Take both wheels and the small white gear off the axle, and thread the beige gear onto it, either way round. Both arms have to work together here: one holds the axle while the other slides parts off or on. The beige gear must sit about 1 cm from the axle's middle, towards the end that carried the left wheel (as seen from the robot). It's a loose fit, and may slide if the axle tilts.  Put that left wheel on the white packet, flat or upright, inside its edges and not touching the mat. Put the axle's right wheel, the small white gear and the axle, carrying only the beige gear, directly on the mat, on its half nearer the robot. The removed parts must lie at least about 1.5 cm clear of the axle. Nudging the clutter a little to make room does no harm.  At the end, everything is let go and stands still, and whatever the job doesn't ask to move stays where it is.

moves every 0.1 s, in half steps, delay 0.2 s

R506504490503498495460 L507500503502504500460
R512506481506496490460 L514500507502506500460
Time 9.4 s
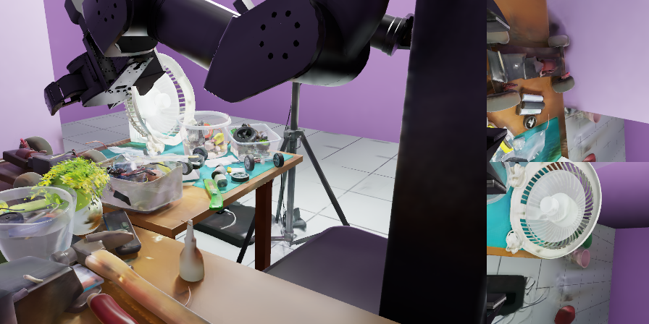C518 R479536543425555536543498590105e594505484 L417541447439557555567501574105e514507364

R522512460513492483460 L530498514504512499460
R531518446517488476460e541484528 L542496522508520498475e488488456
R535522435519486473460e540484532 L548498522507522496488e483484449
R537522435520486471464 L547498518505520497495
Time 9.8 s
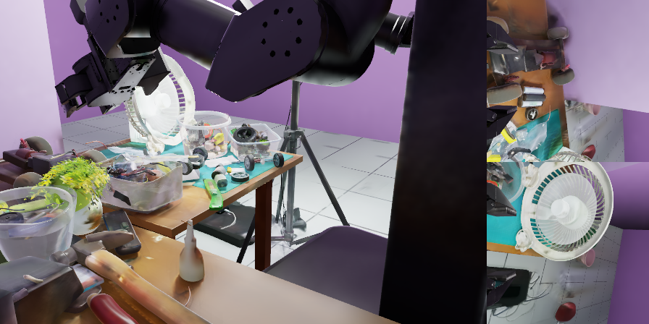C518 R483539536430560538538486591054e598504485 L422540450445555562574497568056e514506360

R522514452511490483479 L533498517504514499500
R518510453511490483491 L530498516504514499500
R532516450517488476500 L541496520505520497500
R519510455511490483500 L532500513503514497500
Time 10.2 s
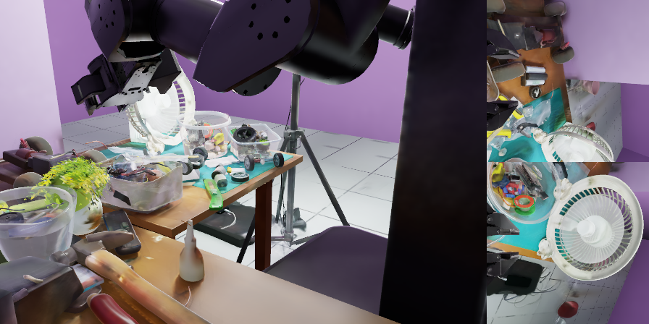C518 R489542528437566540529472591019e602502489 L429540453452554569580495560052e512504354

R519510455511490483500 L530498514506512499500
R528516449518488478500 L541496520508518498500
R519512455511490483500 L534502513503514497500e489492480
R516516453509492486500 L529502512503512497500e488492484
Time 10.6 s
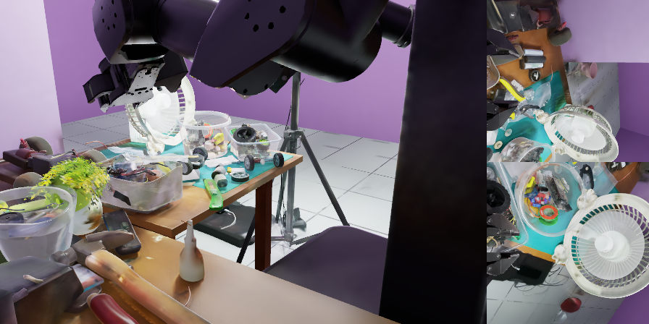C518 R495545519445571544518459589018e602502491 L436539456461552576586491550052e512503351

R522520452515492482500 L532500515504516499500
R520524442510490481500 L532500515504514499500
R519528445511490483500 L532502513503514497500
R522532442515490482500 L536500515505516497500
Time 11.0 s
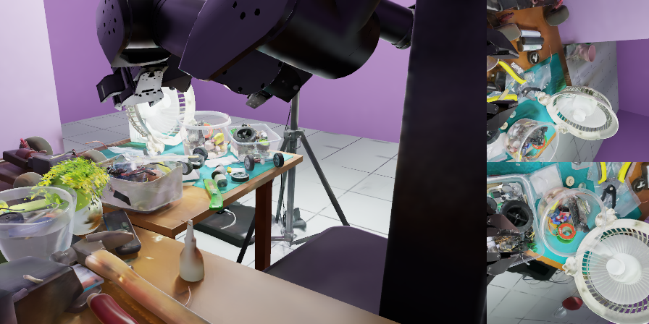C518 R500549510452574547507449586018e601502490 L442539459470550582591489540052e510501348

R527538437512490479500 L534500513506514499500
R525536435512490479500 L534500515503514497500
R527536435512490479500 L536502515503516497500
R533542419511490475500e497506386 L532500515506516499500
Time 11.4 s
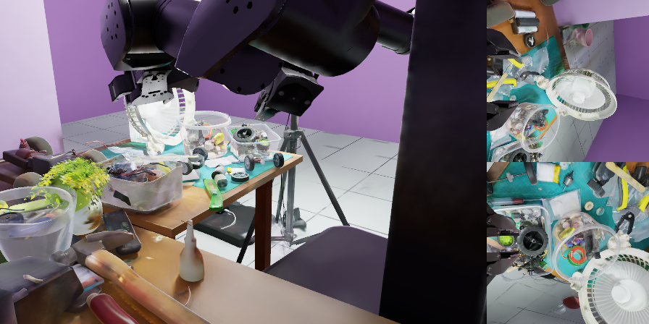C518 R504555500458574553496440580018e598504485 L449538462480547586594486530052e509500346

R536546412512488473500e495500393 L534500515506514499500
R537550408512488473500e492496408 L536500515503516497500
R532546423509490477500 L534500515503516497500
R524532450509492484500 L535498519506516499500
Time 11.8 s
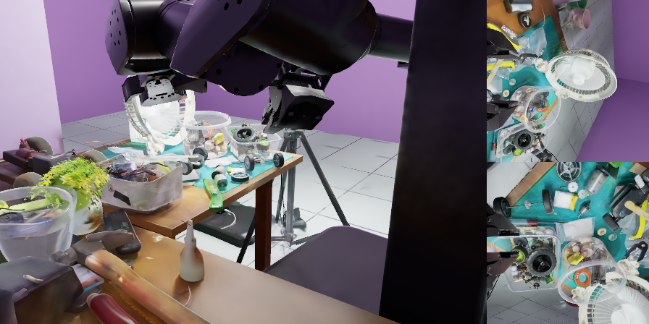C518 R510563486466574558480434573018e597505467 L457538466492544590597483517052e507500346

R518524463507494486500 L546498521508520498500
R511514477502498491500 L547500520507522496500
R506506489 L541500520505520497500
Re509492476 L530500514504514499500
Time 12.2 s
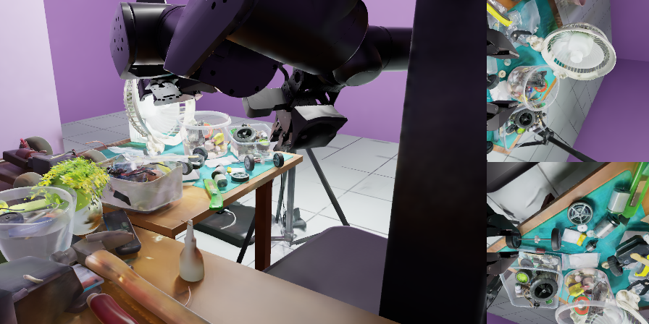C518 R513567479470574560472433568018e596504459 L464537470503539592598481505052e506500346

Re512490473 L523500511504510499500
R508506498 L523500509504510499500
R506504501 L520500508502508500500
L516500507502508500500
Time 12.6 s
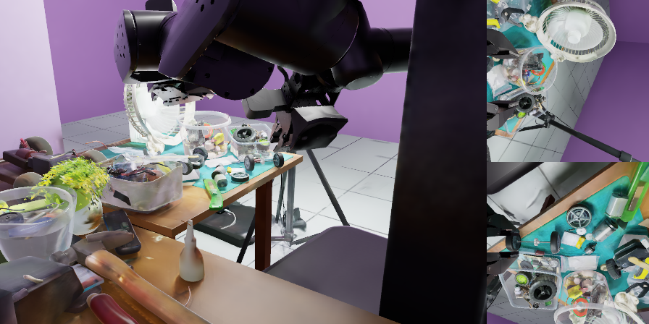C518 R513567478471574560471433569018e597503455 L471537472513536592598480494052e504500347

Re506494482 L514500507502508500500
Re506494482 L507502505
R503504497 L509500504502504500500
L513500505502506500500
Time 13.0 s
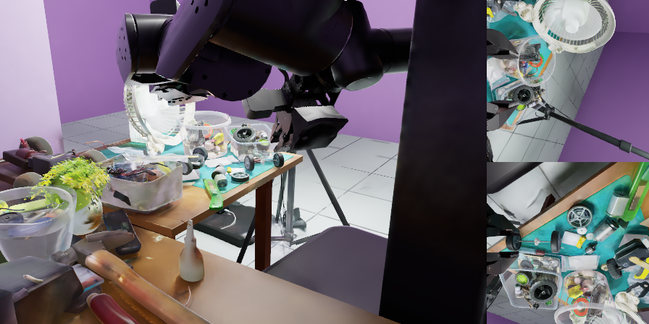C518 R513567479471574560471433568018e597502455 L474537474518535592597480489052e503500348

L511500506
L507500503
hold
hold
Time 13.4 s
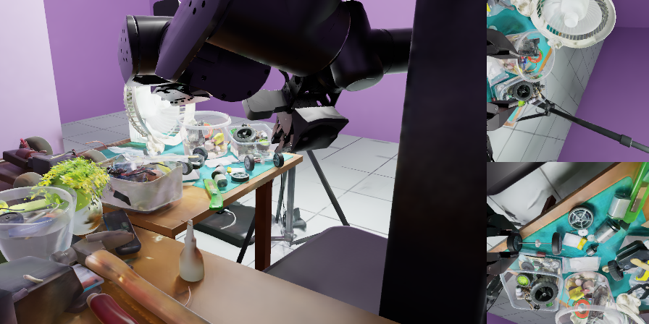C518 R514567479471574560471433569018e597502454 L475537475520534592597479486052e502500349

hold
R499508506
R497516513
R493528526500504500500
R490534531
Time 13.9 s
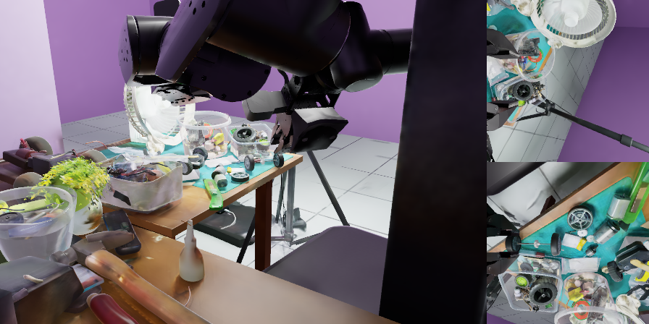C518 R513568479471575560471433569018e597502454 L476537475521534592597479486052e502500349

R491520526
R493518522
R492520518
R494518520502502500500
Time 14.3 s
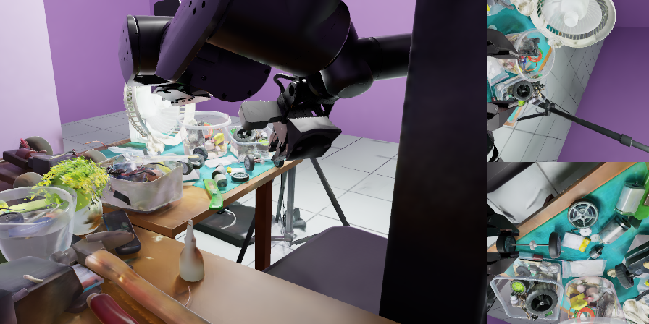C518 R512574483472575560472434569018e595503455 L476537475521534592597480486052e503500349

R494508511
R494506511
R494508511
R494510511
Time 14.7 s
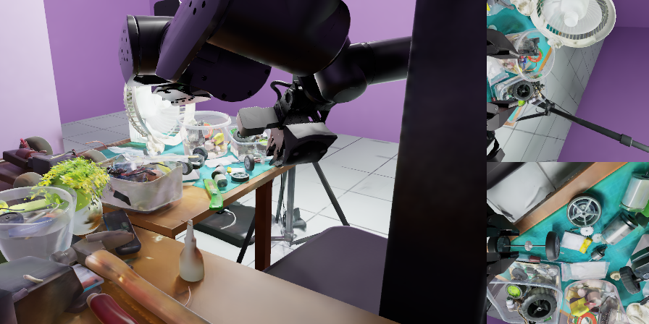C518 R511577486473575561472433569018e594504457 L476537475521534592597480486052e503500349

R494510511
R495506507
R495504507
R495506507
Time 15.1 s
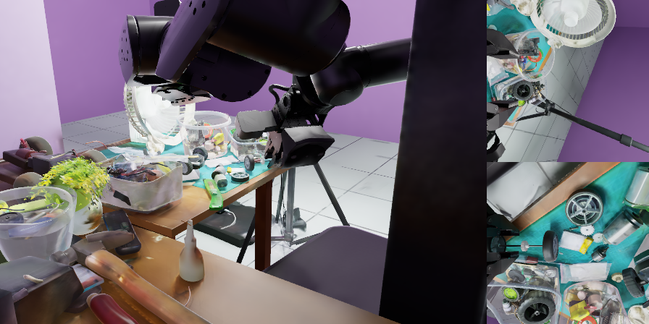C518 R510579488473575561472433569018e593504458 L476537475521534592597480486052e503500349

R495504507
R499500504e497504513
Re498502511
hold
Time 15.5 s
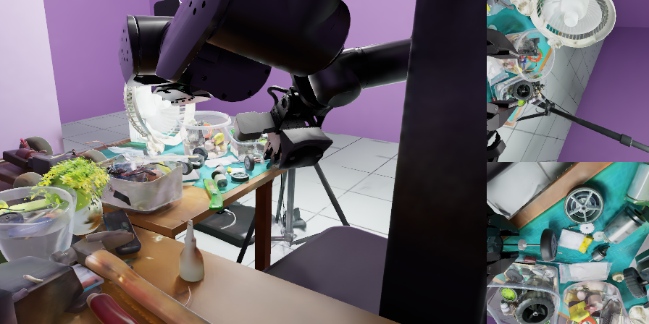C518 R510580489473574561473433569018e592504458 L476537475521534592597480486052e503500349

hold
hold
R500500500500500500483
R500500500500500500483
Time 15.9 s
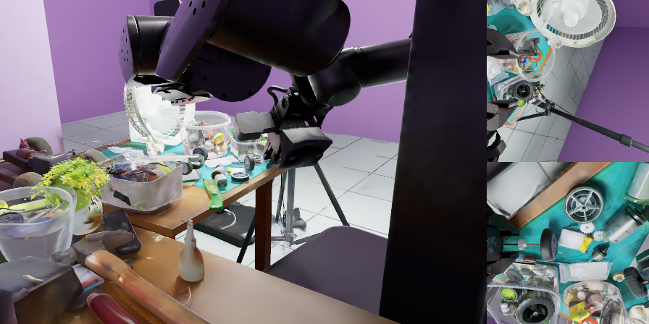C518 R510580489473574561473433569018e592505459 L476537475521534592597480486052e503500349

R498500500500500500491
hold
hold
hold
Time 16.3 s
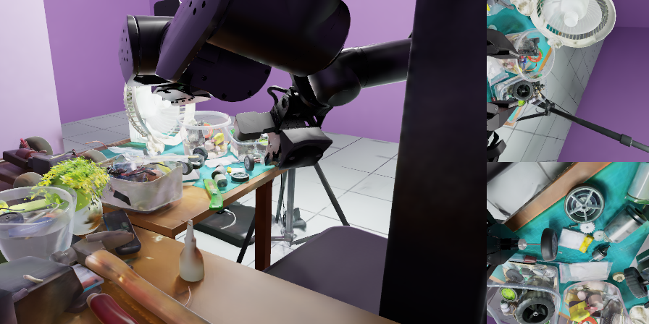C518 R510580489473574561473433569001e592505459 L476537475521534592597480486052e503500349

R503494493
R506486489
R508472482499498504500
R512462479497496507500
R516460488493488516500
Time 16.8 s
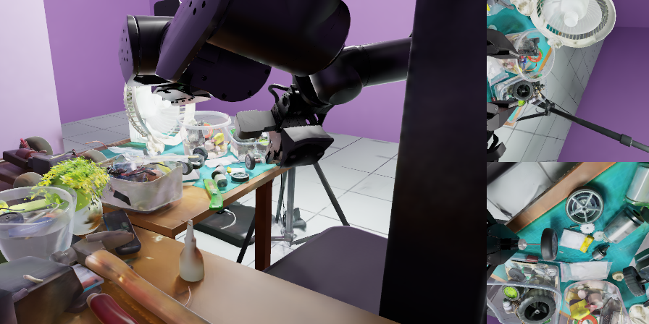C518 R510578488472574561473433569001e594504460 L476537475521534592597480486052e503500349

R516460499491482523500
R523460513491480526500 L509500504
R522458518490480529500 L518500506
R524462525490480527500 L542498513
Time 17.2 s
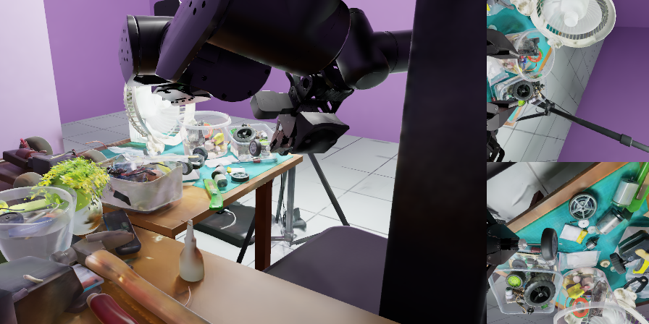C518 R512570486457573554474433570001e607501464 L476537475520534592597480486052e503500349

R521466528490480527500 L558498520
R518470535492480528500 L571496523
R514474538492480528500 L569496524
R515478542492478528500e543446585 L571496523
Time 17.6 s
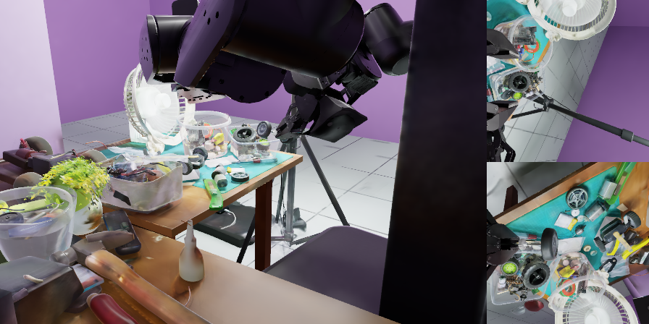C518 R515563489435565539477434572001e625491476 L484536478520534592597480486052e506501349

R513478542494478528500e529448586 L571496523
R515484542495480524500 L570496521
R514486536495482522500 L562498519
R510490528496486517500 L546498514
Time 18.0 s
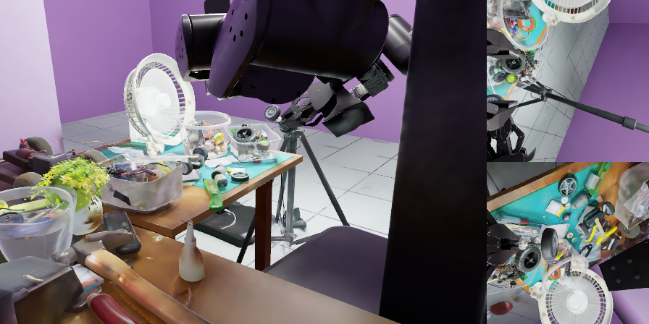C518 R516558495417551523480435574001e633481492 L498535483520534592597480486052e512503351

R509494523497490513500 L535500511
R504492520497490513500 L531500510
R504492520498492511500 L528500508
R502494518500494508500 L524500507
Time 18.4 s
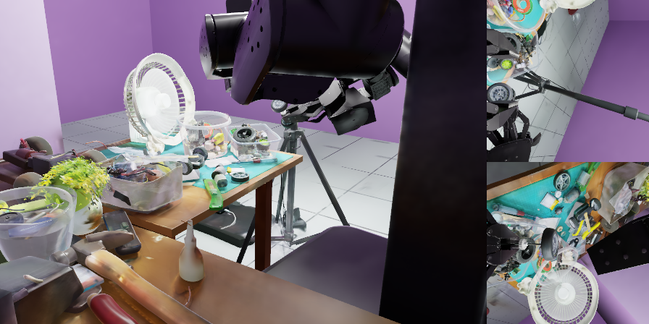C518 R518555499409540512481436575001e633477500 L507535486520534592597480486052e515503353

R501494512497494507500 L518500506
R500496510499496506500 L513502503
R500496510499496506500 L513502503
R502496510499496506500 L513502503
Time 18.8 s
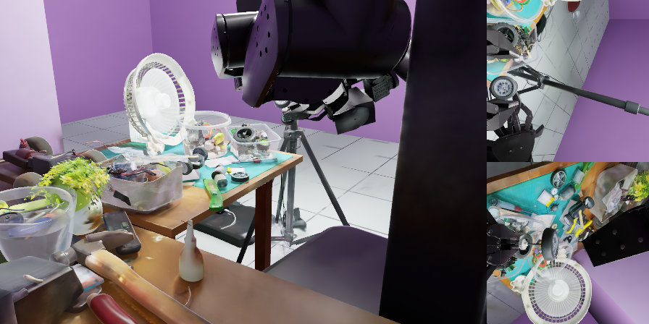C518 R519554501407535506481436575001e632476504 L511534488520534592597480486052e517504354

R502496510499496506500 L515500505
R502498508 L511502502
R499498506 L506502501
Le489500498
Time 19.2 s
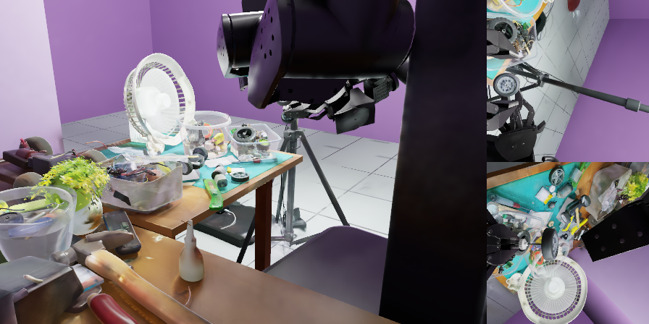C518 R519553503405531503482436575001e631476505 L514534489521534592597480486052e518504354

Le489500498
hold
hold
hold
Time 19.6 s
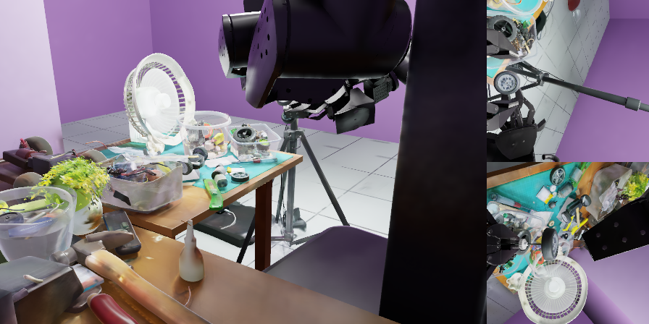C518 R519553503405531503482436575001e631476506 L514534489520534592597480486052e517504354

L503508503
L506512509
L512520518
L516526525
L515528523
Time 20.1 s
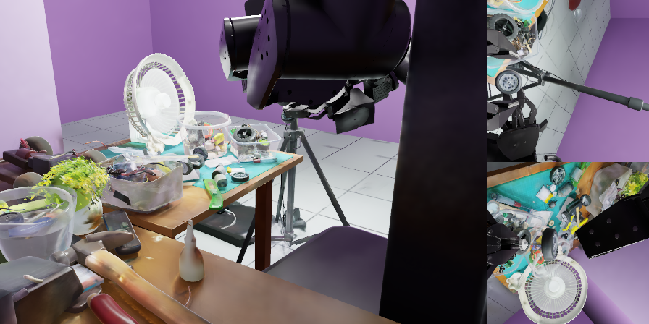C518 R519553503405531503482436575001e631476506 L515536490521534592597480486052e518504355

L513524520
L507516513e482504510
L504508507e479502505
L500504502
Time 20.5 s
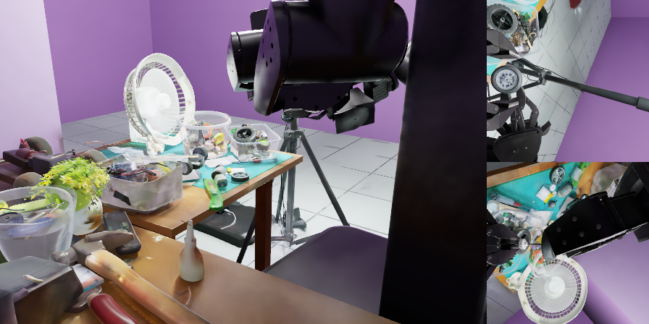C518 R519553503405531503482436575001e631476506 L518541495520534592597479486052e518506359

hold
L500500500500500498477
L500500500500500498477
L500500500500500500484
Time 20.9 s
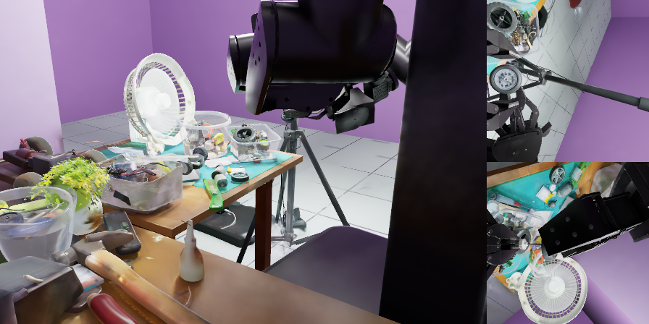C518 R519553503405531503482436575001e631476506 L518541495521534592597479486048e516506360

L502502500500502500492
L502502500500502500492
L502500500500500500492
L499496496
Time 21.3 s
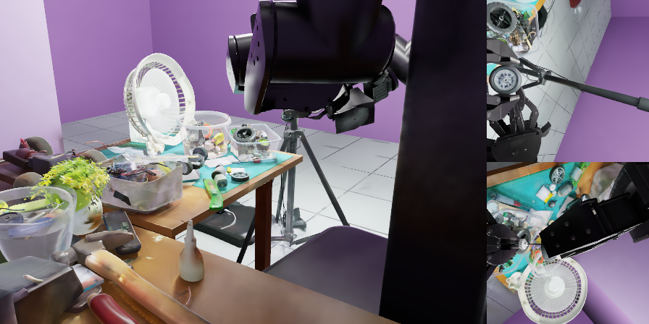C518 R519553503405531503482436575001e631476506 L518541495521534592597479486037e516506360

L498492490
L492484483
L487480476496500501490
L473496481488496503490
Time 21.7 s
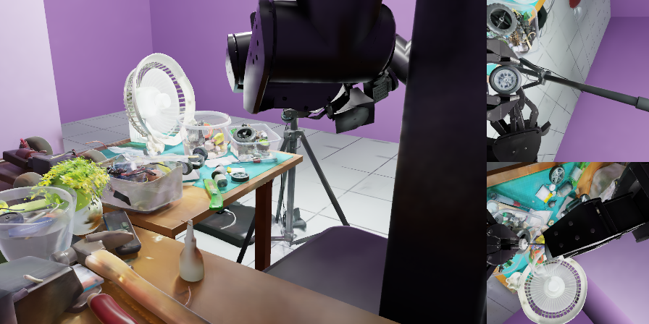C518 R519553503405531503482436575000e631476506 L517540493521534592597479486037e515505359

L461508490482492504490
L449524499475490508490
L442532505471490508490e470510541
L438536507469490509490e466510550
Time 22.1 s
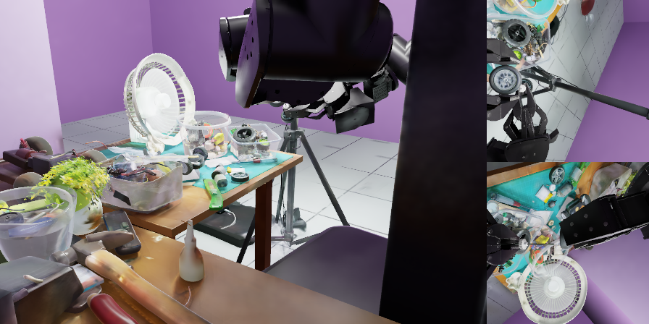C518 R519553503405531503482436575001e631476506 L512542490517545588598480491037e514505358

L440538507467490509490
L444540506467488509490
L442542505469488509490
L439544503469490509490
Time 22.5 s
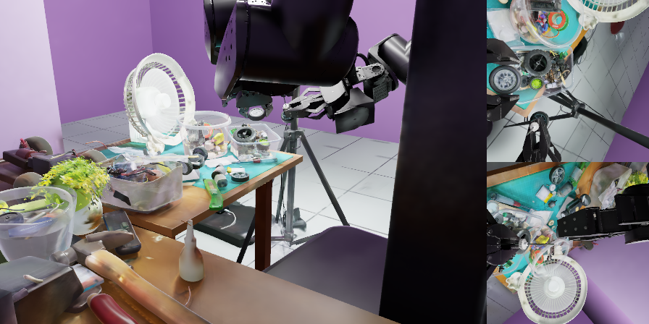C518 R519553503405531503482436575001e631476506 L501551490508566575599485503037e509507369

L437544504467488509490e463496572
L440542505467488509490e461492576
L444542506469490509490
L457548511477492505490
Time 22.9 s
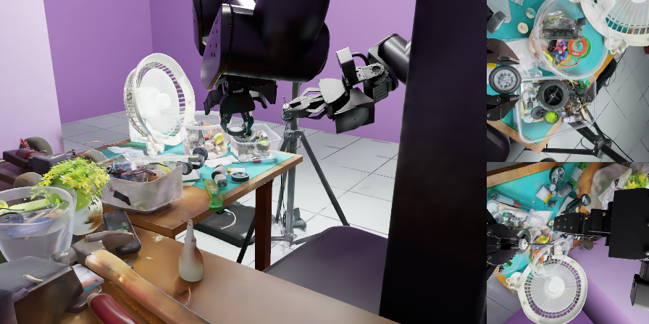C518 R519553503405531503482436575001e631476506 L489561490497582557599493514037e504507383

L466550514482494504490
L479532509490498502490
L490526512e474492514
L496528517e474492510
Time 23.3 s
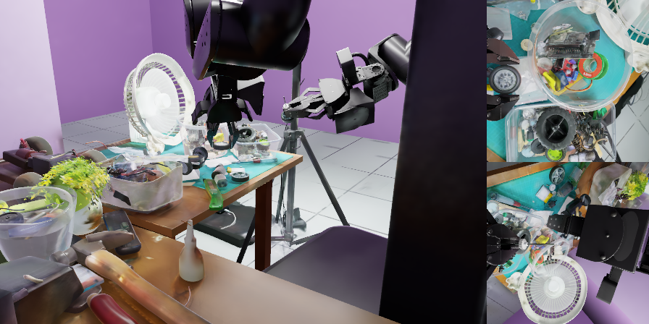C518 R519553503405531503482436575001e631476506 L481570492492590544598499520037e500505395

L490530510
L494522510
L498516509
L498512511
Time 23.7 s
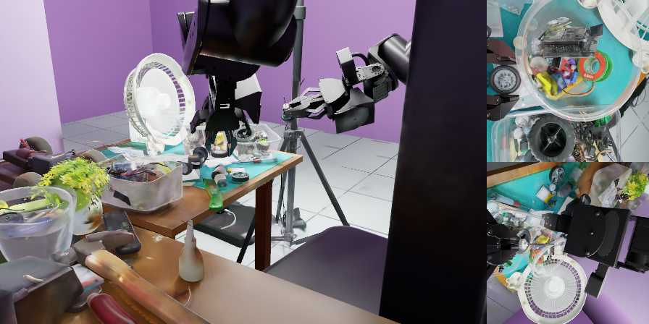C518 R519553503405531503482436575001e631476506 L480576494492590543598500519037e497504397

L498512511e477492507
L498510511e473490506
L493508506
L495508505
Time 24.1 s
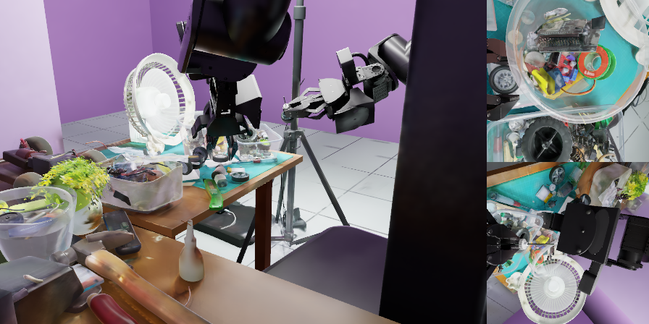C518 R519553503405531503482436575001e631476506 L481579496492590543598499519037e495503399

L497508505
L497504507
Le488496503
Le488496501
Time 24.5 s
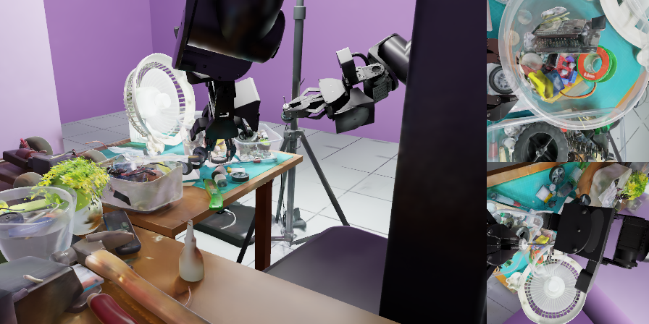C518 R519553503405531503482436575001e631476506 L480580497492590543598499519037e493503399

hold
hold
hold
L498502498500498500514
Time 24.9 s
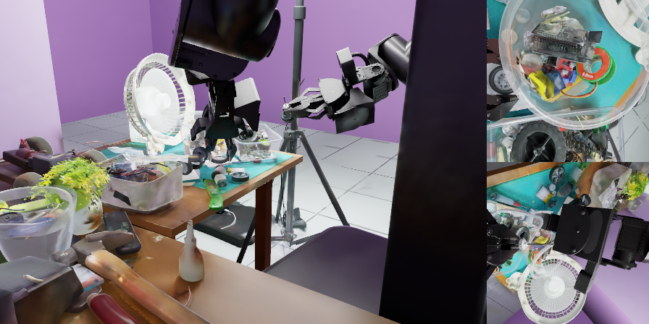C518 R519553503405531503482436575001e631476506 L480580497492590543598499519037e492502400

L498500498500500500508
L500500498500500500505
hold
L501496504
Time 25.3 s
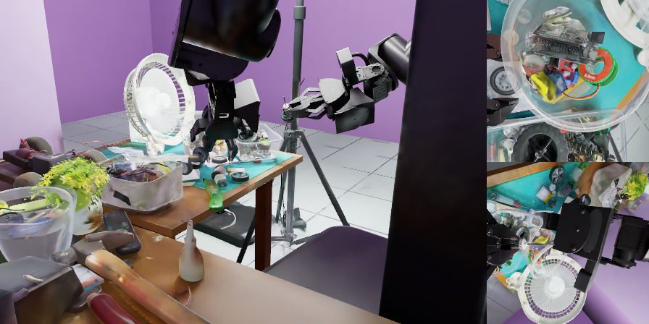C518 R519553503405531503482436575001e631476506 L480581497492590543598499520045e492502399

hold
L501488496
L502478491
L506458480
L508442472
L518434480510502498500e486504454
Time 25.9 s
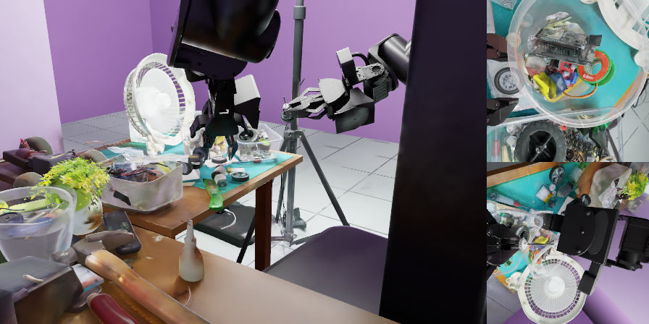C518 R519553503405531503482436575001e631476506 L480577495492590543598500519045e491502397

L527436484518504496500e481502443
L541444491526510496479
L557446500533512493479
L565448498535512490485
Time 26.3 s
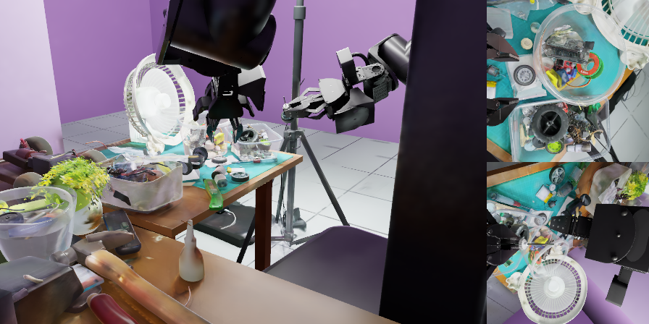C518 R519553503405531503482436575001e631476506 L484565491494586551598496517042e489503387

L563448498535512492500
L563450498535512492500
L567450496535514490500
L565452496535514490500
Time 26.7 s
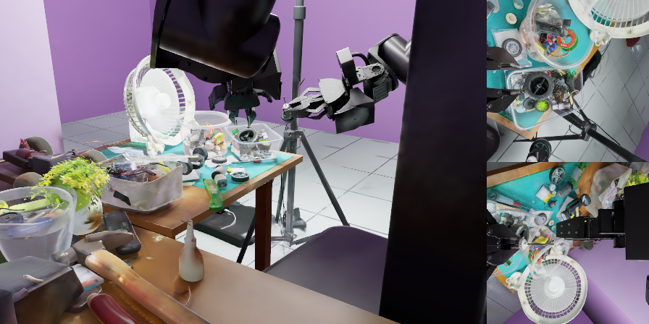C518 R519553503405531503482436575001e631476506 L497552492505568573599487506024e490503371

L563452496535512492500
L562454494533512491500
L562456494533512491500
L544468496523508495500
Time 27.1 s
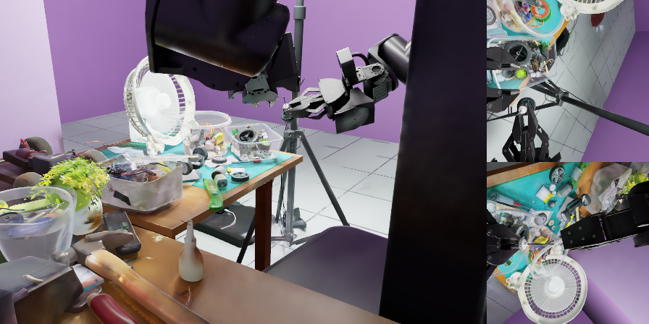C518 R519553503405531503482436575001e631476506 L508543492515549586598482494024e491502361

L531486493513506495500
L514494497507502496500
L503504497
L500504498
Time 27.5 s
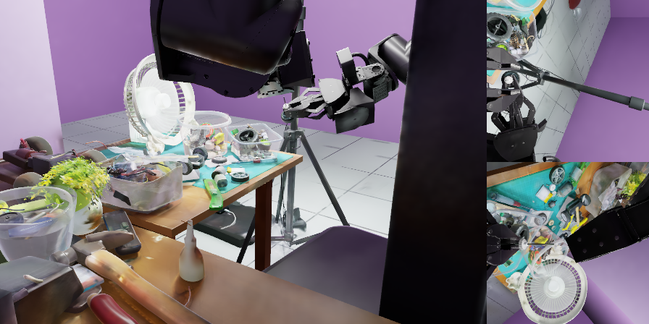C518 R519553503405531503482436575001e631476506 L516536491521533592597479485024e493501356

hold
hold
L503508503
L504512507
L508520519
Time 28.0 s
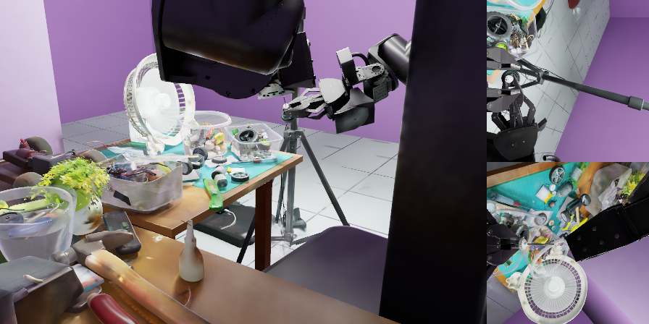C518 R519553503405531503482436575001e631476506 L516537491521533592597479486024e494501356

L510528528
L511534530
L511536530
L510528525
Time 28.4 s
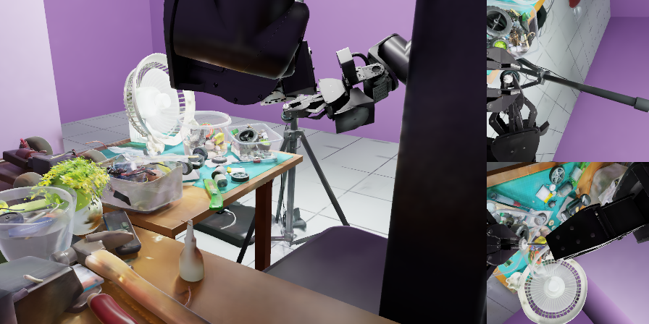C518 R519553503405531503482436575001e631476506 L518542496521533592597479486024e496503361

L506522519
L503514512
L502508508
L503504503
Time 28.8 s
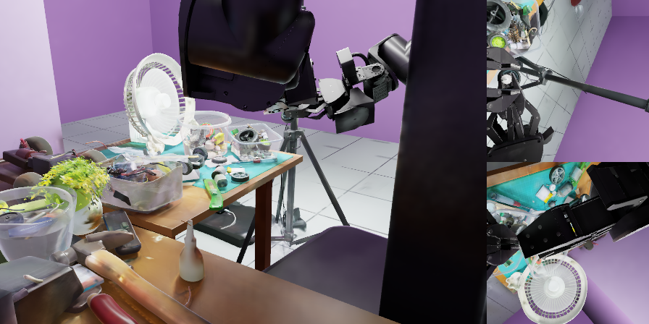C518 R519553503405531503482436575001e631476506 L519546500521533592597479486024e498505365

L503500503
L500500502500500500483
L500498502500500500483
L500500502500500502489
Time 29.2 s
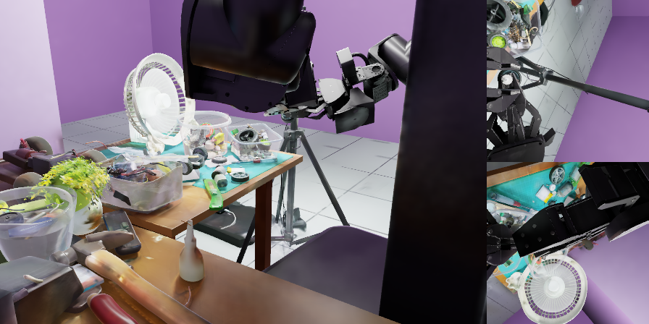C518 R519553503405531503482436575001e631476506 L520547500521533592597479486020e498505366

L500500502500500500495
L500500500500500500495
L500498500500500500495
L499494496
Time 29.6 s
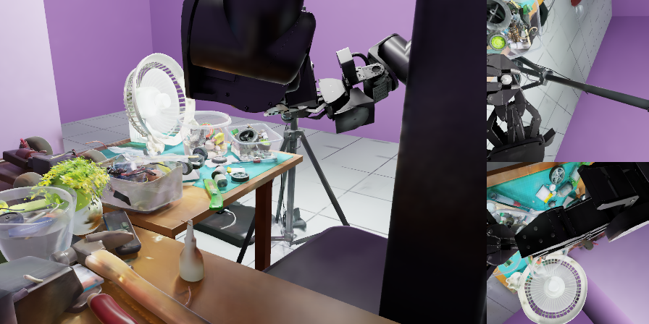C518 R519553503405531503482436575001e631476506 L519547500521533592597479486012e498505366

L496488491
L492478481
L490470474
L487466470
L487466470
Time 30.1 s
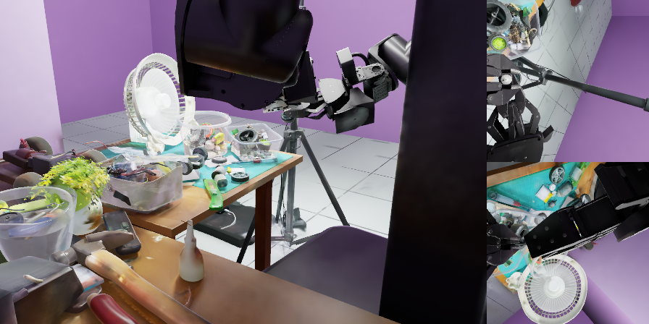C518 R519553503405531503482436575001e631476506 L519544498521534592597479485012e497504363

L482478473494498501490
L478490476488496503490
L469512482479492507490
L462532488471490508490
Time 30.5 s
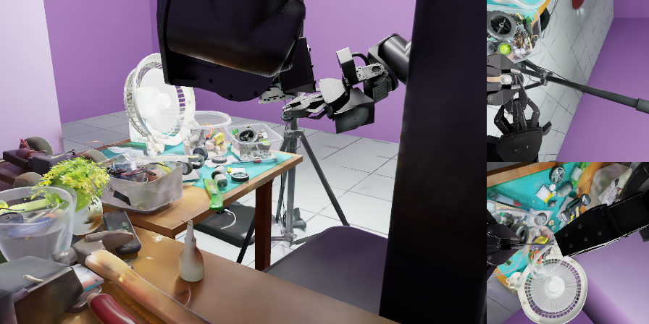C518 R519553503405531503482436575001e631476506 L516540492520537591597479487012e494502358

L457540493469490507490
L456542495469488507490
L456544493467488509490e512514544
L457548493465488510490e516516552
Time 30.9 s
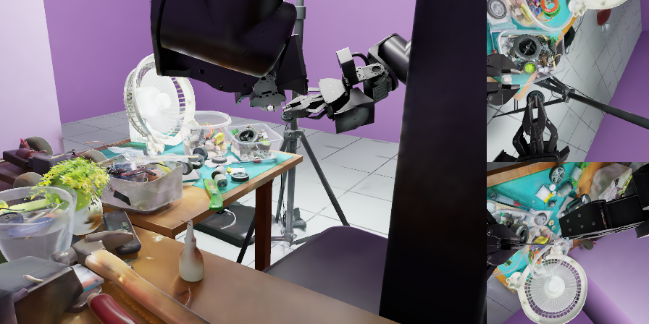C518 R519553503405531503482436575001e631476506 L509547489512556582598482498012e493502361

L456548493465486510490
L455548491465486508490
L455548491465488508490
L455550491465488508490
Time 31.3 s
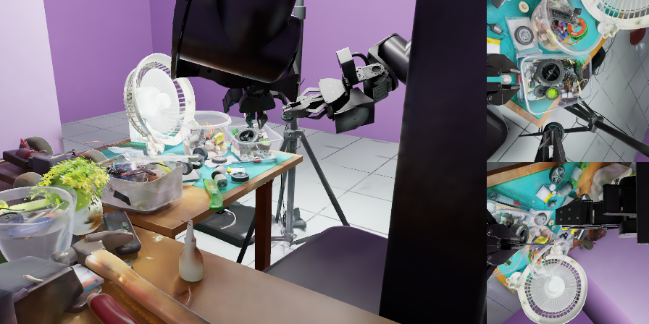C518 R519553503405531503482436575001e631476506 L500557487501576565599490511012e495505372

L461552498473488506490
L468554503479492505490
L482536500486496503490e477492528
L491530506e471490517
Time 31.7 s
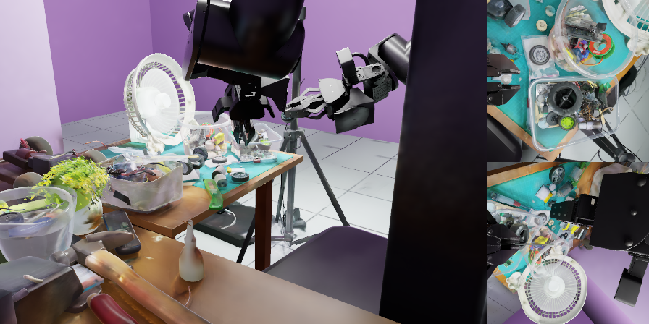C518 R519553503405531503482436575001e631476506 L493567486492588547598498520012e497506385

L490536512
L494538510
L495526507
L497518507
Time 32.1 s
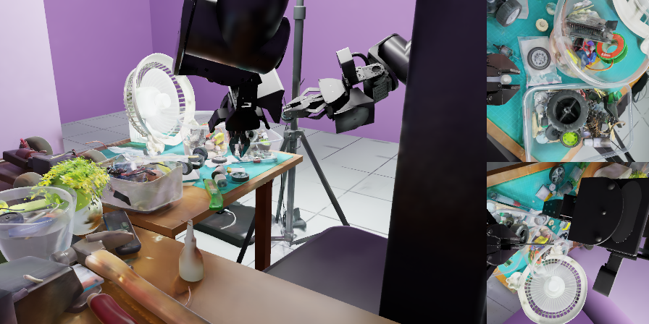C518 R519553503405531503482436575001e631476506 L491574488491590544598500521012e494505389

L497516507e482492512
L497516507e480492513
L493518504
L497516503
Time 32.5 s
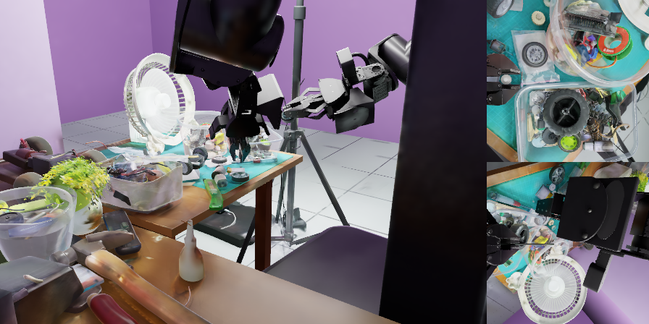C518 R519553503405531503482436575001e631476506 L491578490491589544598499521012e492504391

L499514504
L497512507
L498508502
Le489496505
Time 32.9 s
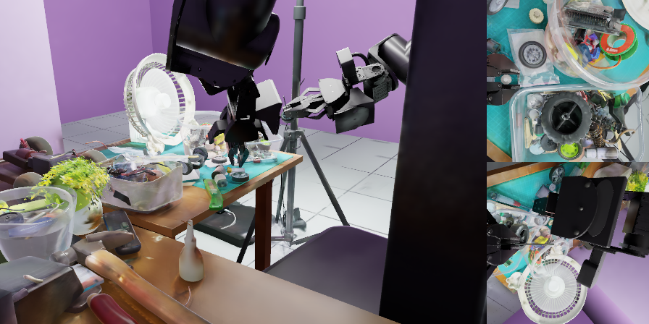C518 R519553503405531503482436575001e631476506 L490581491491590543598500521012e491503392

Le489496505
hold
hold
hold
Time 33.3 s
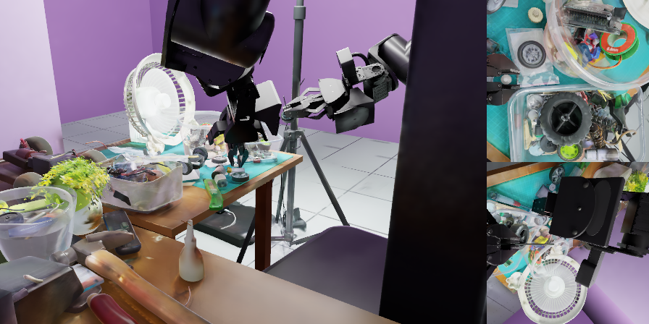C518 R519553503405531503482436575001e631476506 L490581491491590543598500521012e489503393

R500500500484504501500 L498502500500498500514
R500500500470508503500 L498502500500498500507
R500502500445518502500 L501494496
R502504500422526501500 L505484493
R502502498413528503500 L504464483e487498480
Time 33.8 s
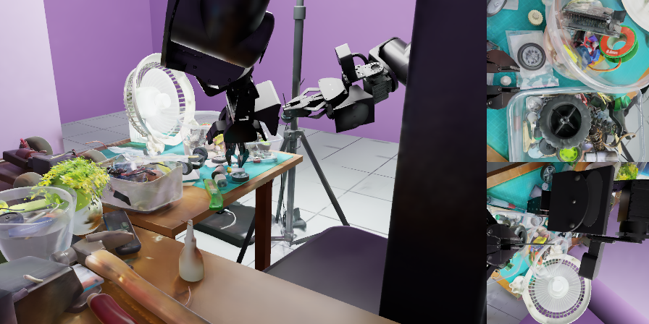C518 R519553503405530503487450586001e631477505 L490581491490590543598500521018e489503392

R502504498411530503500 L503448475e486498472
R502504498408530502500 L508442480506502499500
R503502493406530502500 L515440486510504498500
R500498492409530504500 L525448492518506496530
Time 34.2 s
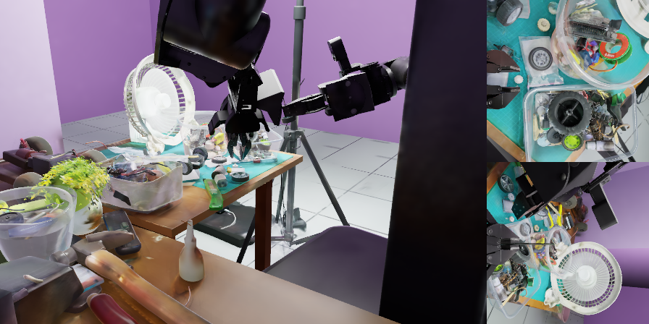C518 R519553504405531503508513599001e631479501 L491573488491590543598499521018e488503388

R500498492409528504500 L532450505527508494530
R499496494409528504500 L539456508531510493520
R498494498409530504500 L543456509531512493505
R498494498409530504500 L543458507531512493500
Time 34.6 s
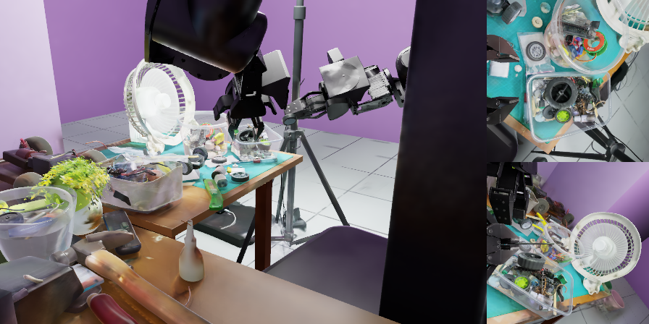C518 R519554503405531503526573563001e633478499 L496562487496582557598493516045e486503379

R498494498411530503500 L541458509533512493500
R498494500411530505500 L543458507531512493500
R498494500409530506500 L543458507531512493500
R499498504417528504500 L541460507531510493500
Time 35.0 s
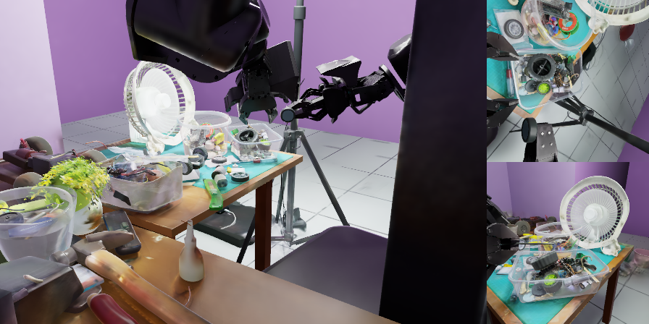C518 R519554503405532503531595495001e634477498 L504553490506566575599486505047e485501368

R501500504431522501500e502508479 L534468505525508494500
R503502503451516501500e502508481 L527478502517508494500
R503502505470512503500 L521482502513506495500
R502504502482506500500 L515486501514504497500
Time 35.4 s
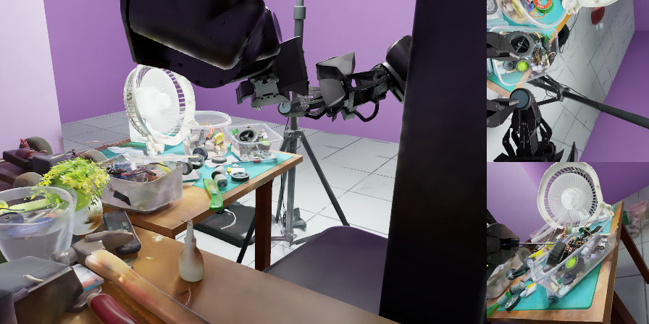C518 R519553503405531503523576439001e634478496 L511545492514549586598481495047e485500362

R500502500485504499500 L515488501512504497500
R500500502488504501500 L512494499508504498500
R500500502490504500500 L510492500508502498500
R500502502494502499500 L506496499
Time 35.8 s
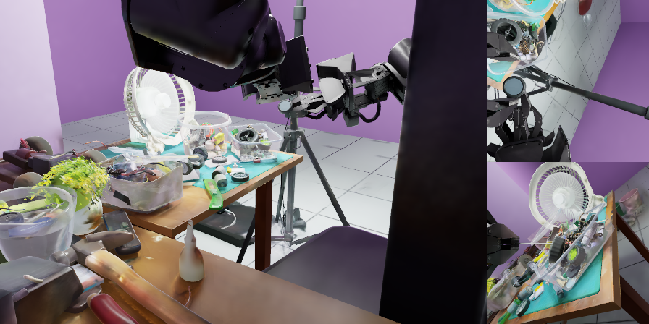C518 R519553503405531503519566428001e634478494 L515541493518540590597480489047e486500361

L508496498504502499500
L508492500508504498500
L508494500508502498500
L503502497
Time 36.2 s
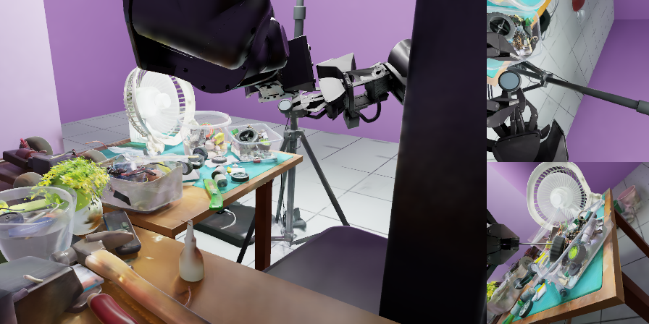C518 R519553503405531503518564425001e634479494 L516539493520536591597479487047e486500360

L502504498
hold
hold
hold
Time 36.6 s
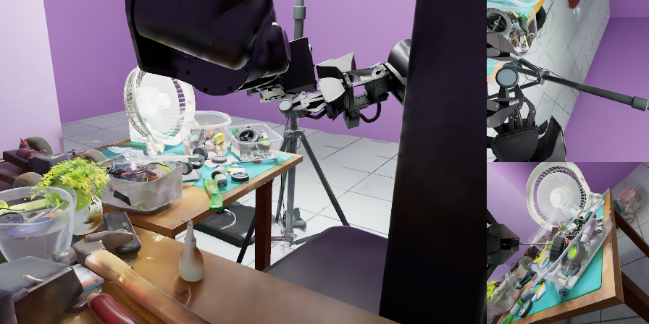C518 R519553503405531503518563425001e634479494 L517539493521533592597479486047e487500360

hold
L501508504
L502514510
L507524523
L509532531
L508532529
L507528523
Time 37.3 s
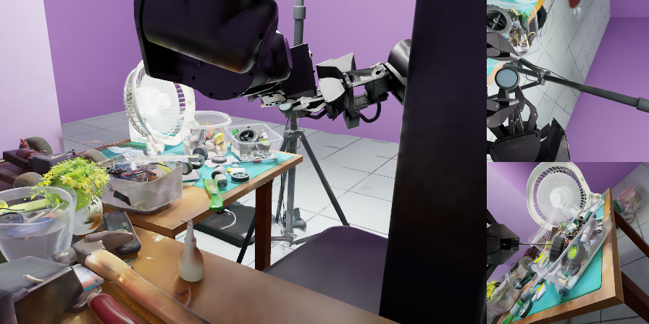C518 R519553503405531503518563425001e634479494 L518543497521533592597479486047e489502363

L505518515
L502510510
L501504506
hold
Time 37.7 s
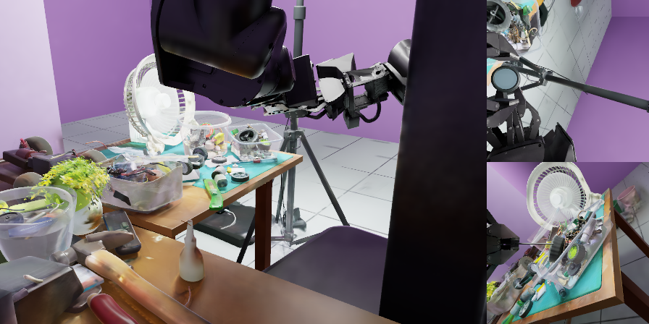C518 R519553503405531503518563425001e634479494 L519547500521533592597479486047e491503367

L500498502500502500478
L500498502500502500478
L498498500500500500485
L500500500500500500493
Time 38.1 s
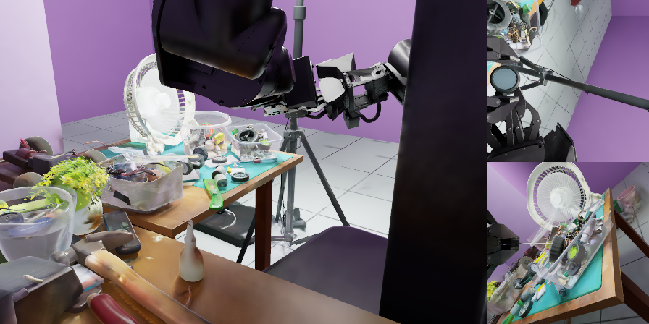C518 R519553503405531503518563425001e634479494 L519547501521533592597479485034e491503368

L500500500500500500493
L500500500500500500492
L499494496
L498490490
L494482481498500500490
L490476475
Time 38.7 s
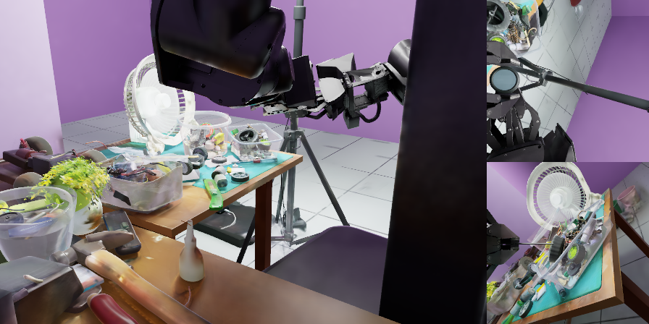C518 R519553503405531503518563425001e634479494 L519547500521533592597479485034e490503367

L484490475488500503490
L479508478481498506490
L471520482474496510490
L469534482468496511490
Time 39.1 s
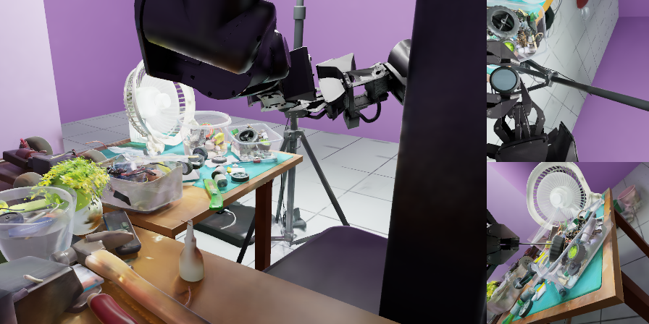C518 R519553503405531503519563425001e634479494 L516546495520542589597480488034e487501364

L468534487468496513490
L471534488468496513490
L470534486468496511490
L468536487468496511490e509510543
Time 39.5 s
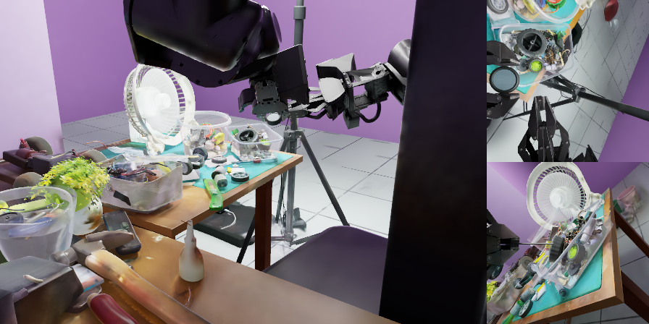C518 R519553503405531503518563425001e634479494 L511554491513562577599486494034e485501368

L466540485466496512490e513510550
L468540485466496512490
L469542488470496511490
L472542492472496510490
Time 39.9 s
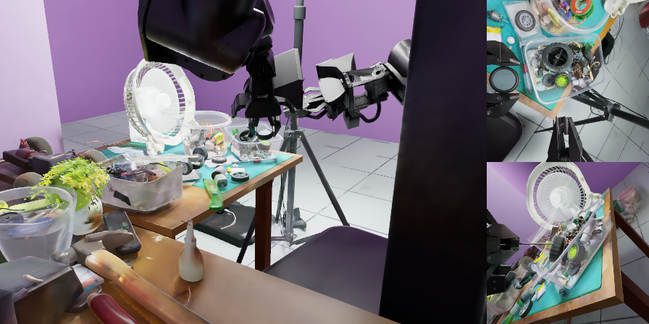C518 R519553503405531503518563425001e634479494 L506562487506580559600493499034e486502377

L480548500479496507490
L488546513490498502490
L493534508
L496526509
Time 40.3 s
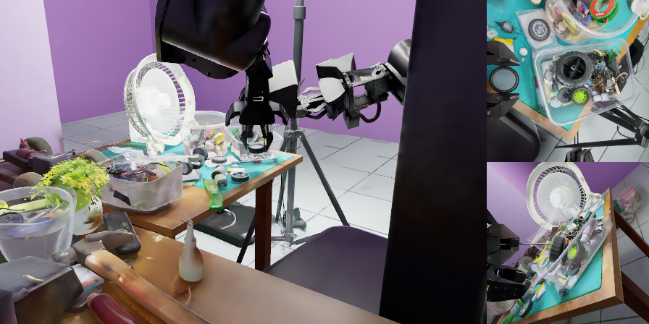C518 R519553503405531503518563425001e634479494 L501572487500590545600499502034e488503388

L497524515
L497524513e487492517
L496520509e487492515
L493514506
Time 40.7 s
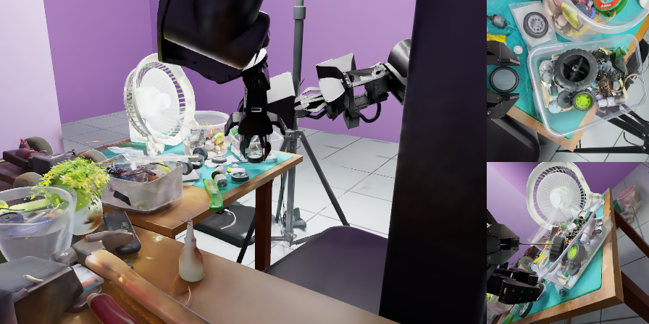C518 R519553503405531503518563425001e634479494 L501576489500590544600499502034e488503390

L495510505
L494508510
L490510508
L491508506
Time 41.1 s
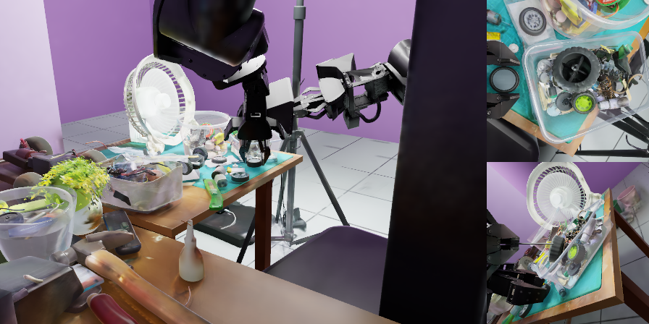C518 R519553503405531503518563425001e634479494 L501579490500590544600499502034e486502392

L493504506
L493502506
L495502503e487494505
Le489494505
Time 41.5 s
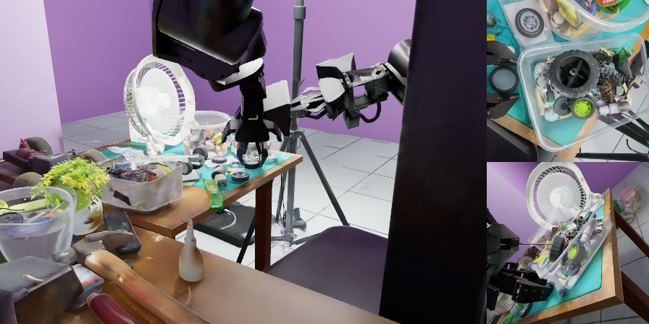C518 R519553503405531503518563425001e634479494 L499580491500590544600499502034e486501394

L494502499
L496500499
hold
hold
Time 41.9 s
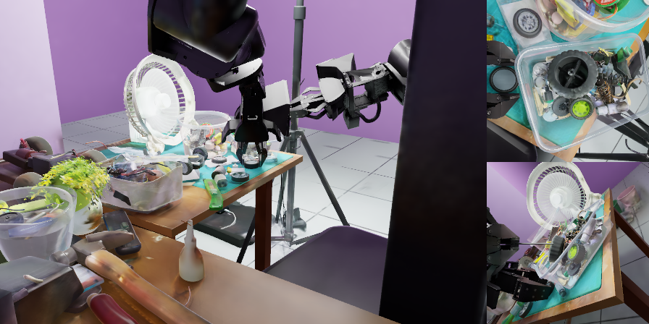C518 R519553503405531503518563425001e634479494 L499580491500590544600499502034e484500394

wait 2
R500500500514496499500 L500500500500500502514
R500500500531490499500 L500500500500500502508
R500498498557482500500 L502492498
R500498498577474497500 L503482493
R499496494587470497500 L502464483
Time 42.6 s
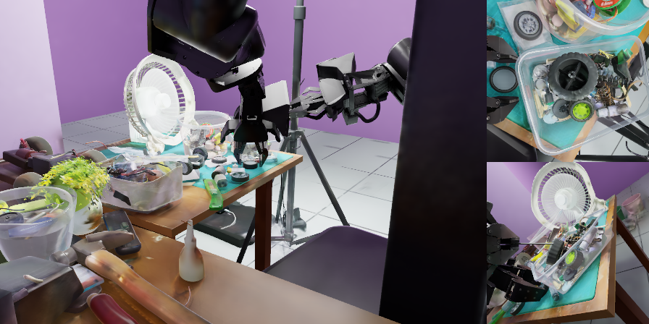C518 R519553504405531503522576439001e634478495 L499580491499590544600500502042e484500394

R499498496591470496500 L501448477
R499500494589470497500 L489440478
R499498494589470497500e499506488 L479438480
R499500496584472498500e499508486 L459448489500500500472
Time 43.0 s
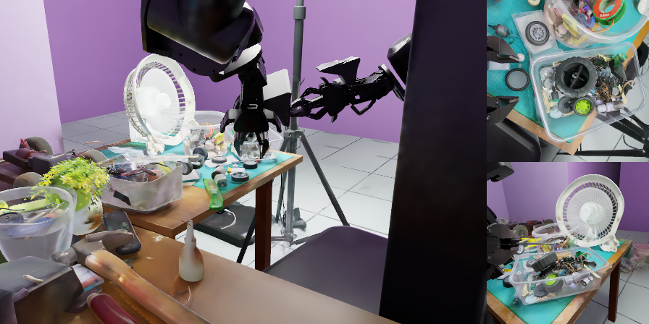C518 R519553504405531503531595504001e635478495 L499573487499590544600500502041e483500390

R502504500577476497500 L444456496500500500472e452474496
R504506501554484496500 L449468499500498502482e454474498
R502504500553484497500 L441478501498498502500
R502504500565478498500 L441486501
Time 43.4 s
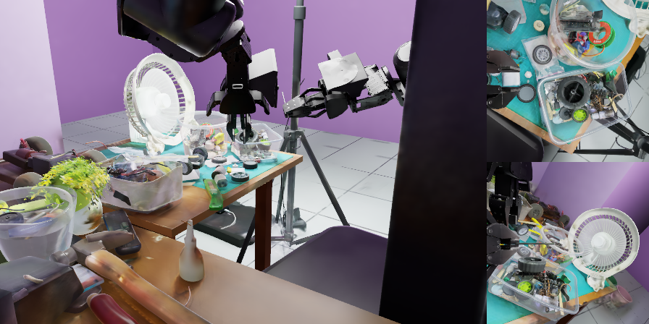C518 R519553503405530503526574562001e634479494 L490563484500590543600499502016e476497387

R500504500557480498500 L433490501497500503500
R500506502551484497500 L445494500495500503500
R500502502547486498500 L455498500
R502504502538488498500 L461502498496500501500e471474508
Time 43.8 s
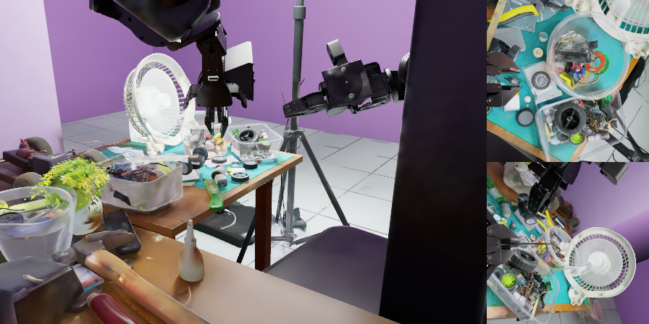C518 R519553503405531503515540590001e633480495 L479560484499591542600500502014e469492388

R502504502531490499500e499502496 L467502499e473474508
R500502502524492499500e499502494 L473500500496500501500
R501502506518496498500 L482502500
R501502504526494498500 L484502500
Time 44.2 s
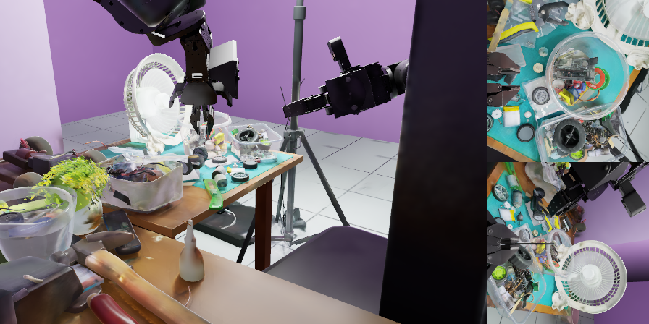C518 R519553503405531502507515599001e633480496 L472560484499592540600500502014e465488389

R500500502536490498500 L486502501
R501502504539488500500 L484500500
R501500506539488500500 L484500500498500500500
R501502506530492497500 L486502501e488484509
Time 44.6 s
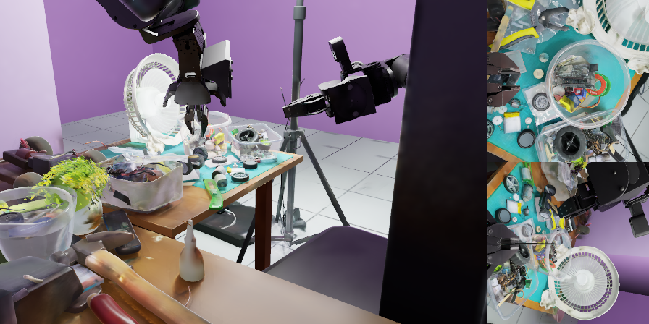C518 R519553502405530503499489599001e633480496 L469560484500592539600499502014e463486390

R499500504528492498500 L492502500e489486506
R498498500531490499500 L496502499
R500498502518494500500
R499498504506498501500
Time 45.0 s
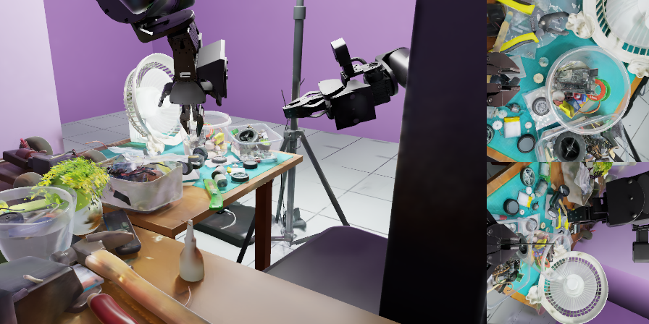C518 R519553503405531503492467594001e632479497 L467560484500592538600499502014e461484390

hold
hold
hold
hold
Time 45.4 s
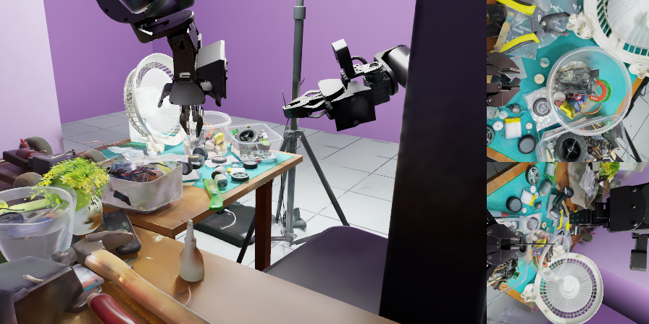C518 R519553503405531503491464593001e632479498 L467560484500592538600500502014e461484391

L500502508498504500500
L500506516496506501500
L498518527494510501500
L497530531494512499500
L494542528496508501500
L494550518
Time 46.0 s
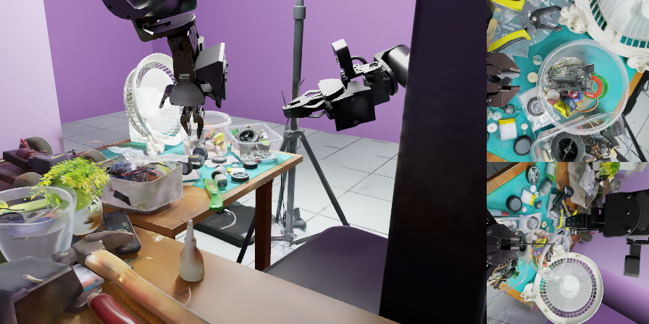C518 R519553503405531503491464593001e632479498 L467563490503593535600499495014e461483397

L499534504
L501528504
L502532508
L503534503
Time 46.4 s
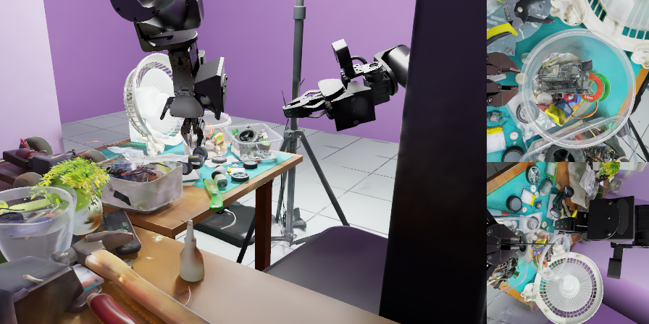C518 R519553503405531503491464593001e632479498 L466570492502594535600500494014e463482403

L502522500
L500516502
L501516504
L502518502
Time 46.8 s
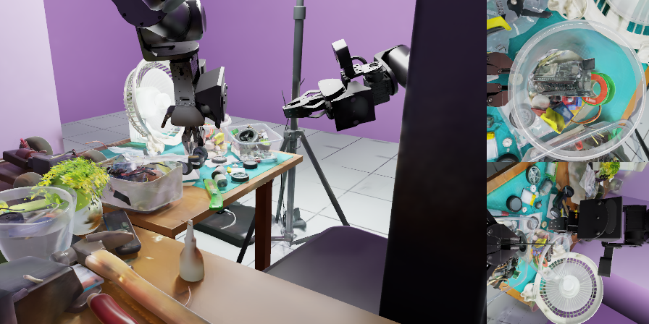C518 R519553503405531503491464593001e632479498 L466575494502594535600500494014e465483405

L502516500
L502514502
L501516504
L502512502
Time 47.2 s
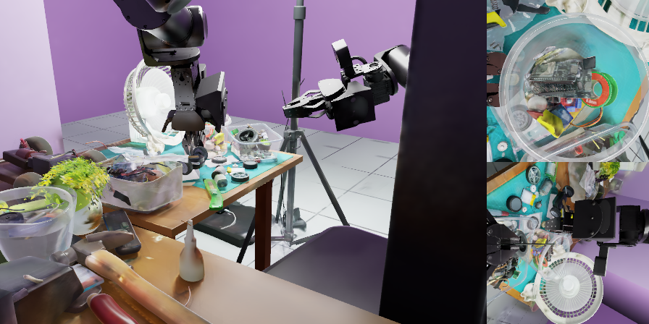C518 R519553503405531503491464593001e632479498 L466578495502594535600500494014e466484407

L502510500
L502508500
L502506500
L502504498
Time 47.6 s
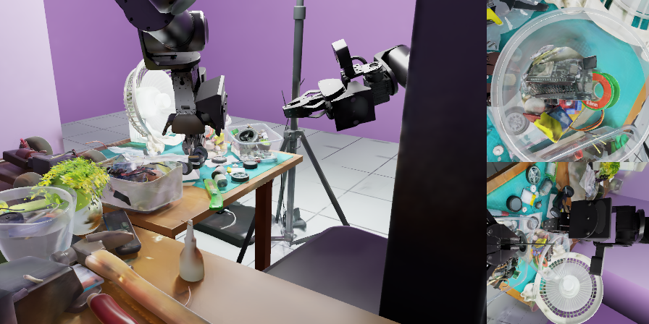C518 R519553503405531503491464593001e632479498 L466580495502594535600500494014e467484408

L502502500
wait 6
L502502500
L502502498
L500502498
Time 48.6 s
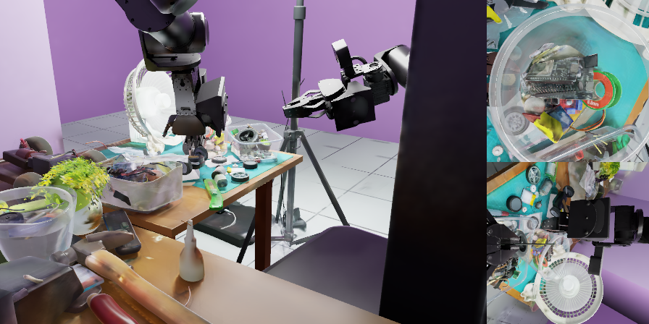C518 R519553503405531503491464593001e632479498 L466580495502594535600500494014e467484408

hold
hold
hold
L500502500
L500502500
L500502498
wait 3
L500500500
L498498500
hold
L496498499
L496500501
L496504501
L496502499
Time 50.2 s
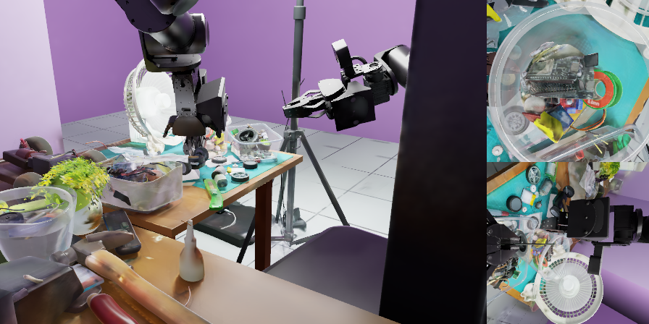C518 R519553503405531503491464593001e632479498 L467581495503594535600499494014e467484408

L497502497
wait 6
L498498498
L498496498
L497496497
L498496498
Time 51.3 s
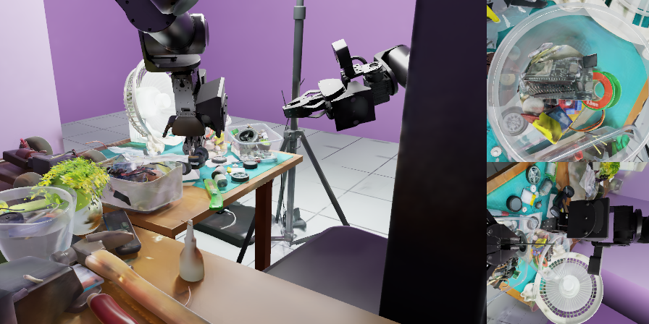C518 R519553503405531503491464593001e632479498 L466581496502594535600500494014e467484408

L498496500500500500495
L498496500
hold
hold
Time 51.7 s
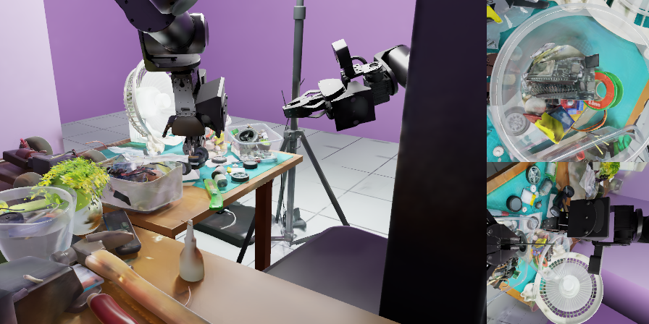C518 R519553503405531503491464593001e632479498 L466581495502594534600500494011e467484408

L498498502
hold
L498502502
L498504502
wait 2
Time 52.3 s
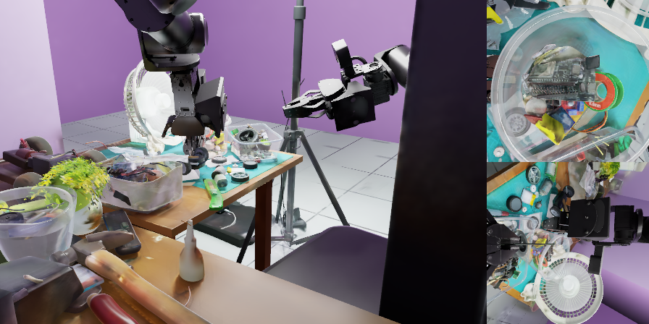C518 R519553503405531503491464593001e632479498 L466581495502594534600500494009e467484408

hold
hold
L502502500500502500491
L502502500500500500491
L500502498500500500493
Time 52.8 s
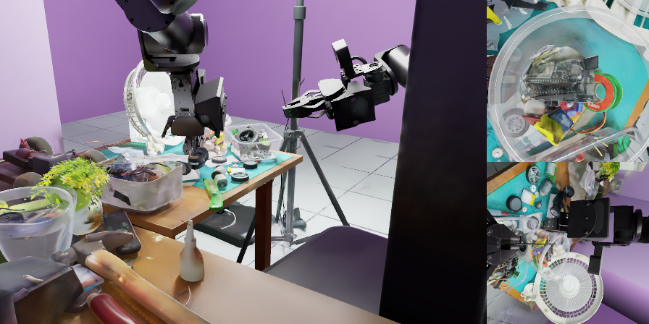C518 R519553503405531503491464593001e632479498 L466581495502594535600500494008e467484408

L500502498500500500493
L502502498500500500493
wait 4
L501496496
L501490494
L500472492
L498454492
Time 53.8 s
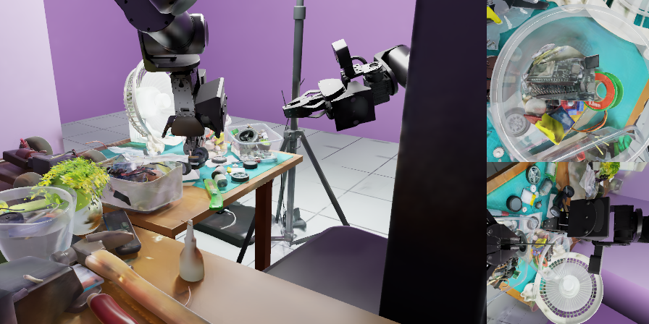C518 R519553503405531503491464593001e632479498 L466580495502594535600500494007e467484407

R498498498504498499500 L498436490
R497496497510494498500 L497426488
R497494497506496499500 L499450496
R492492493514492497500 L503456495510502506493
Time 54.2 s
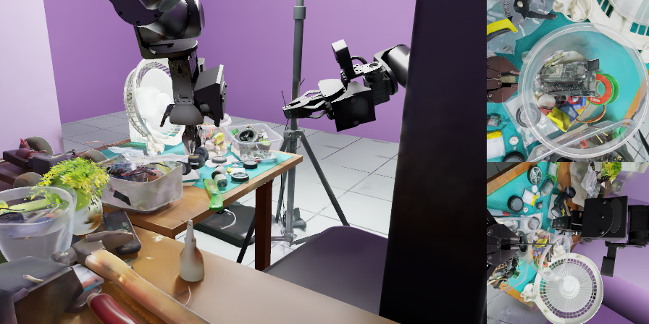C518 R519553503405531502490462592001e632479499 L466572491502594534600500494007e463483402

R490490490525484492500 L510450481514504509493
R485482489529480494500 L521450473523506513493
R485482487529480494500 L527456476531508518493
R486484485529480492500 L535462472531510518493
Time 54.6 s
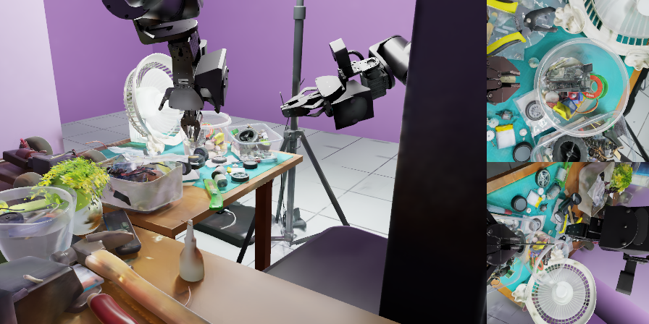C518 R517552502407536498479448583001e633476502 L466561487496590543599508493007e460483390

R484482485531480493500 L537460471531510518493
R485482487531480493500 L534460470531510518493
R487482487529480494500 L536462468531510518493
R484482485529480494500 L534464468531508518493
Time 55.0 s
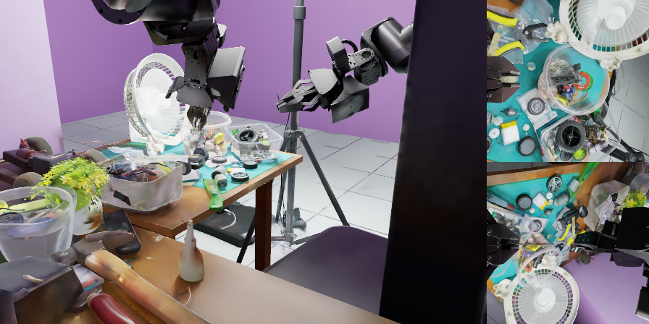C518 R515550500409541495466434567001e633474506 L470554482487579560597522491007e460483374

R484482483529480492500 L536466468530508516493
R484482483529480494500 L540470469531508518493
R484482483529480494500 L545476470529508518493
R484484485531480491500 L558488473528508516493
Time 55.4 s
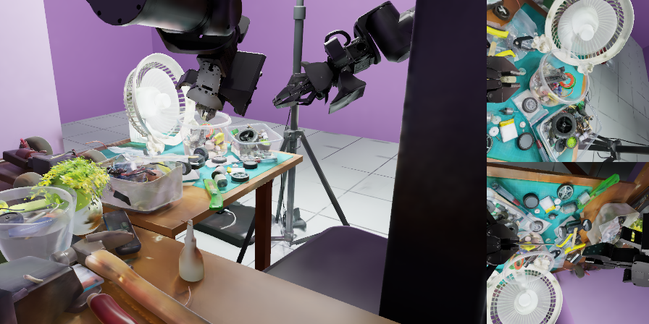C518 R512547498413549492453424545001e632472510 L476547476481561577592538493007e462482359

R484480483531480493500 L562494476528508516493e535516466
R484480483529480494500 L566504473526508517493e539522473
R484482483529480494500 L562506474528506516493
R482482485529480494500 L562504476528508516493
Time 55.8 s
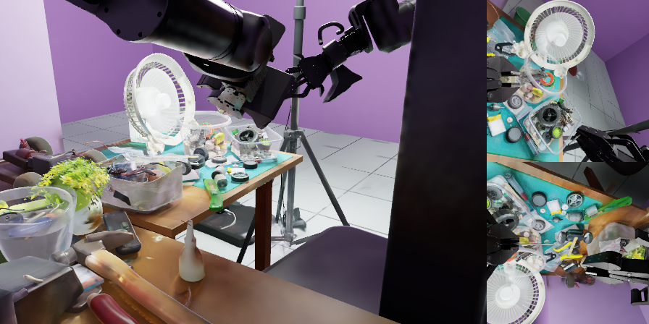C518 R510544496418556492444420518001e630471513 L486543471478539590585552498007e467483351

R484484485529480494500 L562504476527508519493
R485482487529480494500 L560506476527506519493
R485484487525484494500 L557506479526506517493
R488488490514490499500 L536506486515504511493
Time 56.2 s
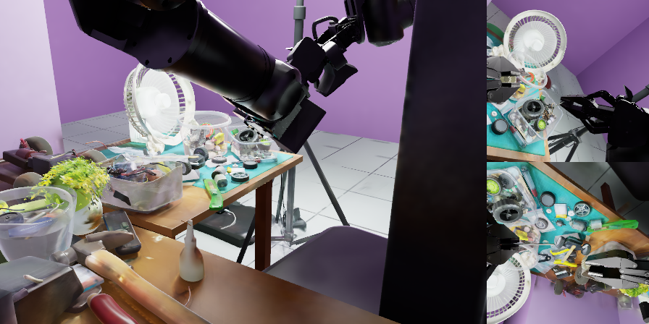C518 R507542493422563494438422491001e627472515 L499542467479515597577563507007e473487349

R494492489506494499500 L528504490512504510493
R496496493506494499500 L529496494517504511493
R496494493506496499500 L531502493514504509493
R497496497 L520502496512502508493
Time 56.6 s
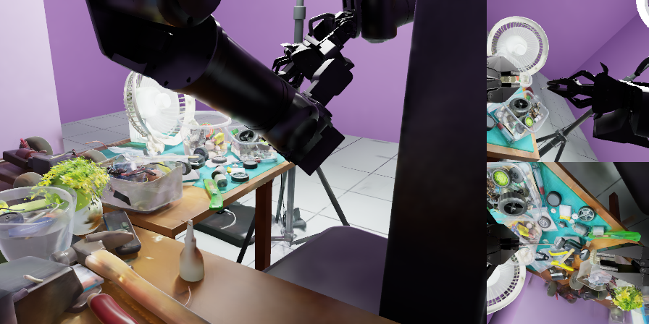C518 R506540492424565496437425479001e625474517 L507542464482499598571569514007e477491352

R497496495 L511500504512504508493
R499498496 L506496511514504509493
R499498496 L505496515515502511493
R499498496 L503498512510502508493
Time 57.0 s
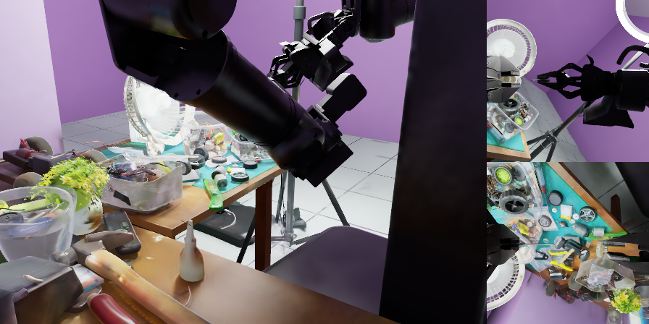C518 R505540492425566496437426476001e625474517 L511542463485489598568571519007e479494355

L498498511507502505493
L495496513510502506493
L495494515507502505493
L496498509
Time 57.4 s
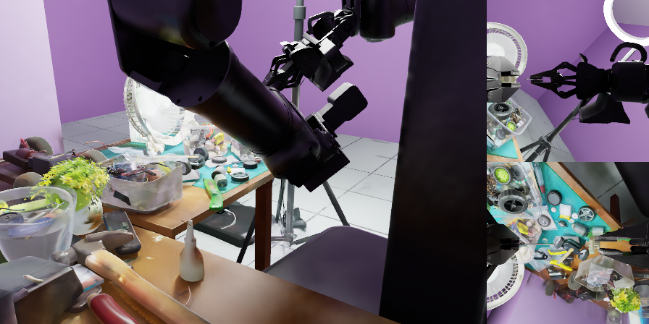C518 R505540492425566496437426476001e625474517 L512542466487481597564573523007e480496358

L497498503e505502497
L498498502
hold
L496498501
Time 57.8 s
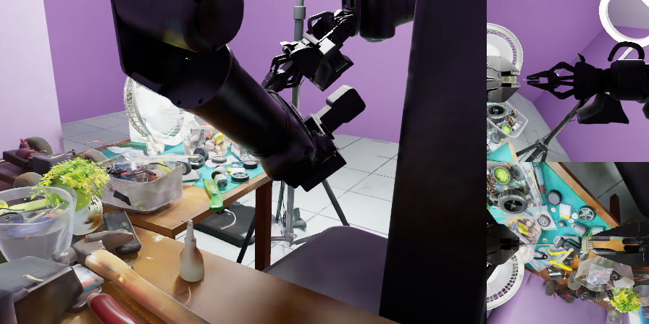C518 R505540492425566496437426476001e625474517 L512542467488479597564573524007e481497360

hold
hold
hold
hold
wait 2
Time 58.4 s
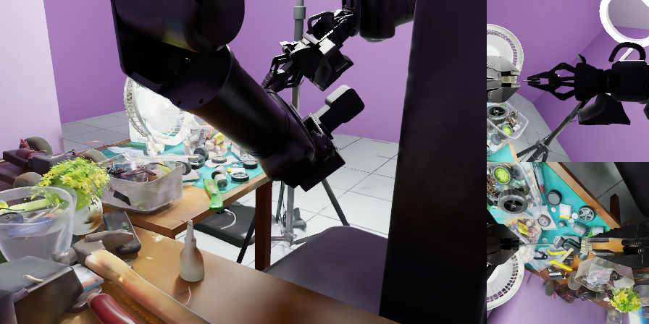C518 R505540492425566496437426476001e625474517 L511542467488479597563574524007e481497360

L505494515
L508488525
L505488523
L502492520
L500494520
L498492519
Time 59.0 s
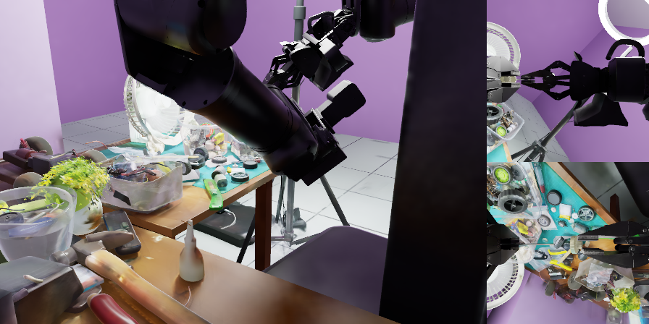C518 R505540492425566496437426476001e625474517 L513540471488479597564573524007e481498361

L498494517
L497494515
L497496513
L495498513
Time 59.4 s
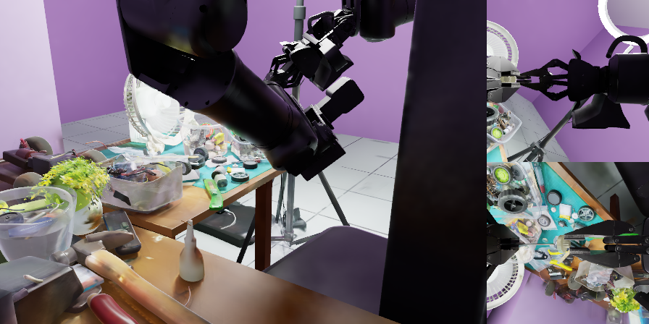C518 R505540492425566496437426476001e625474517 L513539474488479597564573524007e481498362

L496500509
L495502505
L497502503
L497500503
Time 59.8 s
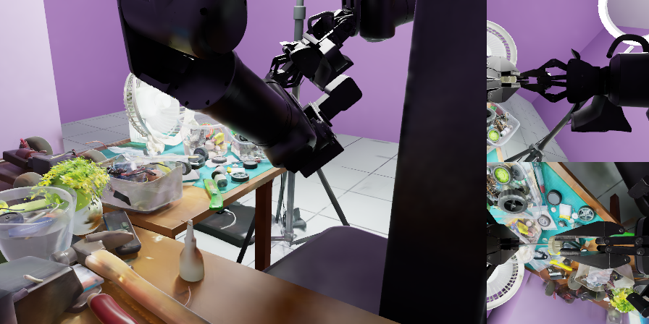C518 R505540492425566496437426476001e625474517 L512539476488479597564573524007e481498364

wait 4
L498502502
L498504502
L496504501
L494504499
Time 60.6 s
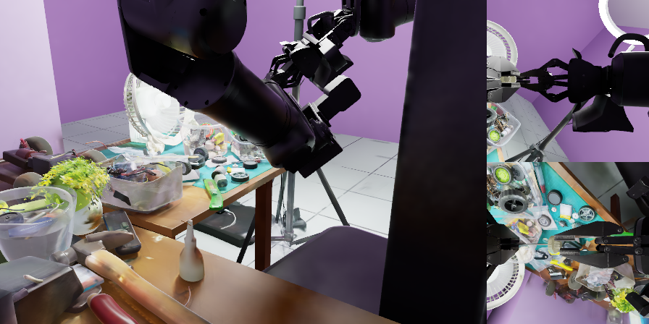C518 R505540492425566496437426476001e624474517 L512539476488479597563573524007e481498364

L494504499
L494504499
L494504499
L492504500
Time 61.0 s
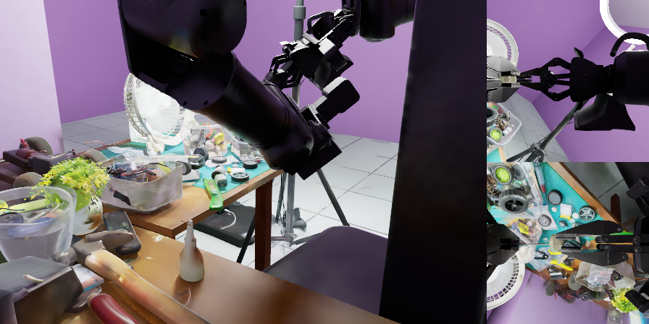C518 R505540492425566496437426476001e624474517 L512540476488479597564573524007e481498364

L494502499
L494502499
L494502499
L496502499
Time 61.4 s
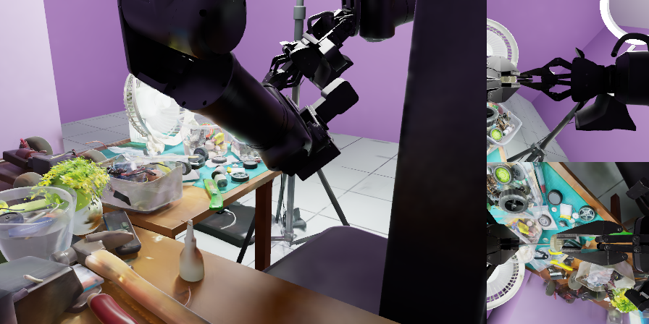C518 R505540492425566496437426476001e624474517 L511540476488479597564573524007e481498364

L496500501
L496500501
hold
L499500496
L502498489
L507492492
L514488497
R501502504 L511490504
L510494506
L505498505
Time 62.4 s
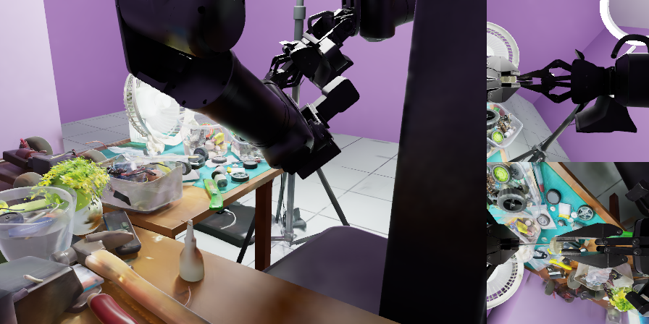C518 R505539491424565496437426476001e624474516 L511539475487479597563574524007e481498363

L503500503
hold
L500500502
L500500502
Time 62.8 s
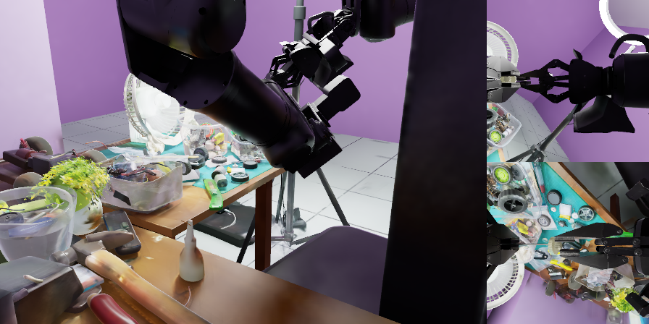C518 R505540492425566496437426476001e625474516 L512539476487479597563574524007e481498364

L498502500
hold
hold
hold
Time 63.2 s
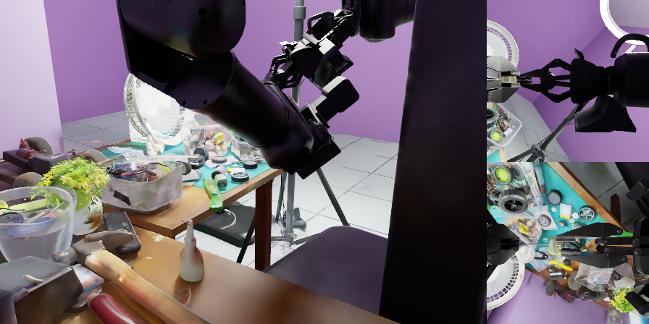C518 R505540492425566496437426476001e624474516 L511539476488479597563574524007e481498364

hold
hold
hold
hold
L502500502
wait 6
L500502500
hold
L498502500
L496504499
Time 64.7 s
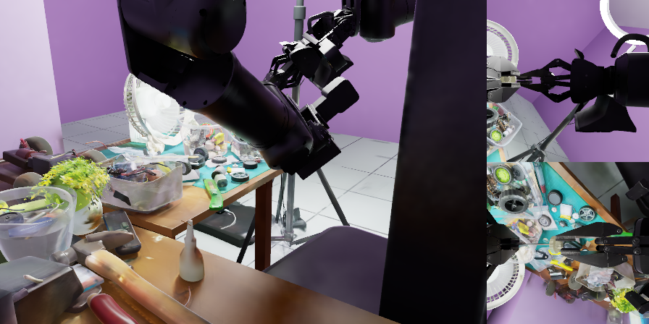C518 R505540492425566496437426476001e624474517 L511539476488479597564573524007e481498364

L496504499
L496504499
L496504499
L496504499
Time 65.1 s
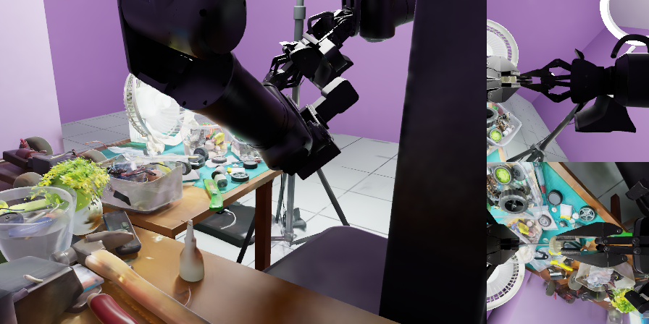C518 R505540492425566496437426476000e624474517 L511540476488478597564573524007e481498364

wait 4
L496502499
L496502499
L496502499
hold
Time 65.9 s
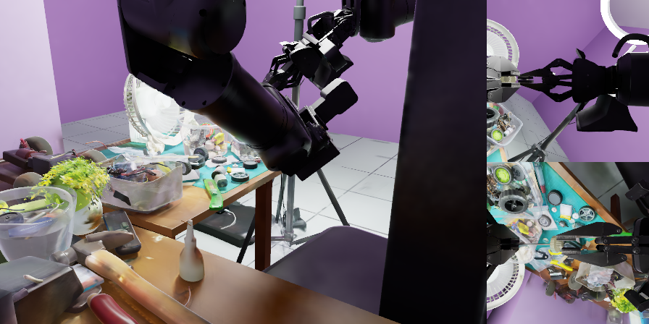C518 R505540492425566496437426476001e624474517 L511540476488479597564573524007e481498364

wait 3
L500500502509508504493
L501498504518518506493
L499502504518524508493
L500502502518524508493
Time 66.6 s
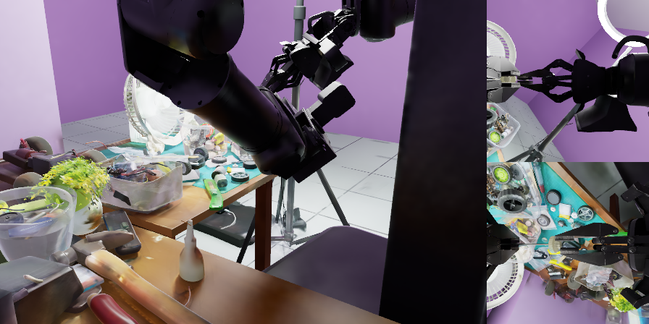C518 R505539491425565496437426476000e625474516 L510540476492474596563573525007e480498366

L500502508511514506493
L499500515
L501498512
L501498512
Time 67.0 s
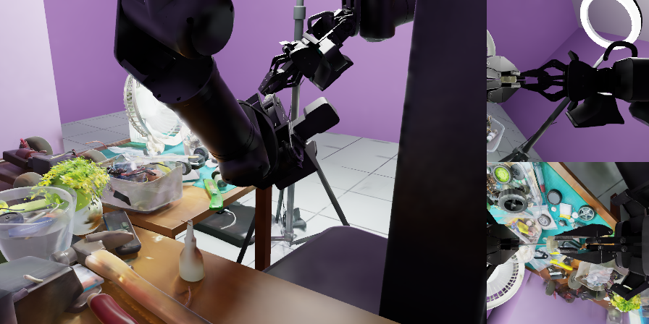C518 R505539492424565496437426476000e624474516 L510540478505464593563574525007e478498374

L499498515
L499498515
L499498513
L499498515
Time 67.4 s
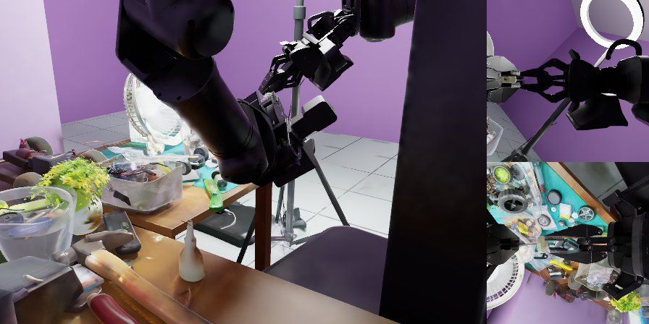C518 R505539492425565496437426476000e625474516 L509540480505464593563573525007e478499376

L499498515
L499498515
L499498513
L499498513
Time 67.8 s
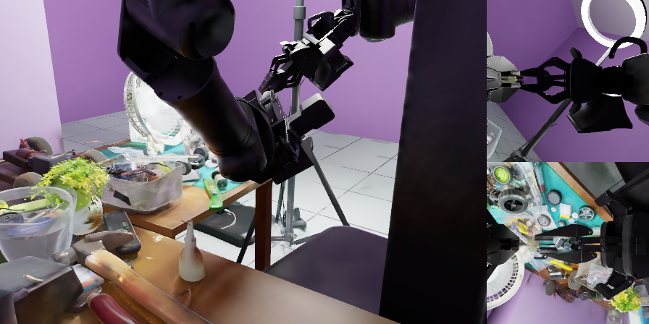C518 R505540492425565496437426476000e625474516 L509539483505464593563573525007e478499377

L498498509
L499500504
hold
hold
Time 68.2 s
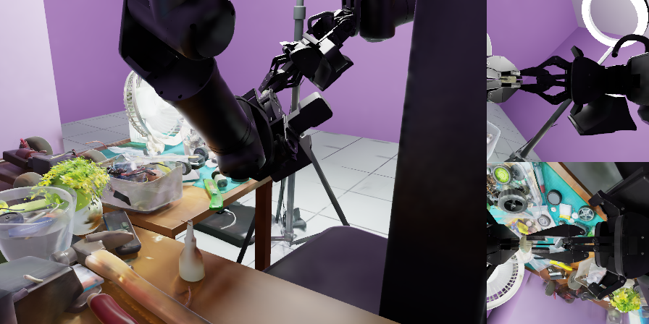C518 R505540492425566496437426476000e625474516 L509539484505464593563573524007e478499379

L500500500500500500514
L500500500500500500507
hold
hold
hold
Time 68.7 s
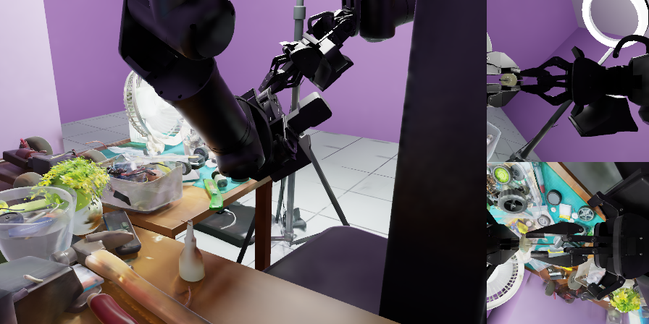C518 R505540492425566496437426476001e625474516 L508539485505464593563573525014e478499379

hold
L503500495
L504502491
L507504476
L510506463
L513506446
L511504436
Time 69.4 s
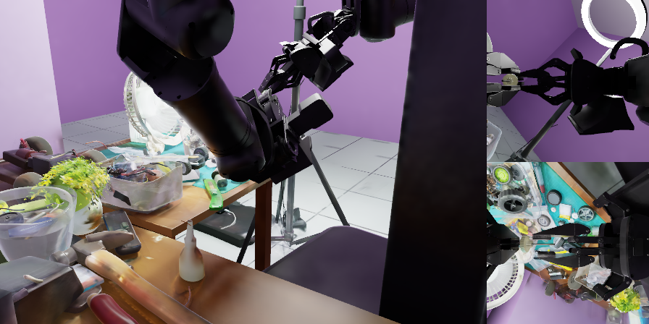C518 R505540492425566496437426476001e625474516 L509540480505464593563574525014e478498375

R500504498502502498500 L494498434
R502508498501506496500 L478492435
R499506496502506498500 L474490448
R501510494503512495500 L471486453
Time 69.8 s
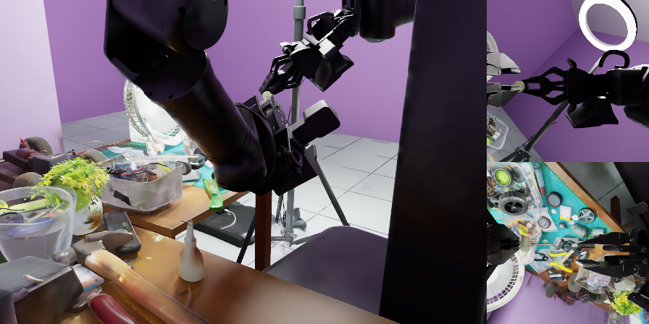C518 R505540492426567497436427477001e624475515 L508540469505464593563574525014e476496368

R502516489502518491500 L464482450
R502520483500518490500 L459484445
R501522485500520490500 L460482447e489472451
R501522487502520491500 L459482445e491472451
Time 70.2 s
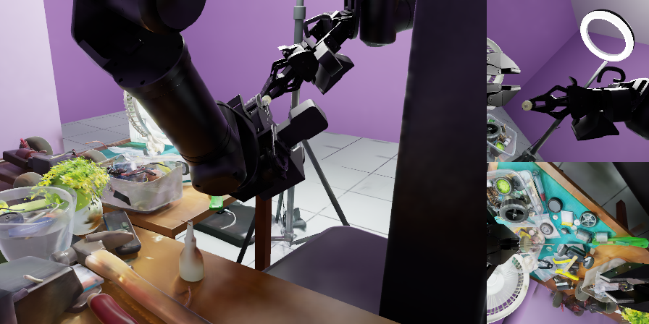C518 R506543491429570506430431481001e624481509 L501538458505464593563574525014e472491360

R501522485502520491500 L457482446
R501524485502522489500 L460482447
R500524484502522489500 L458482448
R501522485502520489500 L463484453
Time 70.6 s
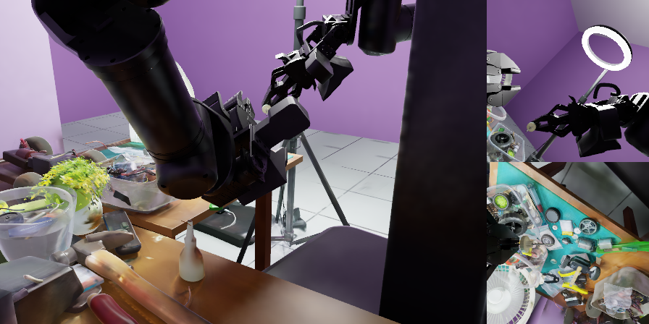C518 R507547489437575518423437491001e622488498 L492534446505465593563574524014e469485351

R500526484499524488500 L471488461
R500530484497530486500 L479490470e503486475
R502534479493532485500 L488494484e508494482
R502534479491530488500 L495500495
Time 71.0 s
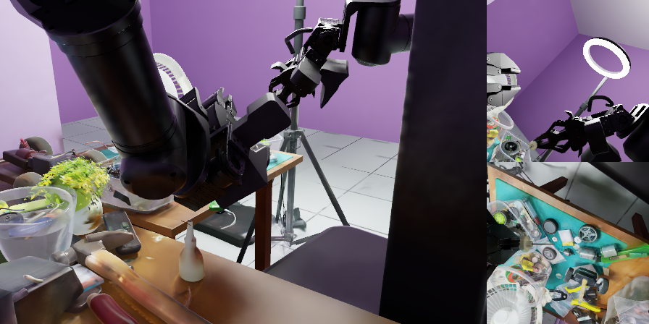C518 R508553487448580529417445505001e618495485 L485531437505464593563573525014e467480346

R502534479489530488500
R502534481489532486500
R500532484489532486500e448520467
R501534485489532488500e445520483
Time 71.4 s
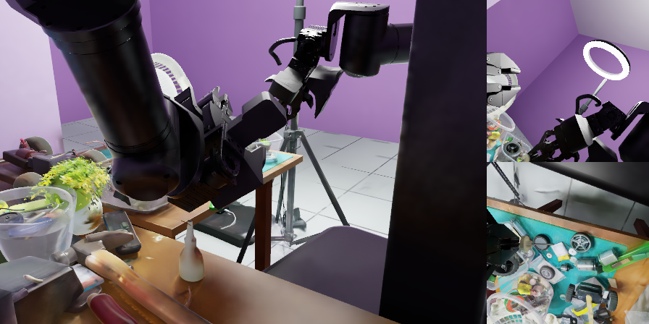C518 R509560482464587534415455527001e611500471 L483531436505464593563573525014e468480344

R492536492494522491500
R491538496494516493500
R492542508497510495500
R491542514e469512536 Le510504492
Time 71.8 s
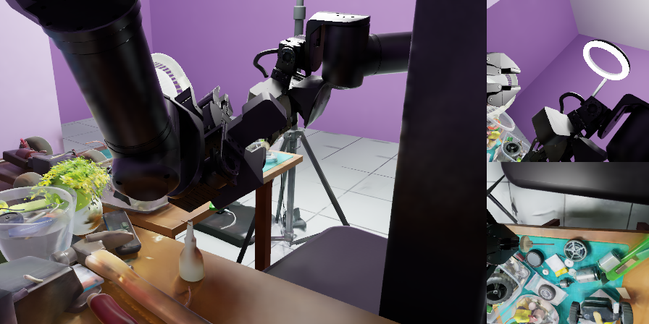C518 R509568480480592533419465548001e601504467 L484531436505464593563573525014e468480344

R493532516e474512549 Le512504489
R489522517
R488520511
R493520508
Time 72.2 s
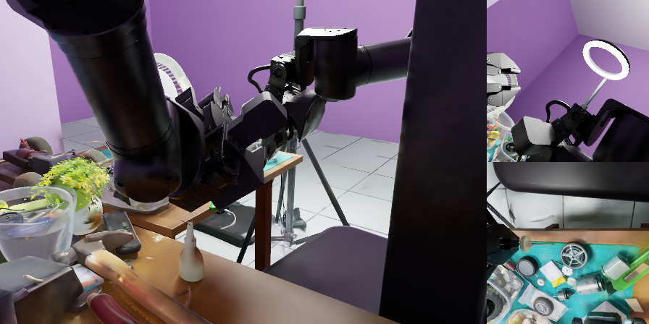C518 R508574482481593533420466550001e596505470 L484531436505464593563573525014e469480343

R493516508e484504528
R495508507e483504534
R492506510
R493510506
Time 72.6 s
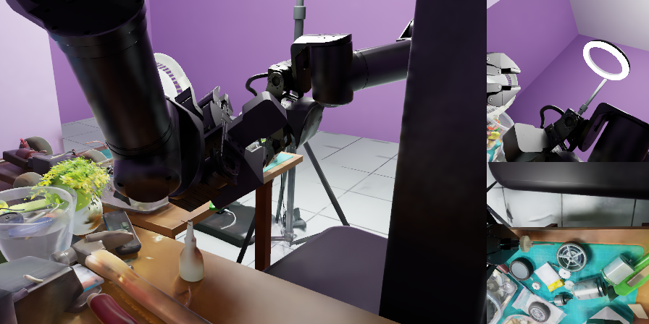C518 R508578483482593532420467550001e594506473 L484531436505464593563573525014e470481343

R497512505
R497508505e486502521
R495506505e485502526
R493502506 Le508502492
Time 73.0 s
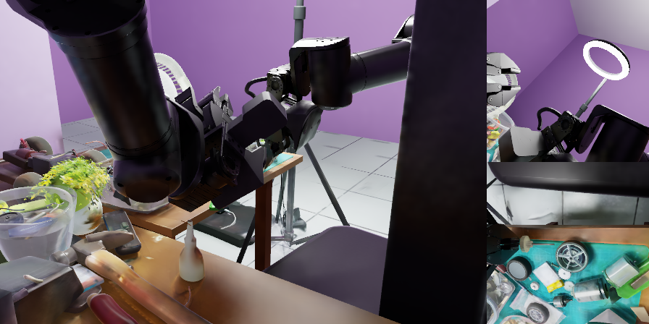C518 R507580484481593533420467550001e593506475 L484531436505464593563573525014e470481343

R497500503 Le508502492
hold
hold
hold
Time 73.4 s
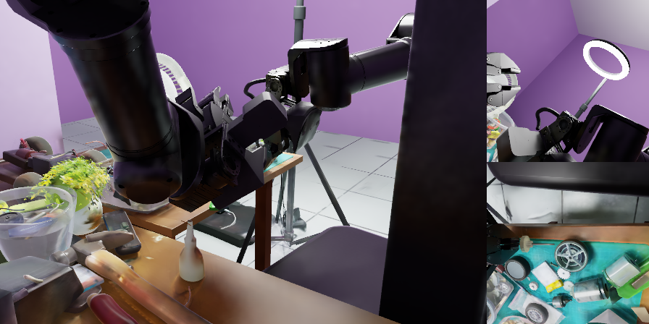C518 R507581484481593533420466549001e591506478 L484531436505464593563573524014e471481343

hold
hold
hold
hold
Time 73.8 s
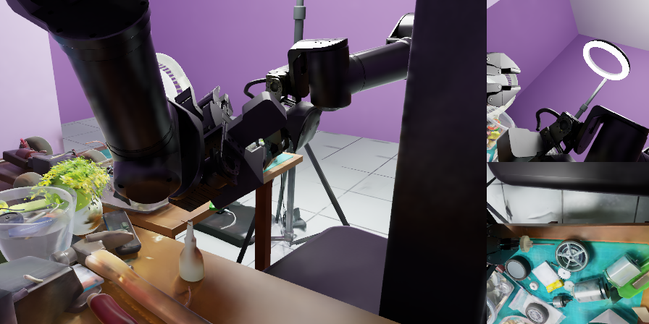C518 R506581484481592533420466549001e591506478 L484531436505464593563573525014e471481343

hold
R498500500
hold
R498502500
R498502500
R498502500500502500514e491500514
R500502500500502500510e493500514
R498500502502498500507
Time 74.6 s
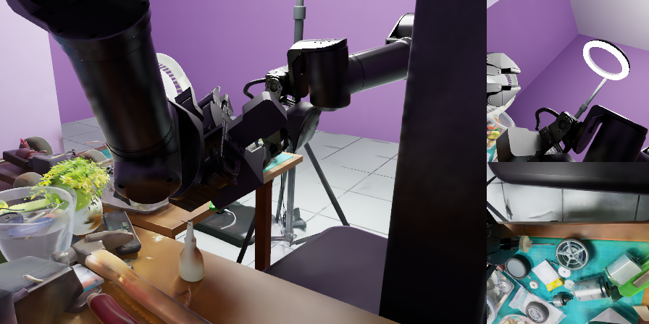C518 R506581484481592533420466550002e591506478 L484531436505464593563573525014e471481343

hold
hold
hold
R502496500
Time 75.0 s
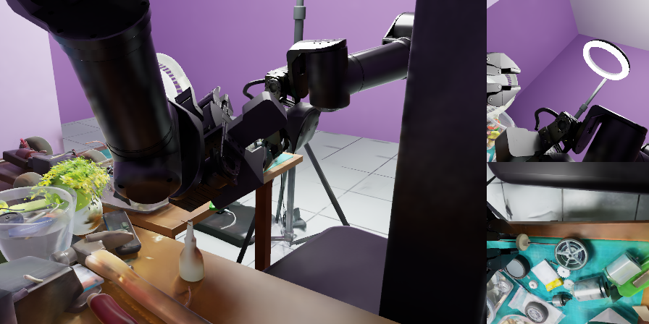C518 R506581484481592533420466549010e590506480 L484531436505464593563573525014e471481343

R502494498
R501482494
R504472489
R506456482
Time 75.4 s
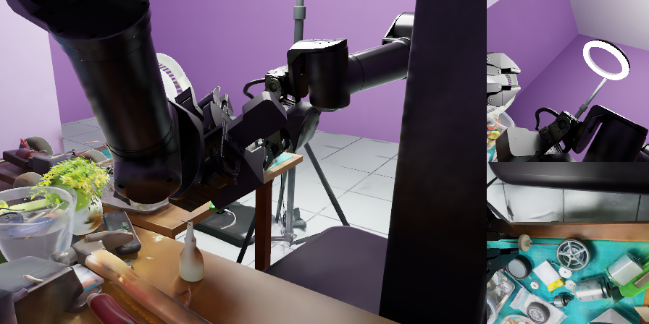C518 R506580485482592534420466550010e590506480 L484531436505464593563573525014e471481343

R511446475e505498521
R510440473e503498522
R505438476
R502454481
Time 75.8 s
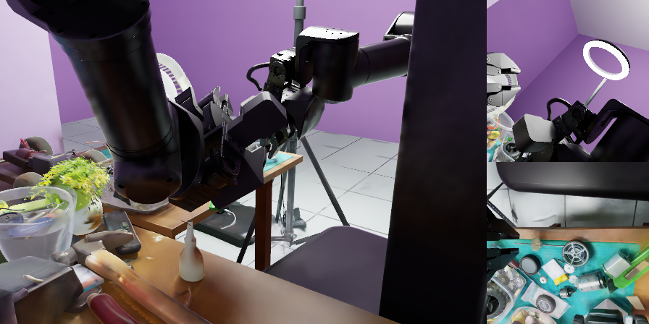C518 R509570481482592534420467550010e591506482 L484531436505464593563573525014e471481343

R503470485
R504486491
R501494496
hold
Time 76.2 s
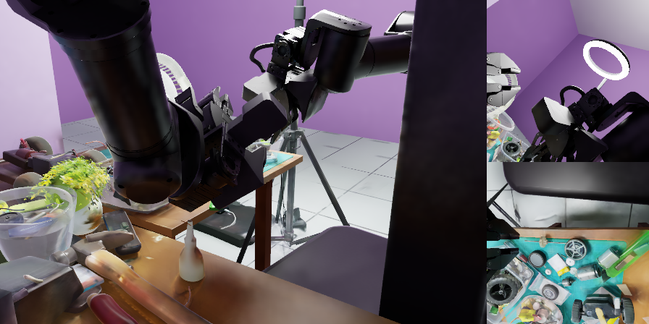C518 R510563478481592534420466550010e592506483 L484531436505464593563573525014e471481343

hold
hold
R498510502
R497522505
R495542513
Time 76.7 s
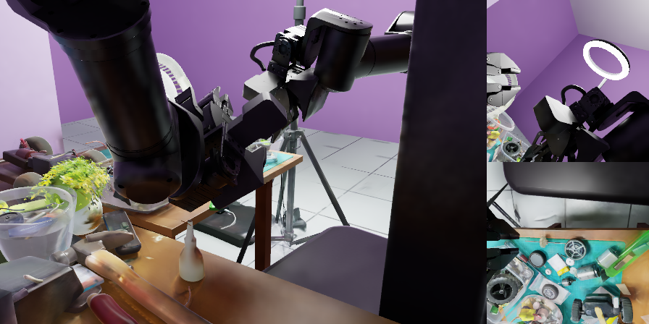C518 R510563478481592533420466550010e592506483 L484531436505464593563573525014e471481343

R491552516500502500500
R493542516
R493534514
R492530512
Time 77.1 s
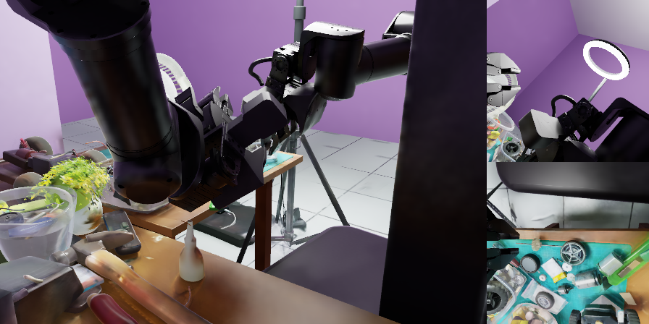C518 R509572481481592533420466550010e591506483 L484531436505464593563573525014e471481343

R494526510
R495520507
R497512505
R497510505e488500511
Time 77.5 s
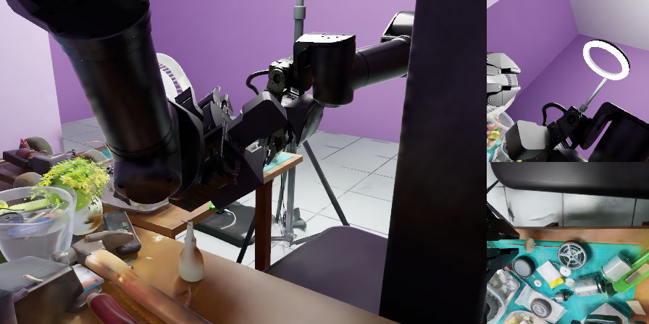C518 R508577482481592533420466550010e590506483 L484531436505464593563573525014e471481343

R495512505e486500511
R493512508
R497510505
R499508504
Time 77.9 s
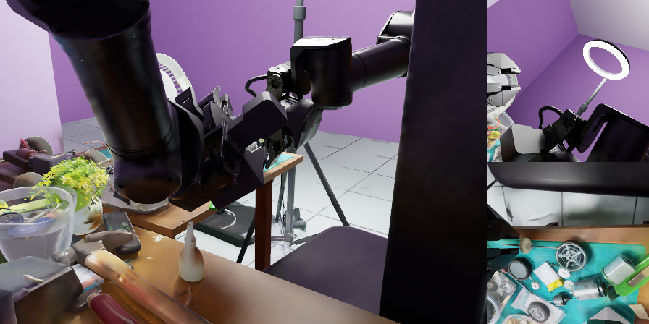C518 R507579483481592533421466550010e588506484 L484531436505464593563573525014e471481343

R497508505
R497506503
hold
hold
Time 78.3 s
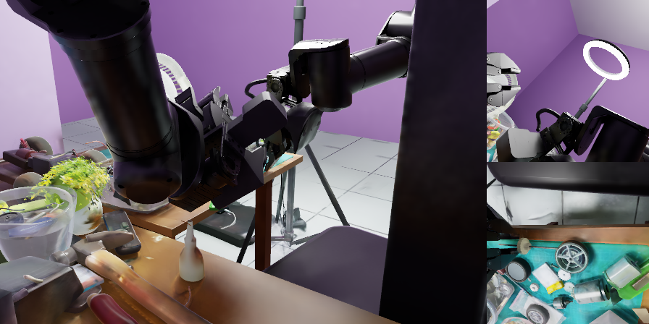C518 R507581484481592533420466550010e588506484 L484531436505464593563573525014e471481343

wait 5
R500500502491502506500
R498502502482504512500
R503500505489504506500
R505498503
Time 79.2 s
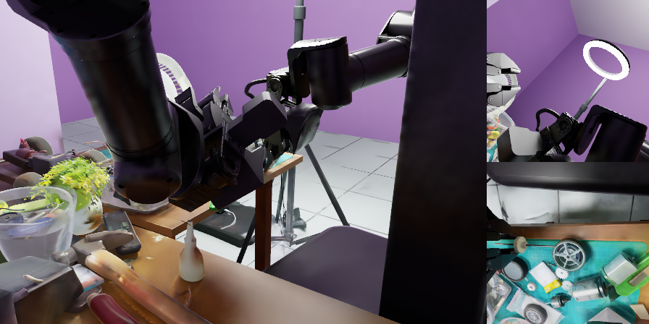C518 R506582484478593528423466553010e589506484 L484531436505464593563573525014e471481343

R502498500500500500490
R502500500500500500490
hold
hold
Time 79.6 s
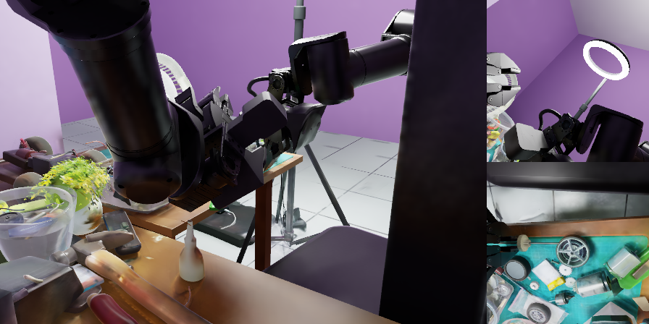C518 R506581484478594527423466554002e591505485 L484531436505464593563573525014e471481343

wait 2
R502500502
R503500505
R506500507
R506500509
R506502507495500503500
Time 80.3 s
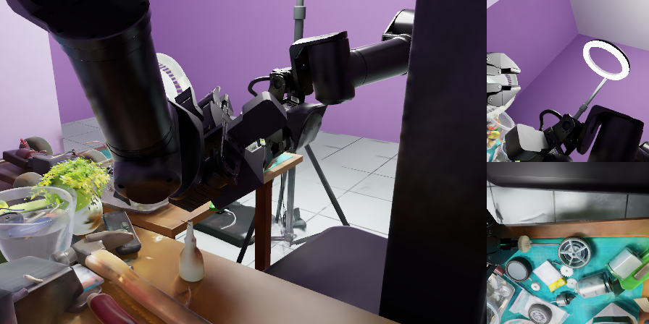C518 R507581485478594527423466554001e592505486 L484531436505464593563573525014e471481343

R503504505491500506500
R503504505489500506500e521492520
R503504503489500506500e520492518
R503502503495500503500
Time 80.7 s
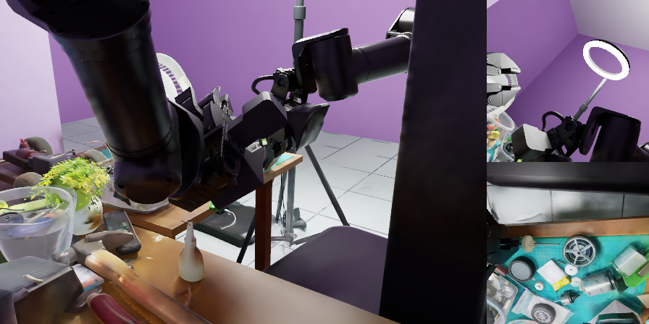C518 R507582486474594523424466555001e595504487 L484531436505464593563573525014e471481343

hold
hold
hold
hold
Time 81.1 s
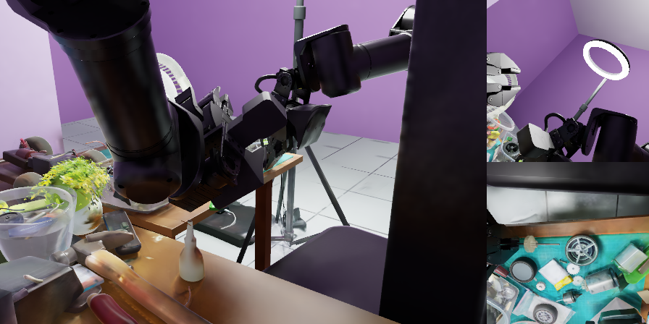C518 R508582486472594520425466557001e597504489 L484531436505464593563573525014e471481343

hold
R502500502
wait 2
R500500500500500500514
R500500500500500500508
R500500500500500500505
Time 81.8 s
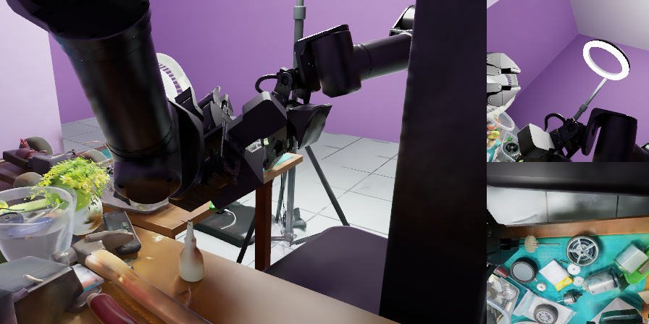C518 R508582486473594520425466557003e597504489 L484531436505464593563573525014e471481343

hold
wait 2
R502496500
R503490497
R507476494
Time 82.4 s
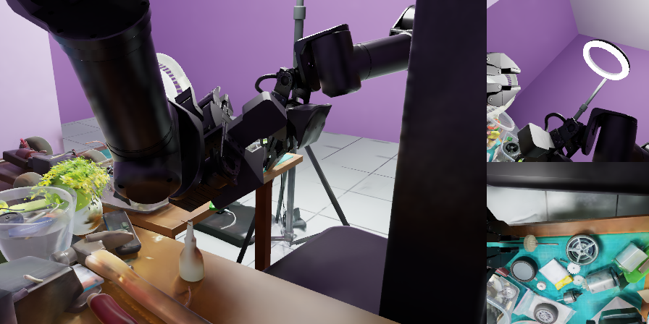C518 R508582486473594520425466557007e597504489 L484531436505464593563573525014e471481343

R508464492
R512448489
R515434486
R517430482
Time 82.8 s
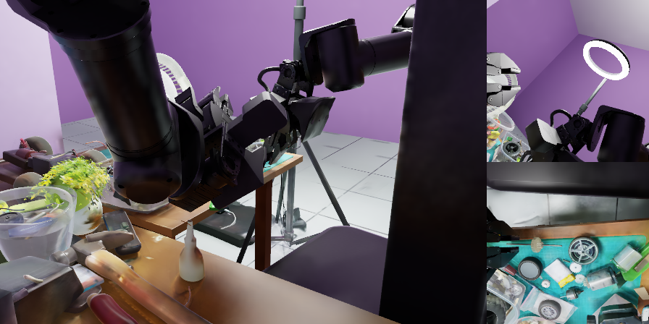C518 R510577486473594520425467557007e598503490 L484531436505464593563573525014e471481343

R517432482
R508460488
R499488496
hold
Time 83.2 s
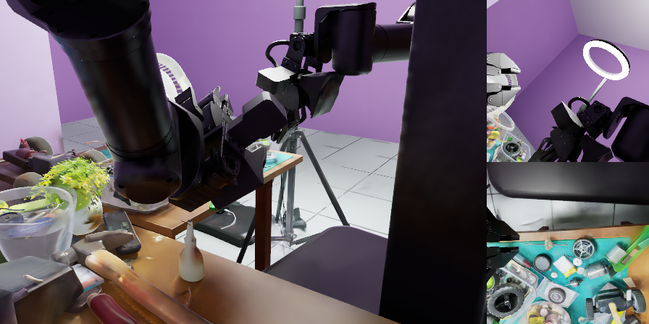C518 R514564483473594520425467557007e601501493 L484531436505464593563573525014e471481343

hold
hold
hold
hold
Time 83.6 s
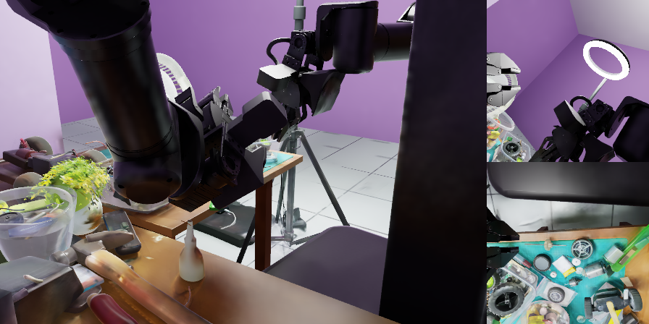C518 R514564482473594519425467557007e601501493 L484531436505464593563573525014e471481343

hold
hold
hold
hold
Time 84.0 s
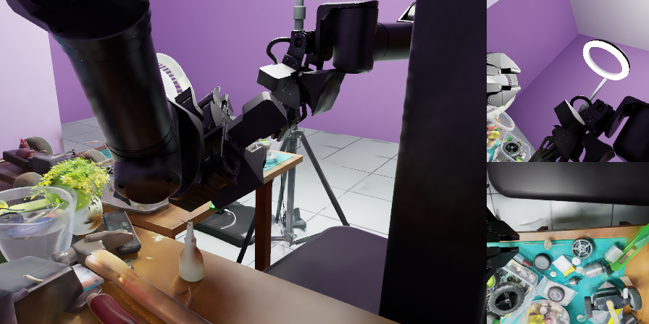C518 R514564483473594519425467557007e601501493 L484531436505464593563573525014e471481343

hold
hold
hold
hold
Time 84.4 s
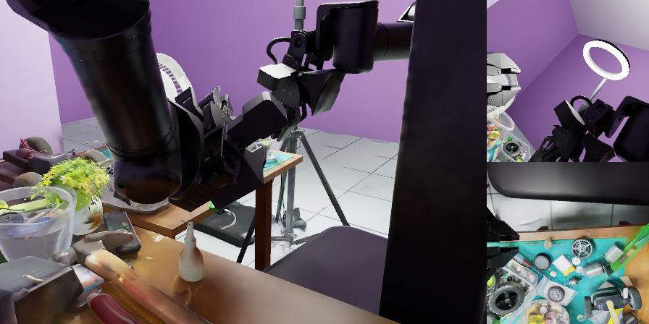C518 R514564483473594519425467557007e601501493 L484531436505464593563573525014e471481343

done
